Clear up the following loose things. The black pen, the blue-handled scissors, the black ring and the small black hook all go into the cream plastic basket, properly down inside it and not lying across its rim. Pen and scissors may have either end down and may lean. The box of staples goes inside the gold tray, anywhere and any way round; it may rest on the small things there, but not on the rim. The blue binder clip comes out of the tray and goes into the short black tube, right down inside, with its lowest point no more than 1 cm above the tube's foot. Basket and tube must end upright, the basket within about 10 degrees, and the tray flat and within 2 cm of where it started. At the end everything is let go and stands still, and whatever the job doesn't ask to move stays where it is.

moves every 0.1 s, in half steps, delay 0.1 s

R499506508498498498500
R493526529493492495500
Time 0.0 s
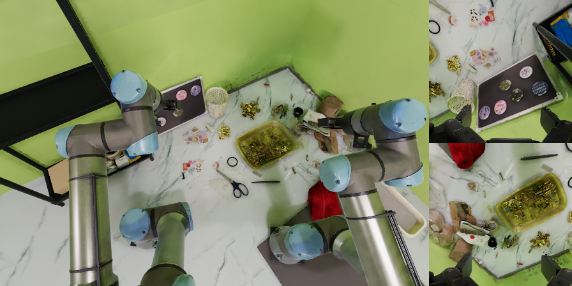C561 R609666361504588547400499509087 L457666378503588548400500507088

R485556560487482491500
R480592588483472487500
R479628606476462484500
R480660612472456484500
R484686610469452485500
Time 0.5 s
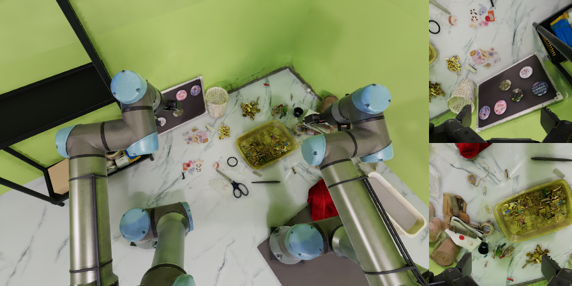C561 R605684377504593537401508489087 L457666378503588548400500507088

R487710598467450487500
R493726579467448489500
R497730556469448493500
R503722534472452497500
R505702516474458498500
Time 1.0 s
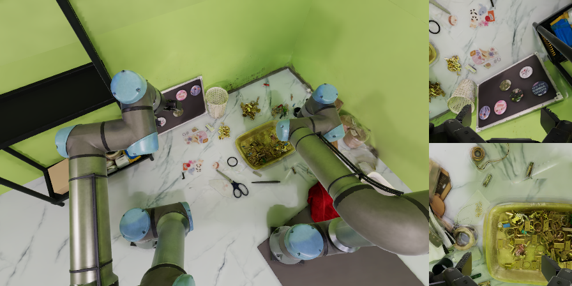C561 R603732396502599514414509449087 L457666378503588548400500507088

R506674499478464500500
R505636493482472502500
R503584492490482501500
R502538496496492500500
R500508498
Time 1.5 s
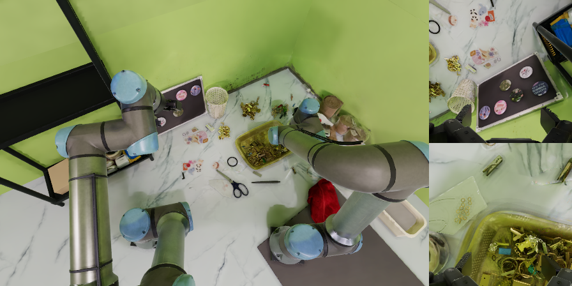C561 R604764396500600500429500430087 L457666378503588548400500507088

hold
hold
hold
hold
R500502500500502500460
R502504500500504500460
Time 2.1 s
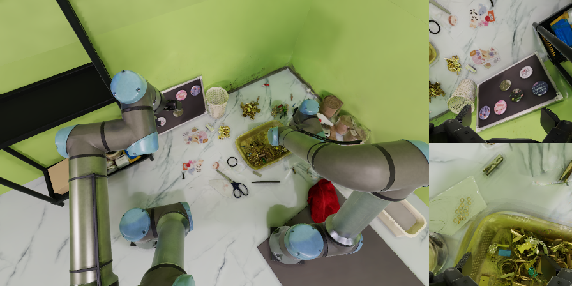C561 R604764396500600500429500430087 L457666378503588548400500507088

R502506500500506500460
R502504500498504500460
R504504500498504500472
R504504500500506500480
R504506500500506500492
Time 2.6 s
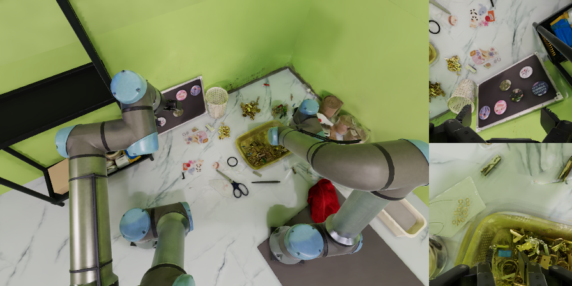C561 R604765396500600500427500432031 L457666378503588548400500507088

R502506500
R502504500
R502504500
R502506500500502500500
R502506500
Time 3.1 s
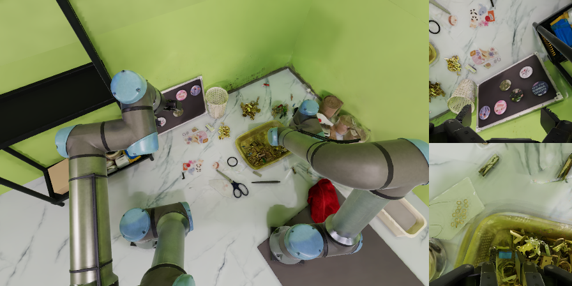C561 R604766396500600500425500434027 L457666378503588548400500507088

R502506500
R502504500
R502506500
R502504500
R502506500
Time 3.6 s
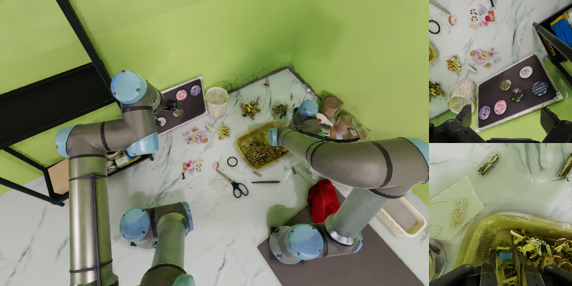C561 R604767396500600500425500434027 L457666378503588548400500507088

R502506500
R502506500
R502506498
R502506498
R502508498
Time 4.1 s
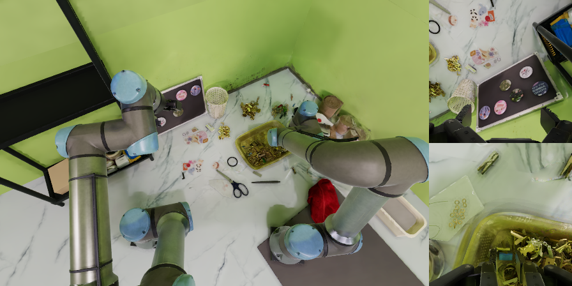C561 R604768396500600500425500434027 L457666378503588548400500507088

R502506500
R502506500
R502506500
R502506500
R502508500
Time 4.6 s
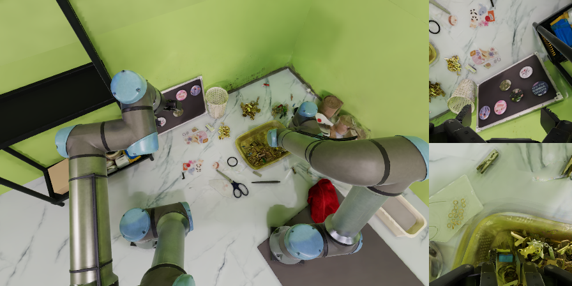C561 R604769396500600500425500434027 L457666378503588548400500507088

R502506500
R502508500
R502506498
R500500500
R500500500
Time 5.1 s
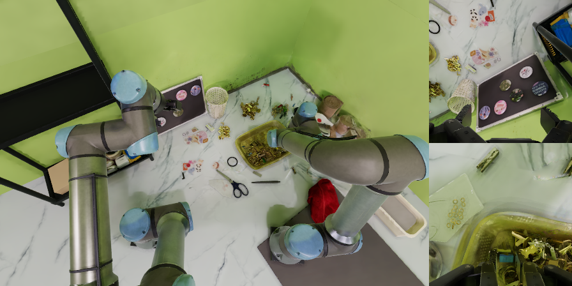C561 R604769396500600500425500434027 L457666378503588548400500507088

hold
hold
hold
hold
R500500500500500500473
R500500500500500500473
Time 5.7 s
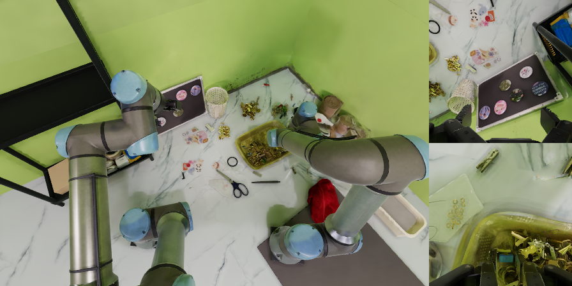C561 R604770396500600500425500434026 L457666378503588548400500507088

R500500500500500500474
R500500500500500500483
R500500500500500500483
R500500500500500500483
R500482500
R500466500
R510440523
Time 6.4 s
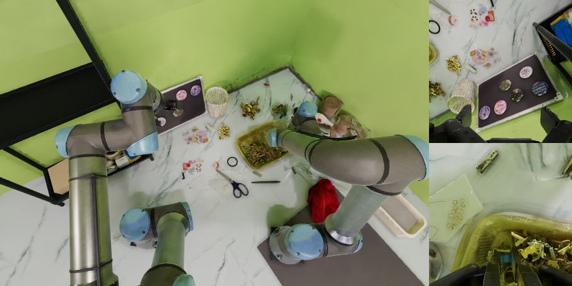C561 R604768396500600499425500434017 L457666378503588548400500507088

R522428544502498500490
R537422575
R544426586502496500490
R549430598
R549434594
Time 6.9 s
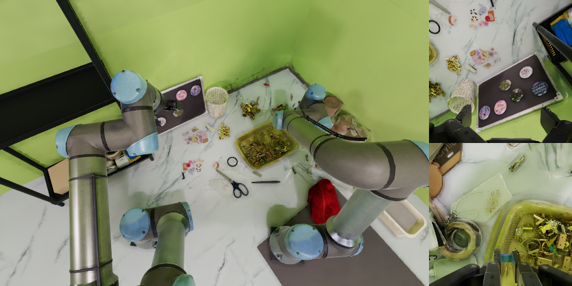C561 R611751412500600500426500433017 L457666378503588548400500507088

R549434594500498500490
R549434594
R549432596500496500490
R547432594
R547434594500496500490
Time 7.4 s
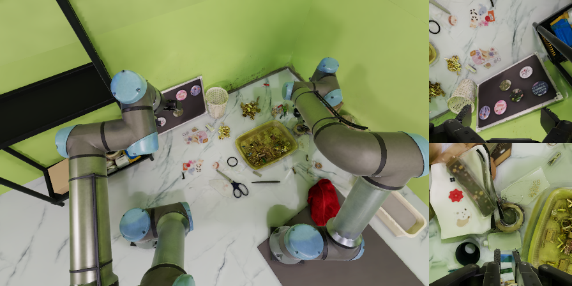C561 R622736433500600500427500431017 L457666378503588548400500507088

R549434594
R532458561
R514482527
hold
hold
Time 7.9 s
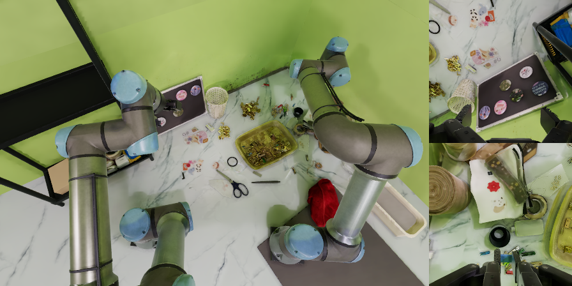C561 R627727445500600500428500430017 L457666378503588548400500507088

hold
R503544506
R504642518
R506730520
R505716510
R504616502
R502532500
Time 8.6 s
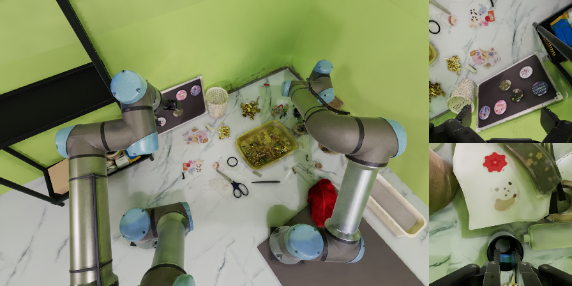C561 R628761448500600500428500430017 L457666378503588548400500507088

hold
hold
hold
R500500500498498500514
R500500500498498500507
R500500500500500500507
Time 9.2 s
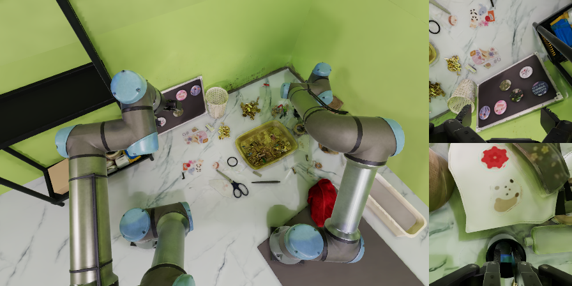C561 R628763448500600500429500430023 L457666378503588548400500507088

hold
R504472498
R508440497
R539414482
R568410470
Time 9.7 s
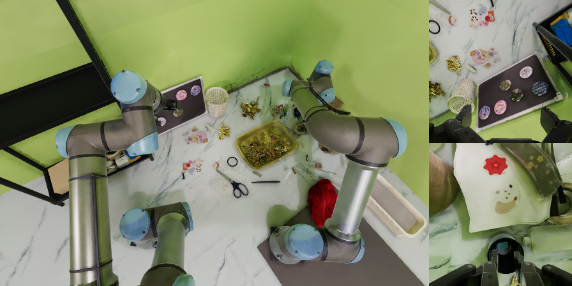C561 R629757447500600500428500430023 L457666378503588548400500507088

R593410458
R593412460
R595414457
R595414457
R560444473
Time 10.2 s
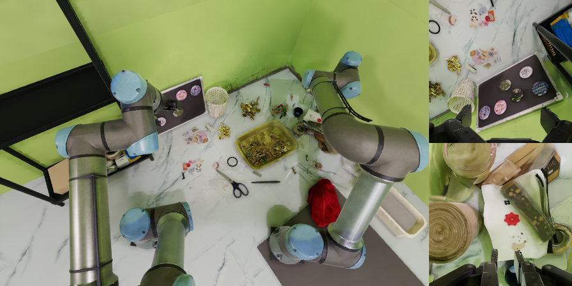C561 R649738438500600500428500430023 L457666378503588548400500507088

R525474488
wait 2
L500506504500502502500
L501526514497510508500
L502558526493520517500
L505592538490532527500
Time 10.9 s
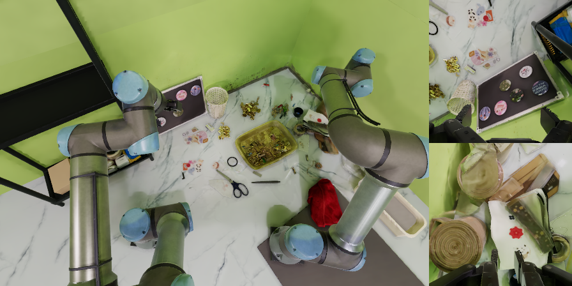C561 R654733436500600500428500430023 L457669380502588547401497510088

L510622543487542535500
L520646544484552544500
L529668538482560550500
L538686523481568556500
L544696502479574560500
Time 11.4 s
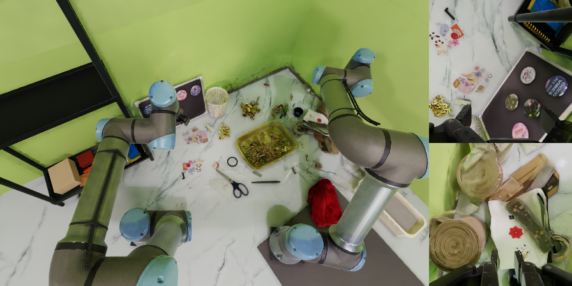C561 R654733436500600500428500430023 L462704389487592538421468552088

L546698480478578564500
L544692456478582566500
L538682434476584568500
L527662415476584570500
L515640404478582570500
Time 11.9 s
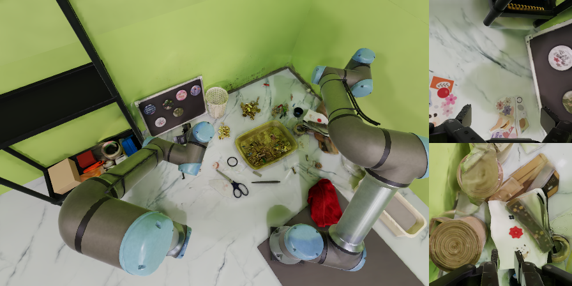C561 R654733436500600500428500430023 L471746379464585537490457589088

L501614398480578568500
L491588396482572566500
L479562401484566564500
L474540412487560557500
L473522426489550551500
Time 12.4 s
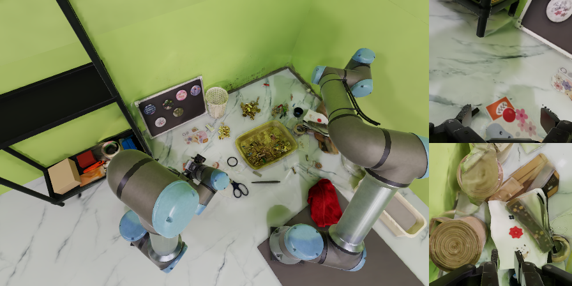C561 R654733436500600500428500430023 L470764359449570550552478583088

L477510442492540541500
L480502458493528531500
L486500473496518518500
L495498488499508508500
hold
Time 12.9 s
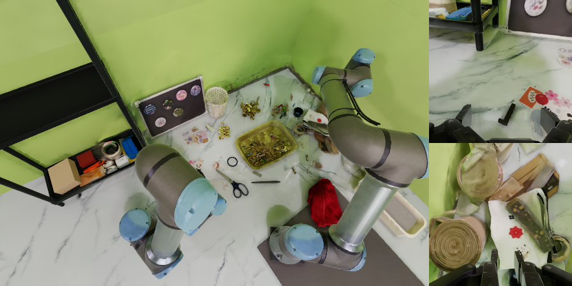C561 R654733436500600500428500430023 L465766348446559560574500567088

hold
hold
hold
L498502500500500500460
L498504500500500500460
L498506498500500502460
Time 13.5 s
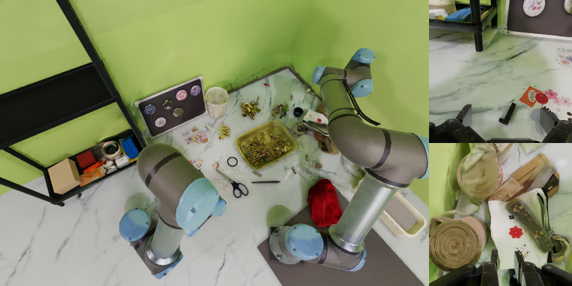C561 R654733436500600500428500430023 L465766348447559561575500566070

L498504500500500500460
L498504500500500500474
L498504500500500500481
L500506498500500500493
L500504500
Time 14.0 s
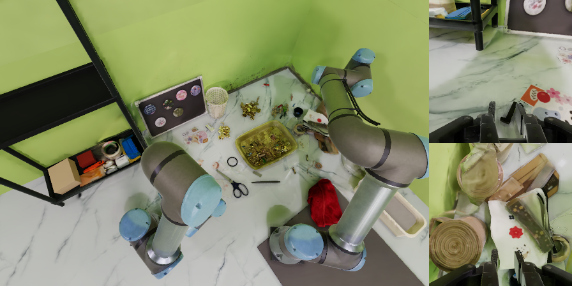C561 R654733436500600500428500430023 L465767347446559561575500566029

hold
hold
L500502500
L500504500
hold
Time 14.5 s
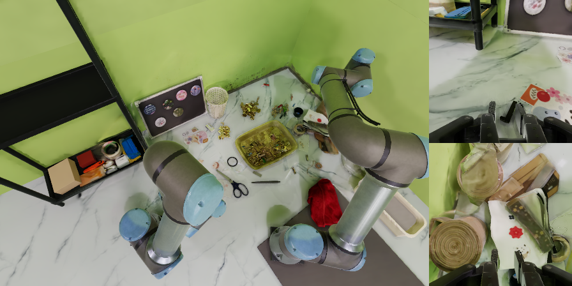C561 R654733436500600500428500430023 L465768347447559561575500566028

hold
hold
L500502500
hold
hold
L500502500
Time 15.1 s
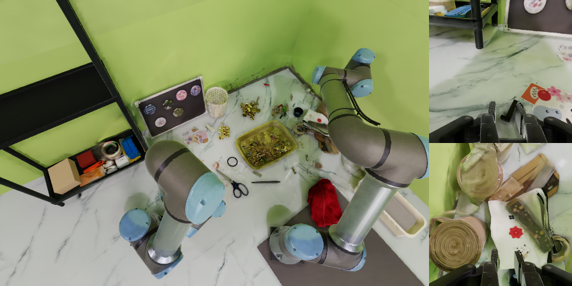C561 R654733436500600500428500430023 L465768347447559561575500566028

hold
hold
L500500500
hold
L500498500
hold
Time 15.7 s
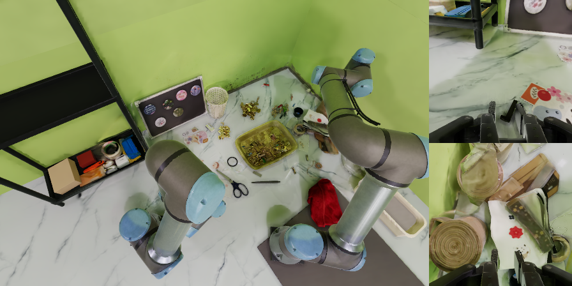C561 R654733436500600500428500430023 L465768347447559561575500566029

hold
hold
hold
L500500500500500500472
L500498500500500500472
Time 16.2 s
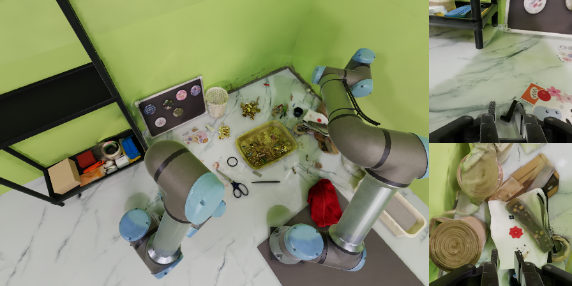C561 R654733436500600500428500430023 L465768347447559561575500566028

L500500500500500500473
L500500500500500500485
L500500500500500500485
L500500500500500500485
hold
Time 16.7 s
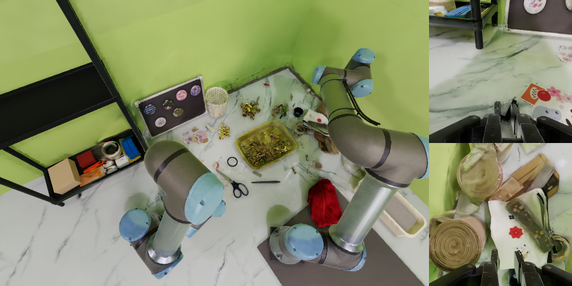C561 R654733436500600500428500430023 L465768347447559561575500566015

hold
L505478510498506502490
L508456517494510503490
L516444539489522507490
L521450552483530510490
L526456564481538514490
L526456564481538512490
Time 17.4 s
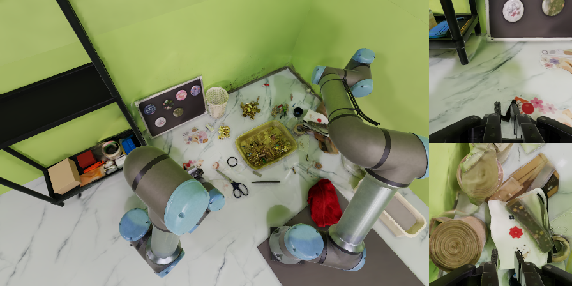C561 R654733436500600500428500430023 L468758356454562564585510552015

L524456564481538512490
L524456564479538512490
L526456564479538512490
L526456562479538512490
L526456562481538512490
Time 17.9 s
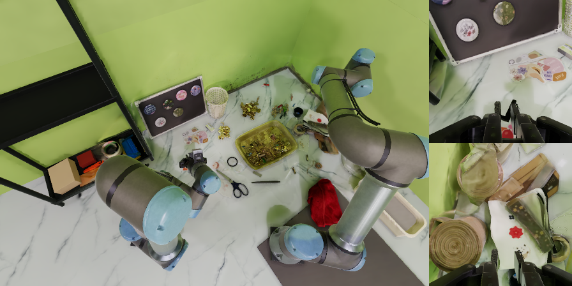C561 R654733436500600500428500430023 L474749370467569565595525521015

L524456562481538514490
L524456564481538514490
L524456562479538512490
L526456562479538512490
L526456562479538512490
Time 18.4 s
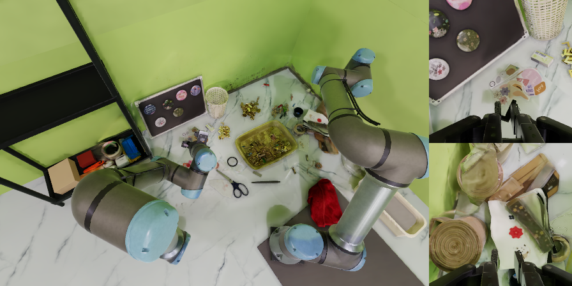C561 R654733436500600500428500430023 L480739385480576561593535488015

L526456562481538512490
L524456562481538512490
L524456562481538512490
L524456562479538514490
L524456562479538512490
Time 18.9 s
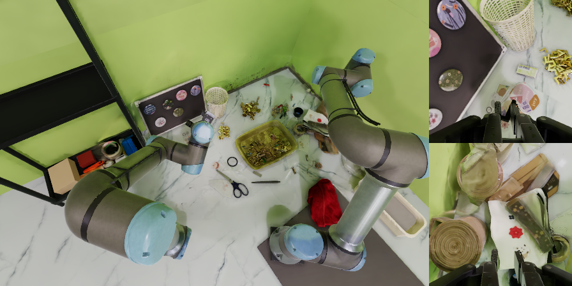C561 R654733436500600500428500430023 L485729399489584554581539456015

L526458562479538514490
L524458562481538512490
L525458560481538514490
L523458560479536512490
L524458562479536512490
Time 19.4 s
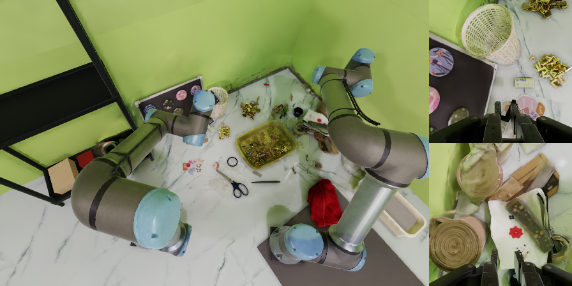C561 R654733436500600500428500430023 L491719413495591542559537428015

L522458562479538512490
L523458560479538512490
L525458560479538514490
L524458562479538512490
L524460562481538512490
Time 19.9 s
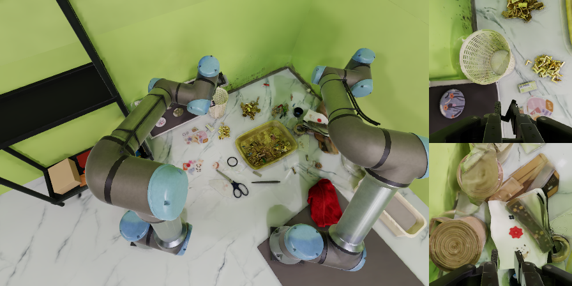C561 R654733436500600500428500430023 L496709427496596528532528409015

L523458560479538512490
L523460560479538514490
L525458560479538514490
L525458560481538512490
L525458560479538512490
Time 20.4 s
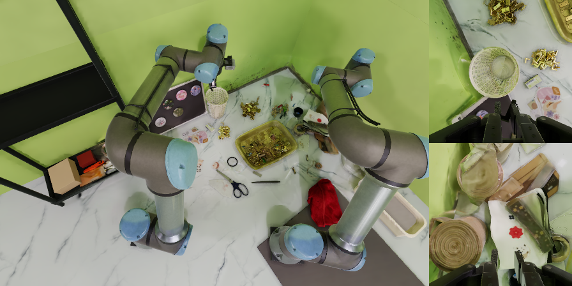C561 R654733436500600500428500430023 L501700439493599515504516401015

L516474539487524507490
L508492517494512505490
L500504498
hold
hold
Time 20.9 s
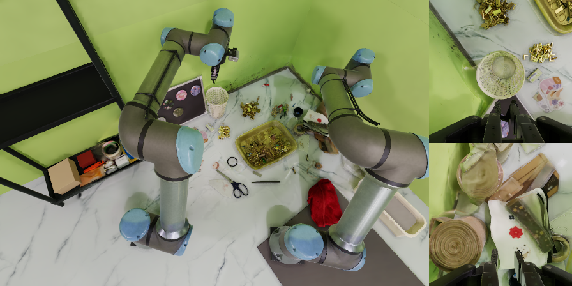C561 R654733436500600500428500430023 L503696446490599509490508401015

hold
L505522506
L508582521
L512662539
L510724541
L507738530
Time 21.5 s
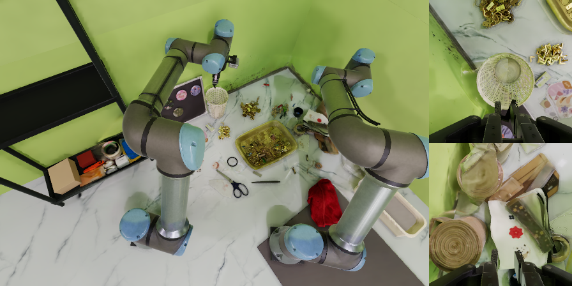C561 R654733436500600500428500430023 L505713450491599510490509401015

L501714512
L498648502
L496572498
L498522500
L498506500
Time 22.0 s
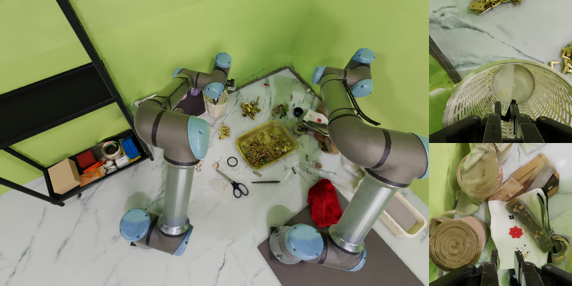C561 R654733436500600500428500430023 L505748452491599510490509401015

L498504500
L498504500
L498504500
L498504500
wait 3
L500500500500500500514
L500500500500500500507
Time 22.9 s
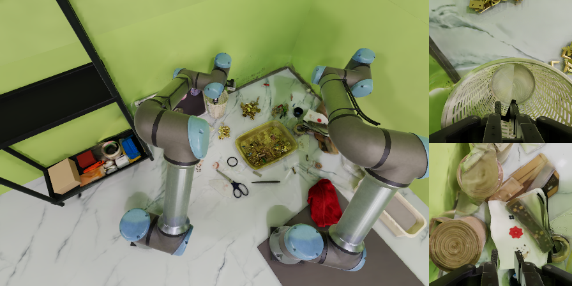C561 R654733436500600500428500430023 L505748452490599509490508401015

L500500500500500500507
hold
L502470498
L504442498
L507398489500502498500
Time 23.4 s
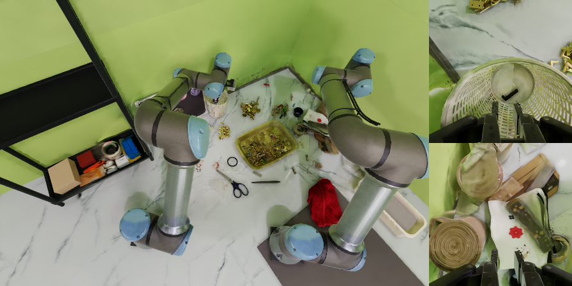C561 R654733436500600500428500430023 L505745452490599509490508401021

L513380483
L526384450495508486500
L535400425490512477500
L541416400487516469500
L539418398487516471500
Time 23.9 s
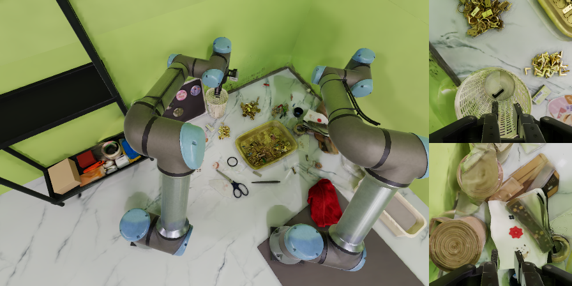C561 R654733436500600500428500430023 L509724442500600505485505401021

L524448434492510481500
L510474473495506492500
hold
hold
hold
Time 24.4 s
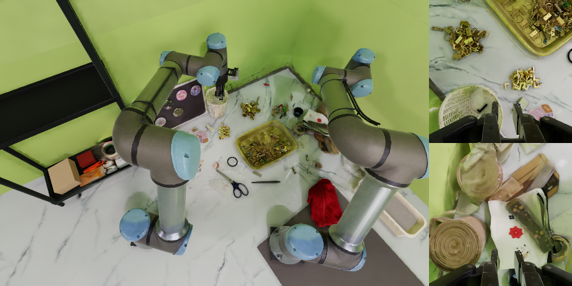C561 R654733436500600500428500430023 L513716432510599500480502402021

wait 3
L507518489498504496500
L522566460489514487500
L543628416475526472500
L559674372466536457500
L568690335461540443500
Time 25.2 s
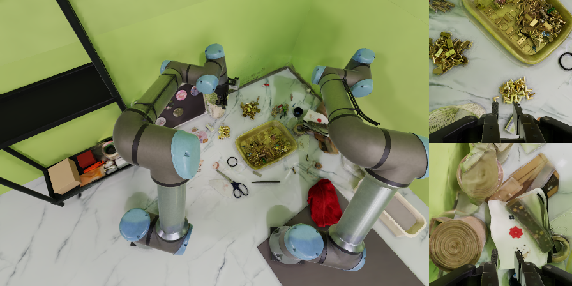C561 R654733436500600500428500430023 L520734420524596485466494406021

L567676311464538435500
L561644306470530432500
L552606321478520438500
L539570356485512449500
L524536409491506467500
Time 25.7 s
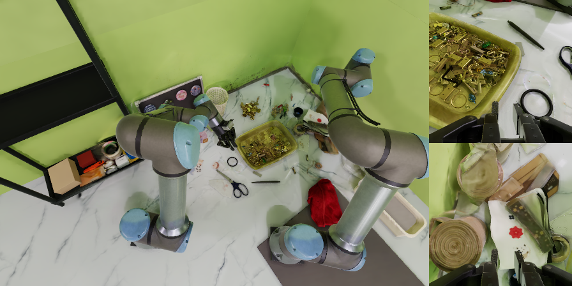C561 R654733436500600500428500430023 L533764379558569458443498418021

L508516459495502484500
L501504492
hold
hold
hold
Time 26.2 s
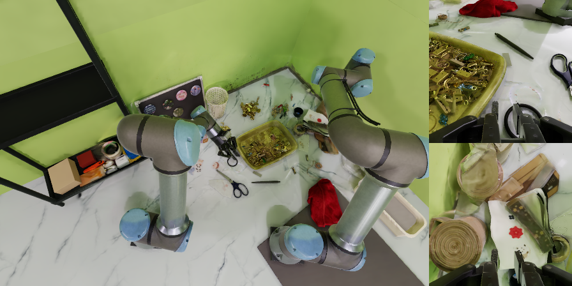C561 R654733436500600500428500430023 L534766374563564456442500418021

L500502500
L500504500
L500506500
L498506500
L498506500
L500506500
L500504500
L500504498
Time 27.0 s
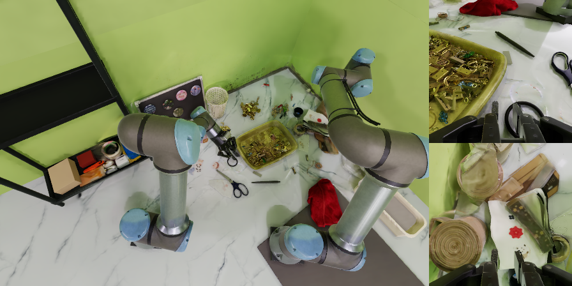C561 R654733436500600500428500430023 L534768374563564456442500418021

hold
L500504498
L500504500
L500504500
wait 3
L500500500502500500479
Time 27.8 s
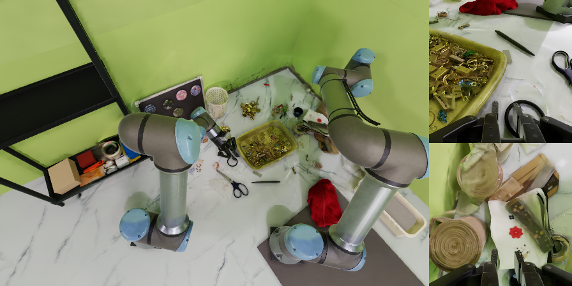C561 R654733436500600500428500430023 L534768374563564456442499418021

L500500500500500500479
L500500498500500500480
L500498500500500500495
L500500500500500500495
L500500500500500500495
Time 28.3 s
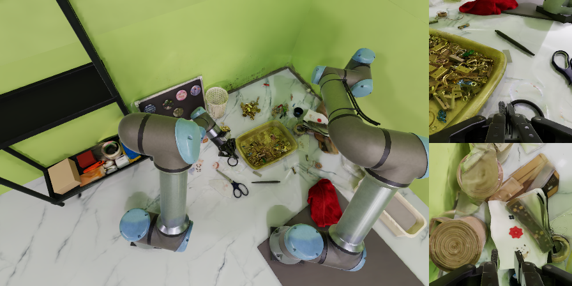C561 R654733436500600500428500430023 L534768374563564456442500418005

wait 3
L497476510502498504495
L494454521505498506495
L481432556511494515495
L471432583518490520495
L463430606522486526495
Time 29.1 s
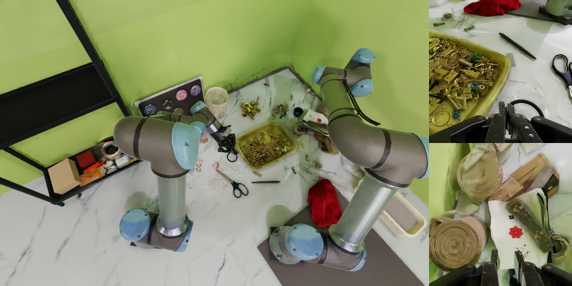C561 R654733436500600500428500430023 L532759382559571462445500416005

L465432604522488526495
L465430604520488526495
L465430602520488526495
L465430602520488526495
L465430604521488528495
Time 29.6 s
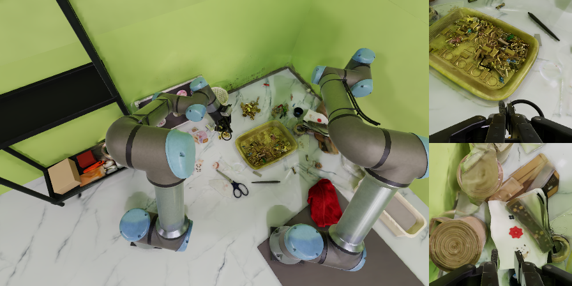C561 R654733436500600500428500430023 L523743406545587480453504412005

L467430601521488528495
L467430601520488526495
L467432599520488526495
L465432602520488526495
L467434601520488526495
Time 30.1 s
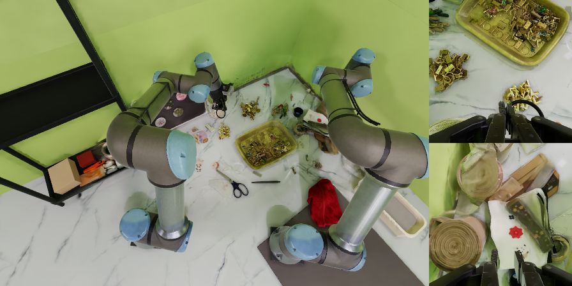C561 R654733436500600500428500430023 L516729427528596498460510409005

L465434602520488526495
L467434601520488526495
L465432600521488528495
L480458564512492517495
L492484527505496508496
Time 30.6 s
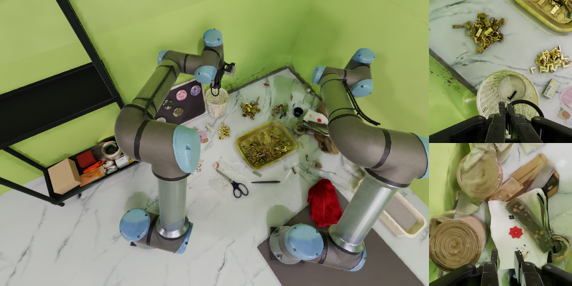C561 R654733436500600500428500430023 L508712451506598517466518408005

L502504498
hold
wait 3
L500524504
L503578514
L506644522
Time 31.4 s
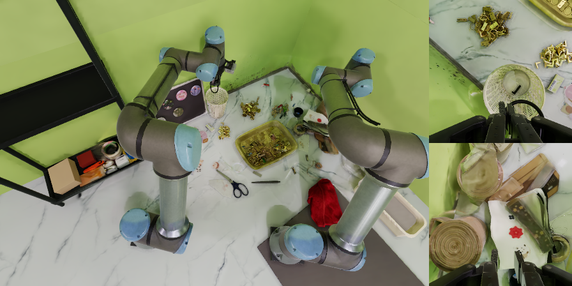C561 R654733436500600500428500430023 L508714451506598516466517408005

L504684520
L503678510
L500628502
L500562500
L500518500
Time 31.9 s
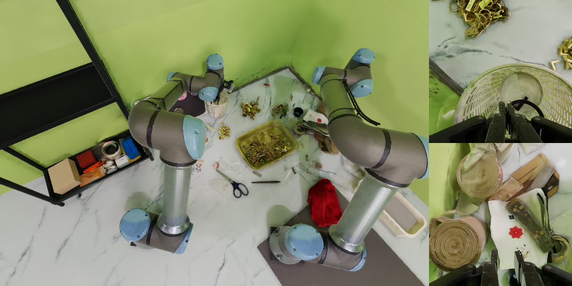C561 R654733436500600500428500430023 L509748454506598516466517407005

hold
hold
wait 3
L500500500500500500514
L500498500500500500508
L500498500500500500508
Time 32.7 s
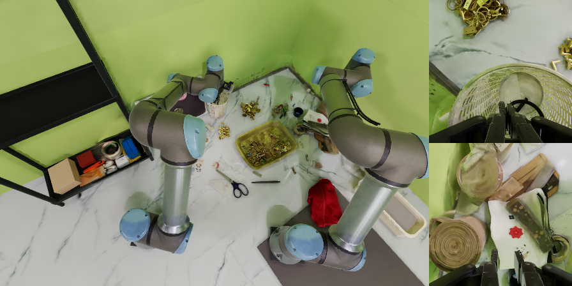C561 R654733436500600500428500430023 L509749454506599516466517407016

hold
L498470498
L498444496
L499402488
L501384484502502502500
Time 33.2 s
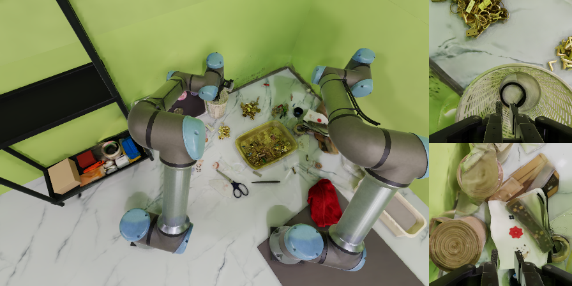C561 R654733436500600500428500430023 L509741453506599516466517407012

L518384454503512510500
L532402431501522516500
L546416408502528522500
L544422406502528522500
L548422403502528522500
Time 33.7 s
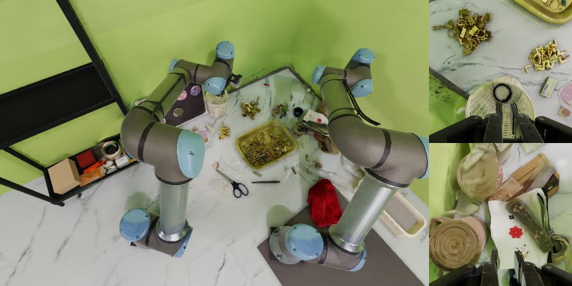C561 R654733436500600500428500430023 L515719438496598517451513414012

L546424406502528522500
L548422405502528522500
L546420408504530522500
L529448441501518514500
L512476475501508506500
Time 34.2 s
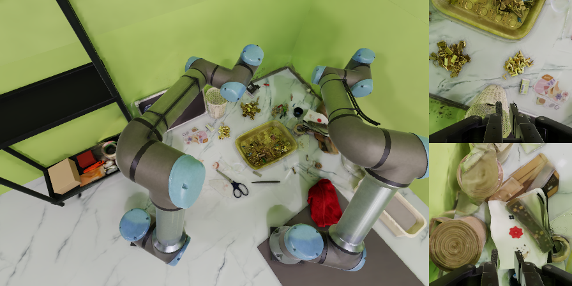C561 R654733436500600500428500430023 L525704420485597520433505426012

hold
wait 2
L496510504
L489542515500502500500
L476586526500504502500
L461628536500506504500
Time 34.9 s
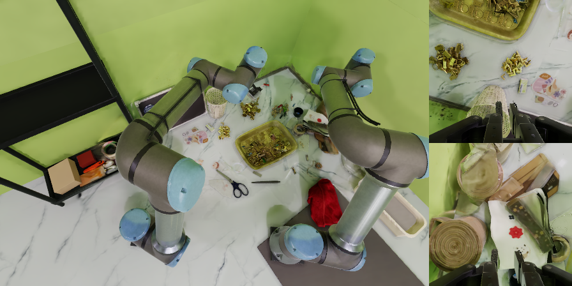C561 R654733436500600500428500430023 L524709420484597521431504427012

L445654535501506506500
L432670530501506506500
L423676517501506506500
L420670503501508506500
L421654489501508506500
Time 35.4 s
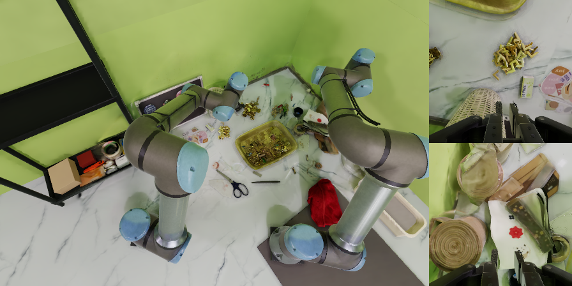C561 R654733436500600500428500430023 L511742426482596522428502431012

L428628482501506506500
L442596481
L463560485
L481526494
L494508499
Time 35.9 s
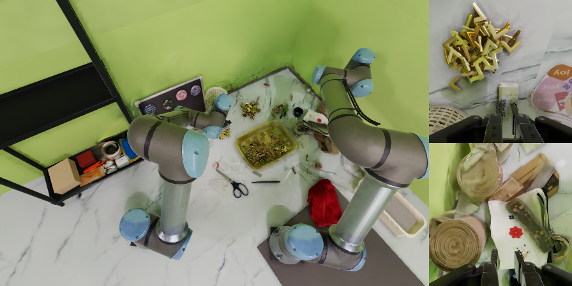C561 R654733436500600500428500430023 L498765423479595523426500433012

hold
hold
hold
L500502500500502500530
L500504500500502500530
L500506500500502500528
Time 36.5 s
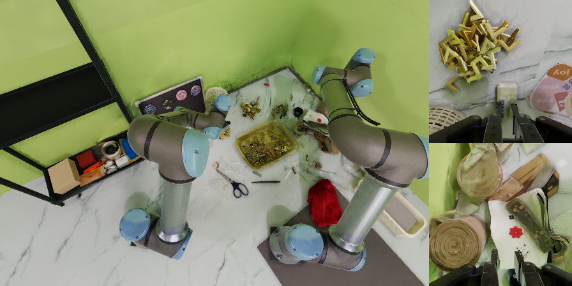C561 R654733436500600500428500430023 L498766423480595523425500433020

L500504500500502500515
L500504500
L500504498
L498506500
L498504500
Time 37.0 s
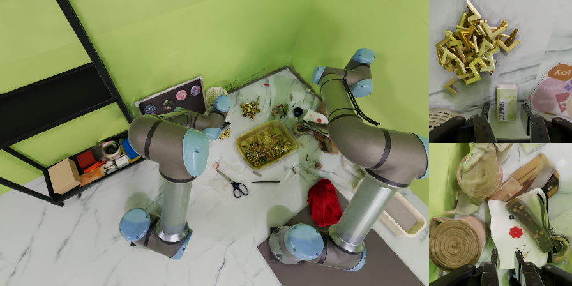C561 R654733436500600500428500430023 L498767423480595523425500434042

L500504500
L500504500
L500506500
L500504500
L500504500
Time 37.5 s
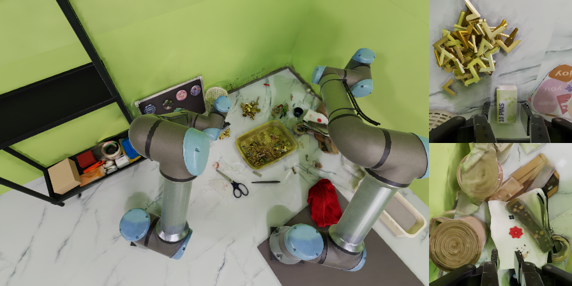C561 R654733436500600500428500430023 L498768423480595523425500434042

L500504500
L500506500
L500504498
hold
hold
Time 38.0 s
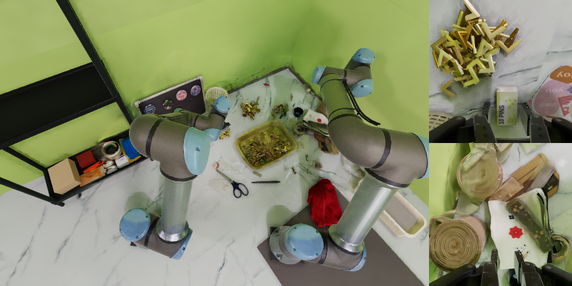C561 R654733436500600500428500430023 L498769423480595523425500434042

hold
hold
L500498500500500500460
L500498500500500500460
L500498500500500500460
L500498500500500500475
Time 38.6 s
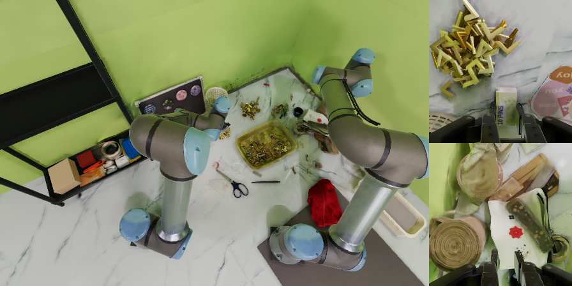C561 R654733436500600500428500430023 L498769423480595523425500434026

L500500500500500500475
L500500500500500500475
L506456499
L510410499
L542388494
L569402486
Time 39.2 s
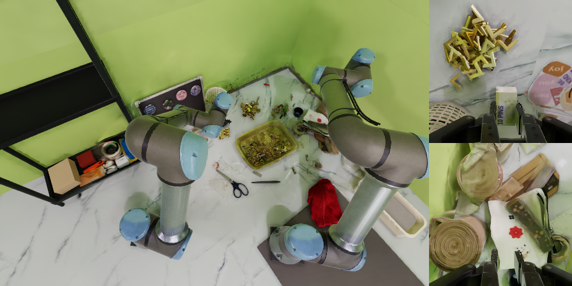C561 R654733436500600500428500430023 L499759422480595523425500434025

L559446489
L526474496
hold
hold
L528504501
L603516503
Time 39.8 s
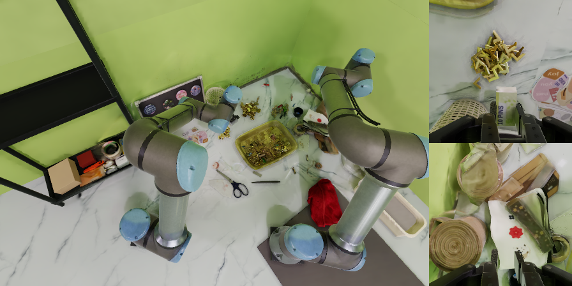C561 R654733436500600500428500430023 L507750421480595523425500434025

L704536492498498500490
L778554465
L696542464
L692546443
L676548430
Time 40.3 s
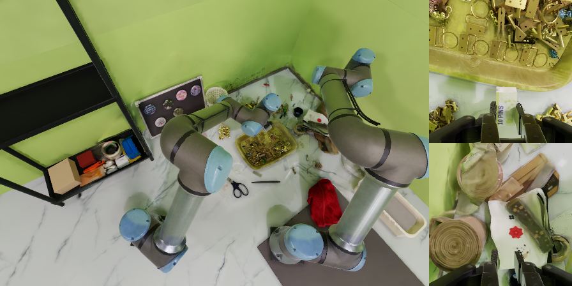C561 R654733436500600500428500430023 L550757416480595522425500433025

L686550423
L582528456
L519508488
hold
hold
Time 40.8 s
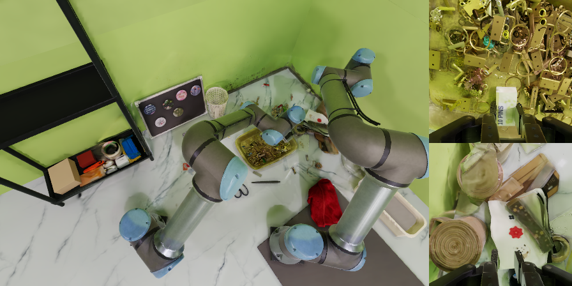C561 R654733436500600500428500430023 L573764407480595522425500434025

hold
L500504500
L500506500
L500508500
L502506500
L500506500
L500508500
L500508500
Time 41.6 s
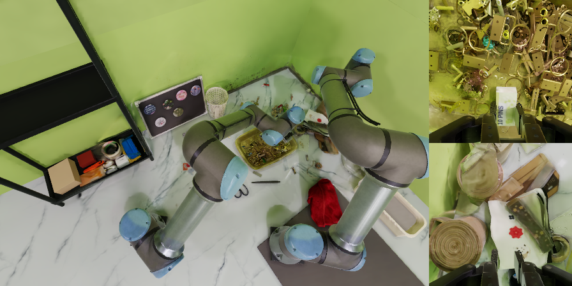C561 R654733436500600500428500430023 L573765407480595522425500434025

L500508498
L500508498
L500508500
L500508500
L500506500
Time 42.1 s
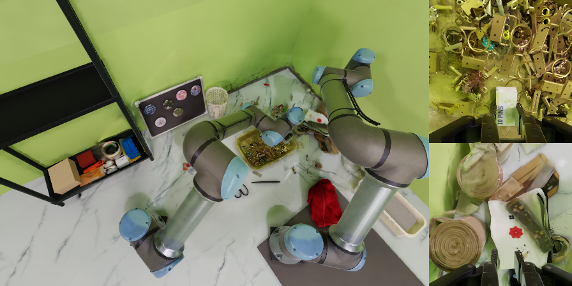C561 R654733436500600500428500430023 L573766407479595522425500434025

L500506500
L500506498
L500508498
L500508498
L500508500
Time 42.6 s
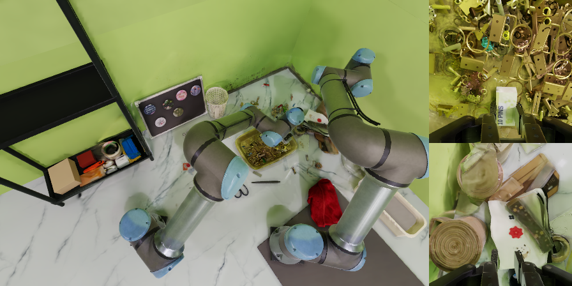C561 R654733436500600500428500430023 L573767407480595523425500434025

L500508498
L500500500
hold
hold
hold
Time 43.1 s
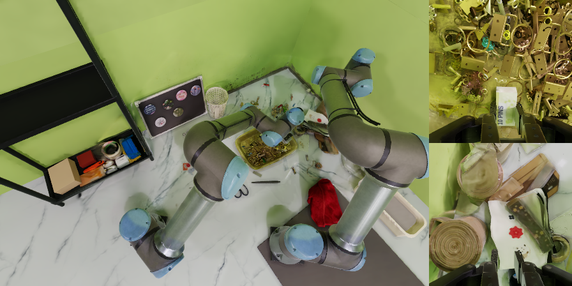C561 R654733436500600500428500430023 L573767407479595523425500434025

hold
L500500500500500500514
L500500500500500500513
L500500500500500500513
L500500500500500500506
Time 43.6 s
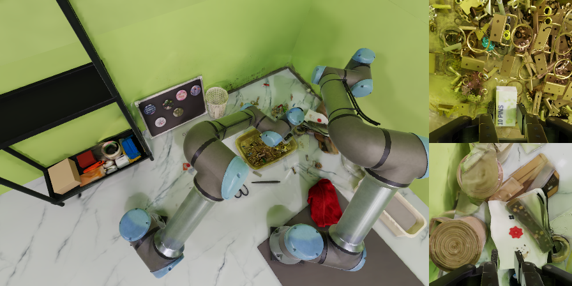C561 R654733436500600500428500430023 L573767407479595523425500434039

L491458487504498504500
L479416472509498507500
L459394441520496516500
L447406422524494522500
L461446441518496516500
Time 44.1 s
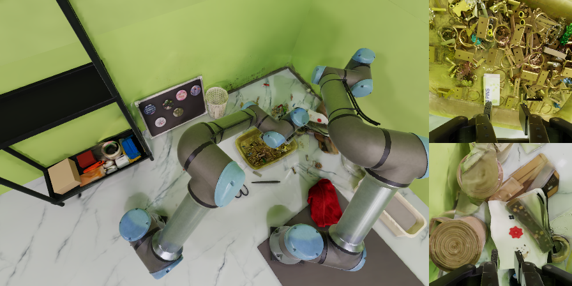C561 R654733436500600500428500430023 L567753398471591531427499432038

L484474475507498505500
hold
hold
hold
hold
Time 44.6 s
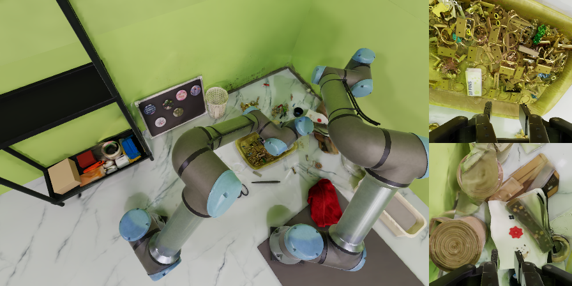C561 R654733436500600500428500430023 L565750395468589533427499431038

L493502487502498502500
L480516452505498506500
L457534401507496509500
L433548357509496513500
L407554332514494517500
L388552323516494517500
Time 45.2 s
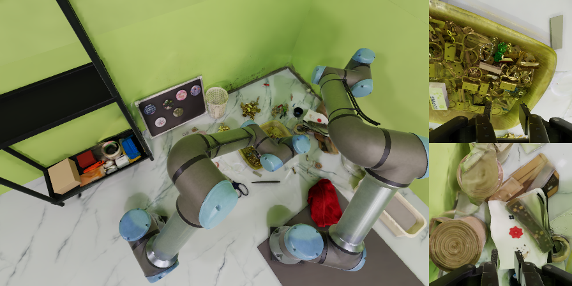C561 R654733436500600500428500430023 L553757373460584536430498429038

L377546332518496516500
L376536354517498513500
L394526389517500511500
L429514430511500507500
L469506471504500504500
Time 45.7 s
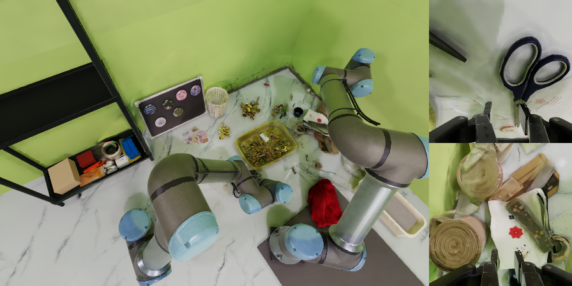C561 R654733436500600500428500430023 L528765343451575545432500427038

L493500493
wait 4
L500502498
L500504498
L500506498
L500506500
L500508500
L500508500
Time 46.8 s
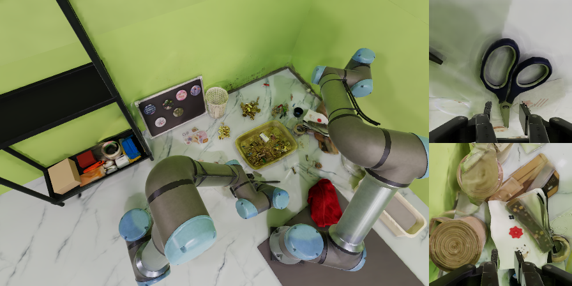C561 R654733436500600500428500430023 L527766342451574546432500427038

L500508498
L500506498
L500506498
L500508500
L500508500
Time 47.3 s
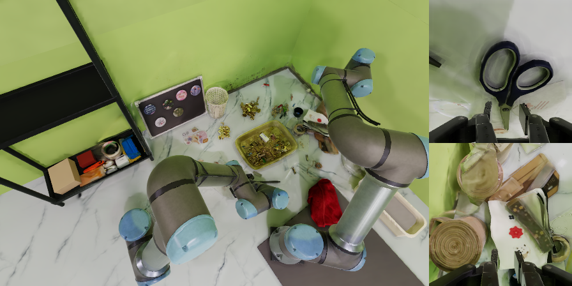C561 R654733436500600500428500430023 L527767342451574545432500427038

L500506500
L500504500
L500504500
L500506498
L500504498
L500504500
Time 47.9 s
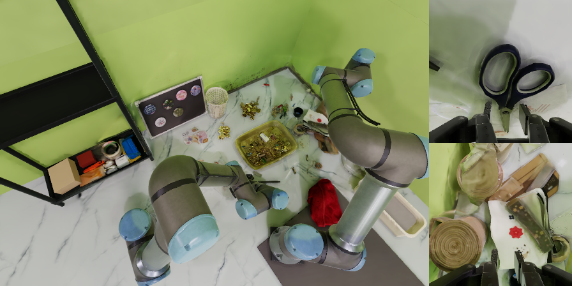C561 R654733436500600500428500430023 L527768342451574545432499427038

hold
hold
hold
hold
L500500500500502500462
L500500500500502500462
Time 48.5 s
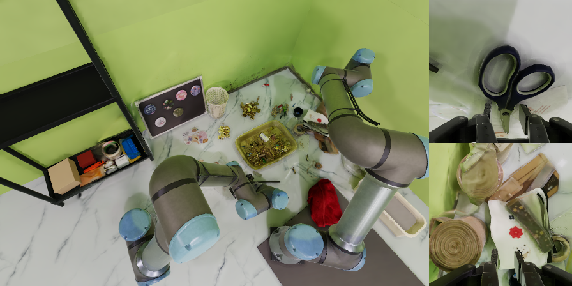C561 R654733436500600500428500430023 L527768342451574546431499427037

L500498500502500500463
L500498500502500500477
L500498500500500500477
L500500500500500500477
hold
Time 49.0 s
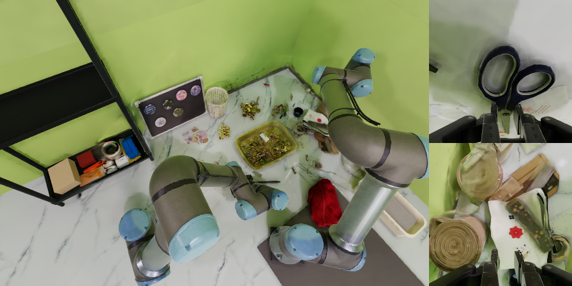C561 R654733436500600500428500430023 L527769342451574546431499428023

hold
L499476510502496496490
L496454518501490494490
L492442543505478486490
L487448559508468479490
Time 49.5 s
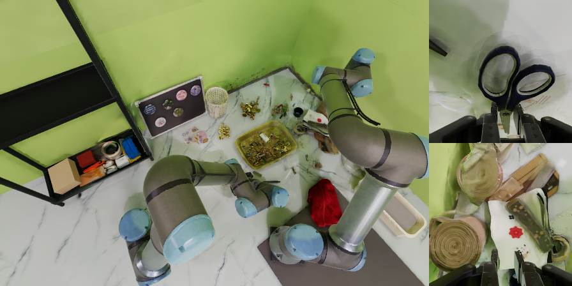C561 R654733436500600500428500430023 L527764344451575545434502425023

L484454572510462475490
L484452572510460473490
L486454570510462475490
L484452570510462475490
L484452570510462475490
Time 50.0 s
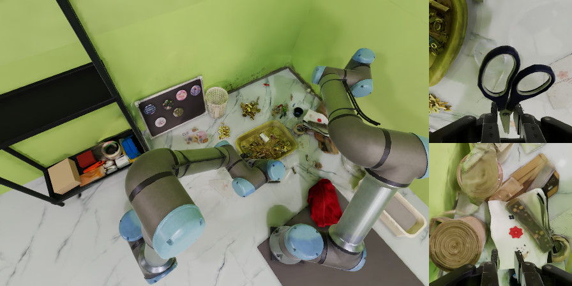C561 R654733436500600500428500430023 L523752361455581536463520409023

L484452572508460475490
L486452570510462475490
L486452572510462475490
L484452570510462475490
L484452572510460475490
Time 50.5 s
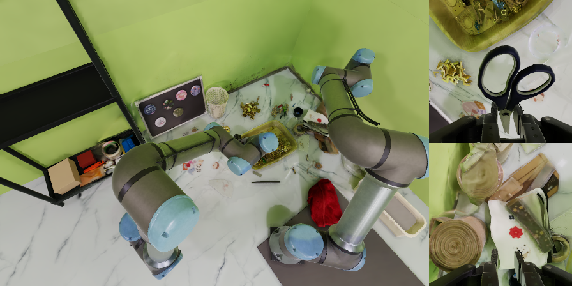C561 R654733436500600500428500430023 L520741377462587530496531405023

L484454570508462475490
L484452572510462475490
L486452572510462475490
L484452572510460475490
L486454570508462475490
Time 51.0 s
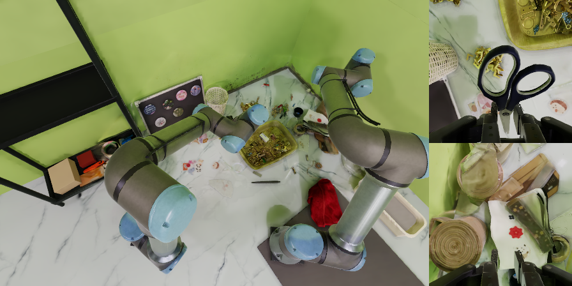C561 R654733436500600500428500430023 L517730393471592526530535411023

L484452572508462475490
L486452570510462475490
L484452572510460475490
L484452572510462475490
L485452574510462475490
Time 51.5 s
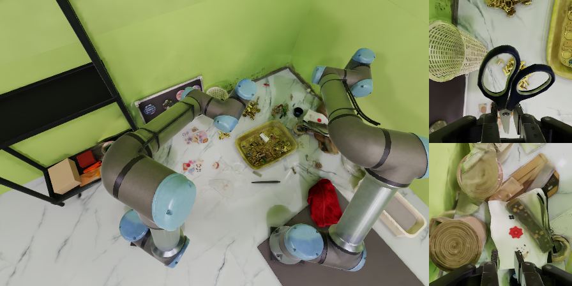C561 R654733436500600500428500430023 L513719409481595526561532428023

L484456572510462475490
L486456572510460475490
L486454572508462475490
L486454572508462475490
L484454572508462475490
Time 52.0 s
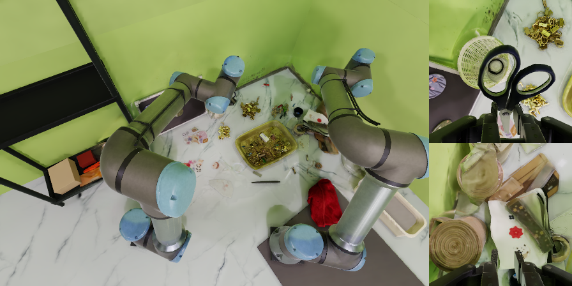C561 R654733436500600500428500430023 L511710423491595528583523449023

L484456572510462475490
L485454574510462475490
L485454574510462475490
L485454574508460475490
L484454572508462475490
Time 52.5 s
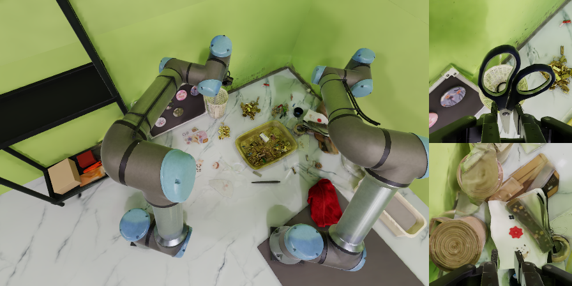C561 R654733436500600500428500430023 L507698441501594535598507480023

L490472547505474484490
L496490520503490494490
hold
hold
hold
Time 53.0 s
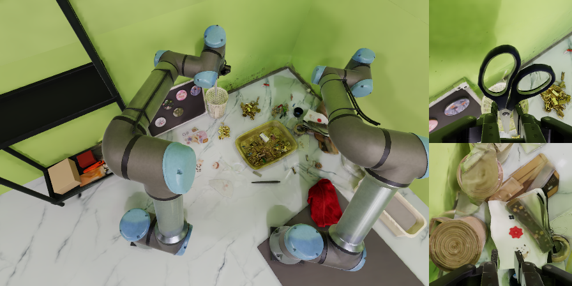C561 R654733436500600500428500430023 L506694447503593537600500491023

hold
L503522506
L506574522
L509644535
L509696537
L506708528
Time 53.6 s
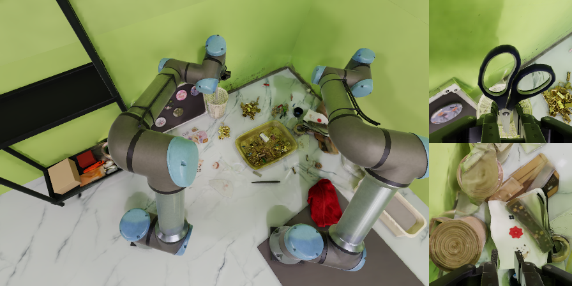C561 R654733436500600500428500430023 L507710451503593538600500491023

L501684514
L498628504
L498562500
L498518500
hold
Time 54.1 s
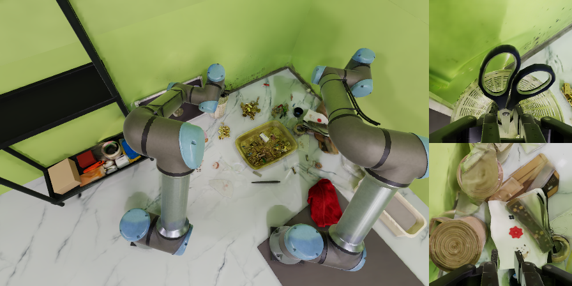C561 R654733436500600500428500430023 L507740453503593538600500491023

hold
hold
L498500500500498500514
L498500500500498500509
L498500500500500500509
hold
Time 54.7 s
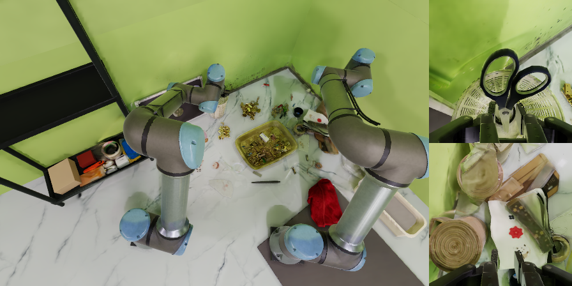C561 R654733436500600500428500430023 L507740453503593538600500491031

L501474494
L503448490
L511418467502508498500
L521406448506516495500
L535410423507526493500
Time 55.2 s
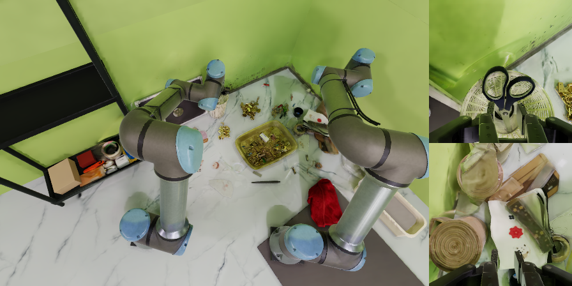C561 R654733436500600500428500430023 L508729449506592538599499487032

L543420416507528491500
L546428410509532491500
L546426412509532489500
L546428410509532491500
L546426410509532489500
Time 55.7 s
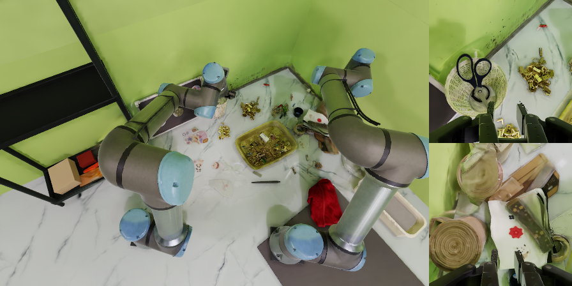C561 R654733436500600500428500430023 L518712429522589541593494464032

L546428408509532491500
L544428410509532491500
L546428410509532491500
L544428408509532491500
L546428408509532489500
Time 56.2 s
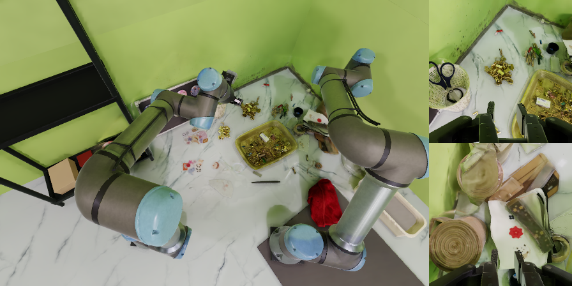C561 R654733436500600500428500430023 L527698411536584540582491444032

L546428408507532491500
L529454439505520493500
L514480473502508498500
hold
hold
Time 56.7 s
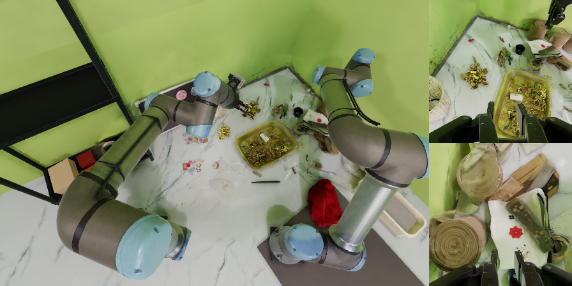C561 R654733436500600500428500430023 L533688398546581537572490431032

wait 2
L504504500
L512520501502506500500
L526544502502510498500
L538570499504516496500
L549592492504520496500
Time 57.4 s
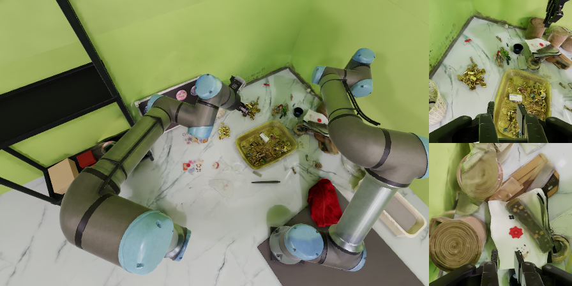C561 R654733436500600500428500430023 L537694398549580535568490428032

L557610485505524493500
L562624474505528493500
L561634460505530491500
L559638444505532493500
L556642429507534491500
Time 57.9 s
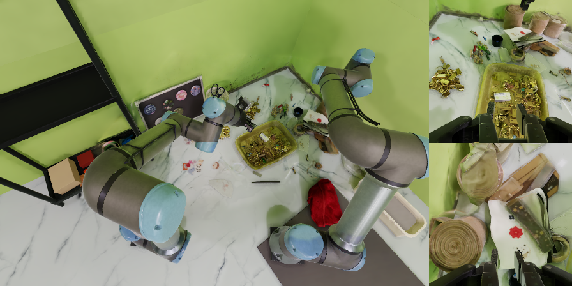C561 R654733436500600500428500430023 L549718393559576528553491416032

L550636413509534491500
L541630400509534489500
L532618391509532489500
L524606385507532489500
L516590382509530489500
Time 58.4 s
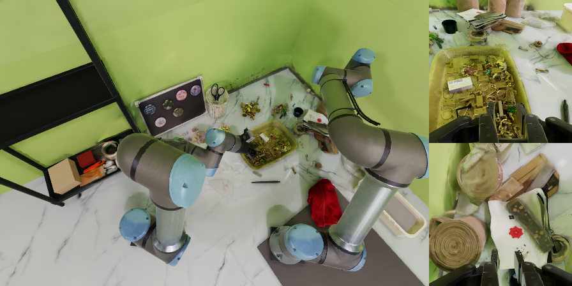C561 R654733436500600500428500430023 L559750370571568515526494404032

L510574385507528491500
L504560391507526491500
L499546404505522491500
L497534418505518491500
L496522438506512495500
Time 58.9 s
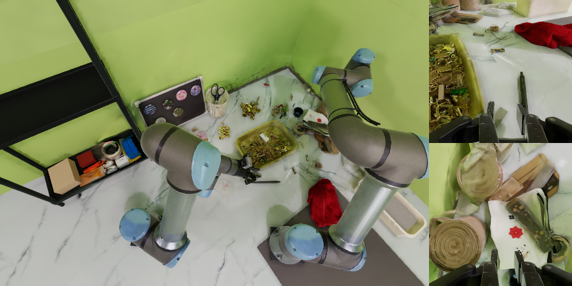C561 R654733436500600500428500430023 L560763347578563505507498400032

L498512460504508498500
L498506482
L499502494
hold
hold
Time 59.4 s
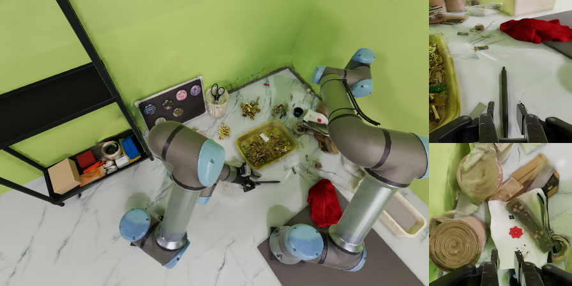C561 R654733436500600500428500430023 L560764342579562503504500400032

hold
L500502500
L498504500
L498506500
L498504500
L500504500
L500504500
L500506500
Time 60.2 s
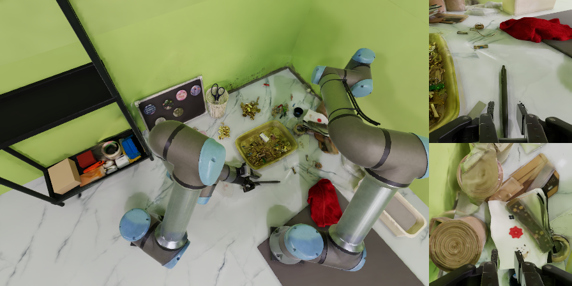C561 R654733436500600500428500430023 L560765342579562503504500400032

L500504500
L500504500
L500504502
L500506500
L500504502
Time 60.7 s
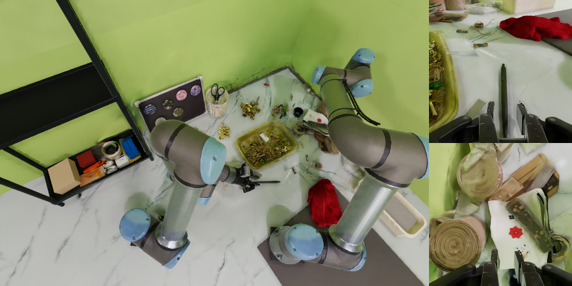C561 R654733436500600500428500430023 L560766341579562503504500400032

L500504500
L500506502
L500506500
L500504502
L500504500
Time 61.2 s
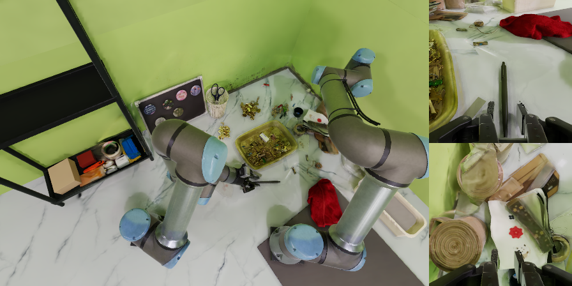C561 R654733436500600500428500430023 L560767341579562503504500400032

L500504500
hold
hold
hold
hold
L500500502500500500469
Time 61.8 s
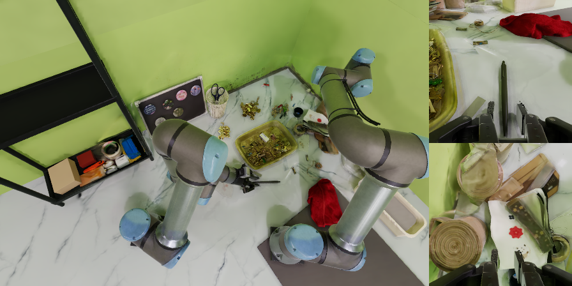C561 R654733436500600500428500430023 L560768341579562503504500400032

L500500502500500500468
L500500500500500500470
L500500500500500500486
L500500500500500500493
L500500500500500500493
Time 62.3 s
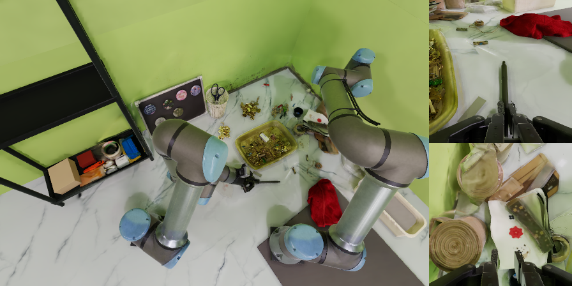C561 R654733436500600500428500430023 L560768342579562503504500400008

L491476507502502504493
L483454514503504508493
L457432538512512517493
L441432556516518525493
L426428569521522530493
L428428571521522532493
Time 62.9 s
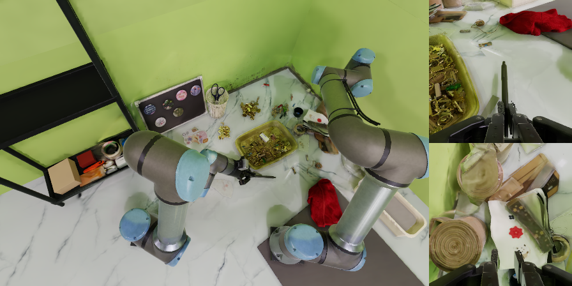C561 R654733436500600500428500430023 L552757348571570501495507400008

L430430571521522532493
L432430572521522532493
L432430574521522530493
L433428576521522530493
L437430578521522532493
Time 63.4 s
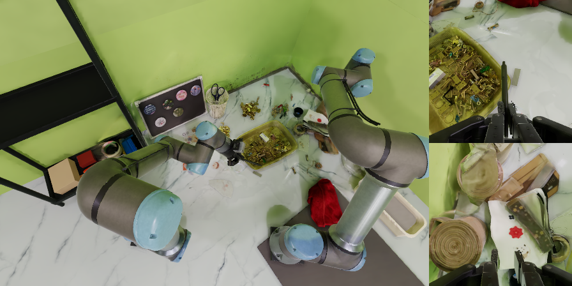C561 R654733436500600500428500430023 L536742364552586503475518405008

L439430580519522532493
L441430582519522532493
L441428584519522530493
L443428583521522532493
L445428585521522532493
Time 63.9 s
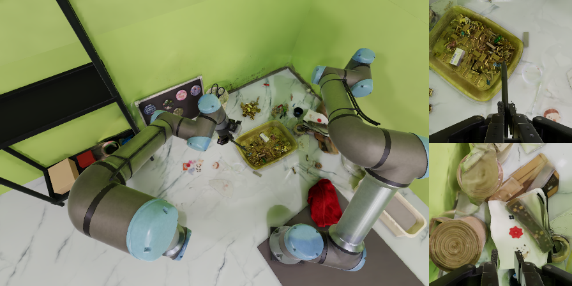C561 R654733436500600500428500430023 L523726382530595509453523415008

L447430585521522532493
L452432587519522532493
L452432589519522532493
L454430590519522532493
L458430590519524532493
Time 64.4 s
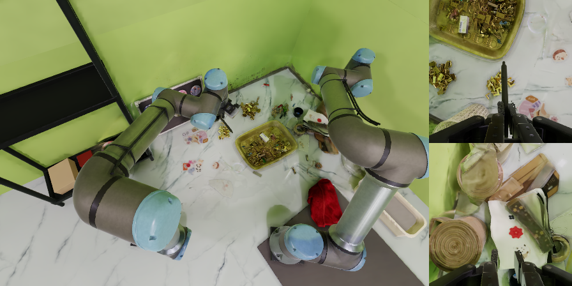C561 R654733436500600500428500430023 L510709404506597523432520429008

L462430592519524532493
L464430592519522532493
L466430591519522530493
L468430593519522532493
L472430595519524532493
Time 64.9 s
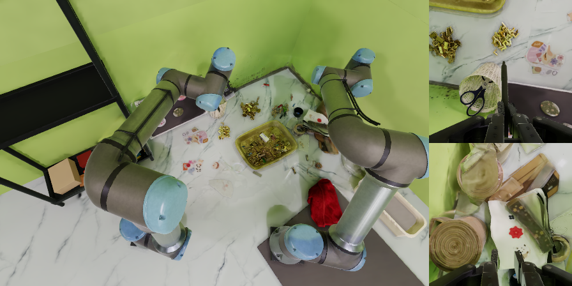C561 R654733436500600500428500430023 L502693425487592537417511446008

L473428597521522532493
L475428597521522530493
L485454562514514521493
L494480527505506510493
hold
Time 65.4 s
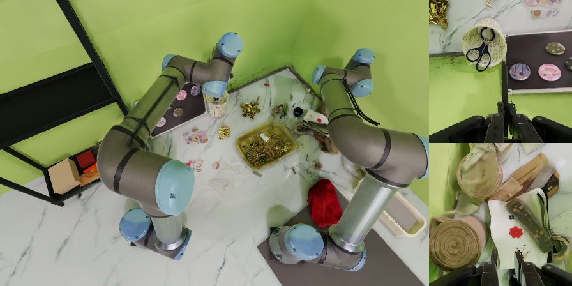C561 R654733436500600500428500430023 L497681441476583551409500458008

hold
hold
hold
L503524510
L513588531
L521672552
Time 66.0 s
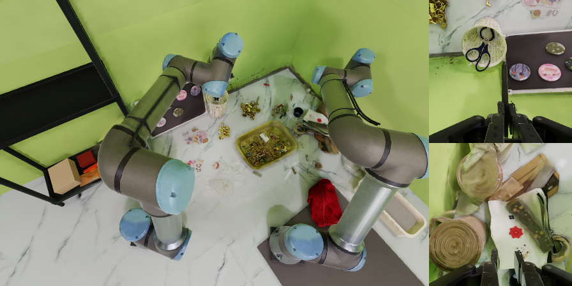C561 R654733436500600500428500430023 L498684442476583551409500458008

L521736558
L516754543
L508726521
L501656506
L498572500
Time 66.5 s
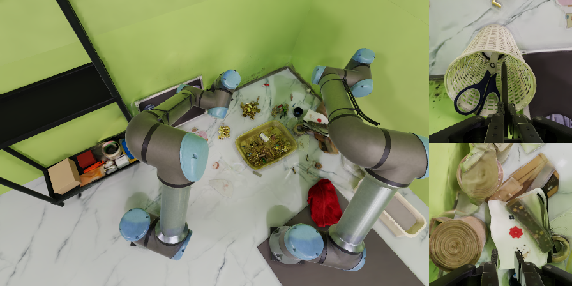C561 R654733436500600500428500430023 L501735452476583550409500458008

L498520498
hold
hold
hold
hold
L500500500500500500514
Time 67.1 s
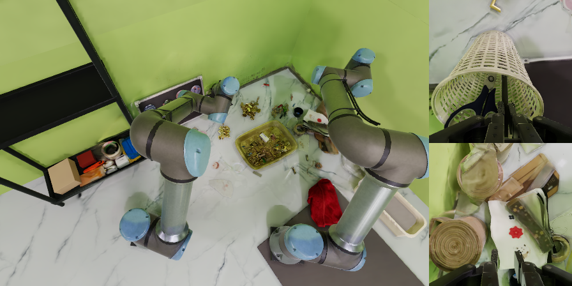C561 R654733436500600500428500430023 L501737451476583550409500458008

L500498500500500500511
L500498500500500500511
hold
L503476494
L507454487
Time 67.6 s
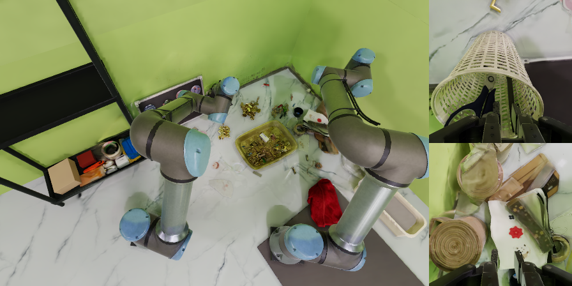C561 R654733436500600500428500430023 L501737451476583550409500458019

L510418479
L514404475
L516392472
L518392472
L510430481
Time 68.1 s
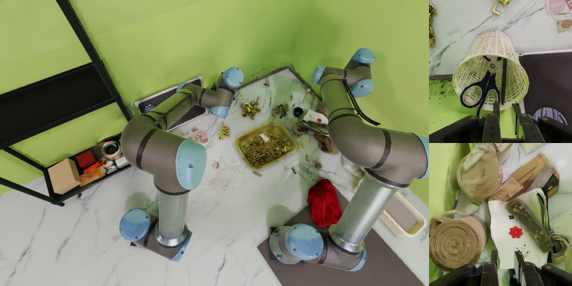C561 R654733436500600500428500430023 L503719446476583550409499458019

L505466491
hold
hold
hold
hold
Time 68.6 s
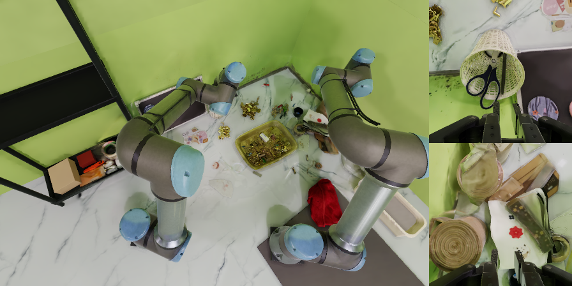C561 R654733436500600500428500430023 L504713445476583550409500458019

hold
hold
hold
hold
hold
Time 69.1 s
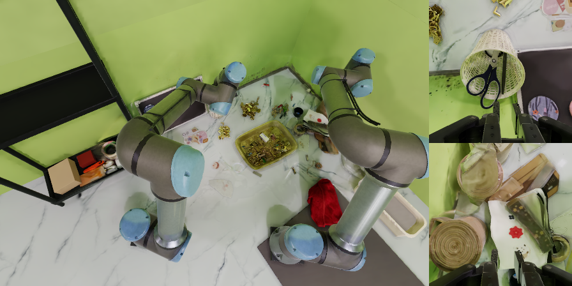C561 R654733436500600500428500430023 L504713445476583550409500458019

hold
hold
hold
hold
hold
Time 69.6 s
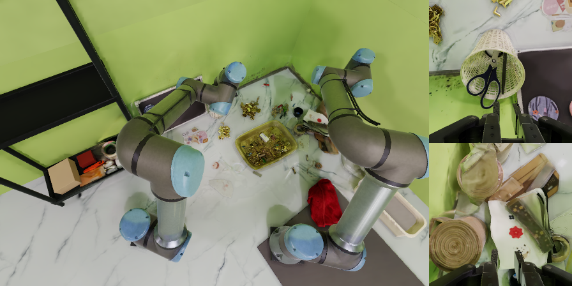C561 R654733436500600500428500430023 L504713445476583550409500458019

done
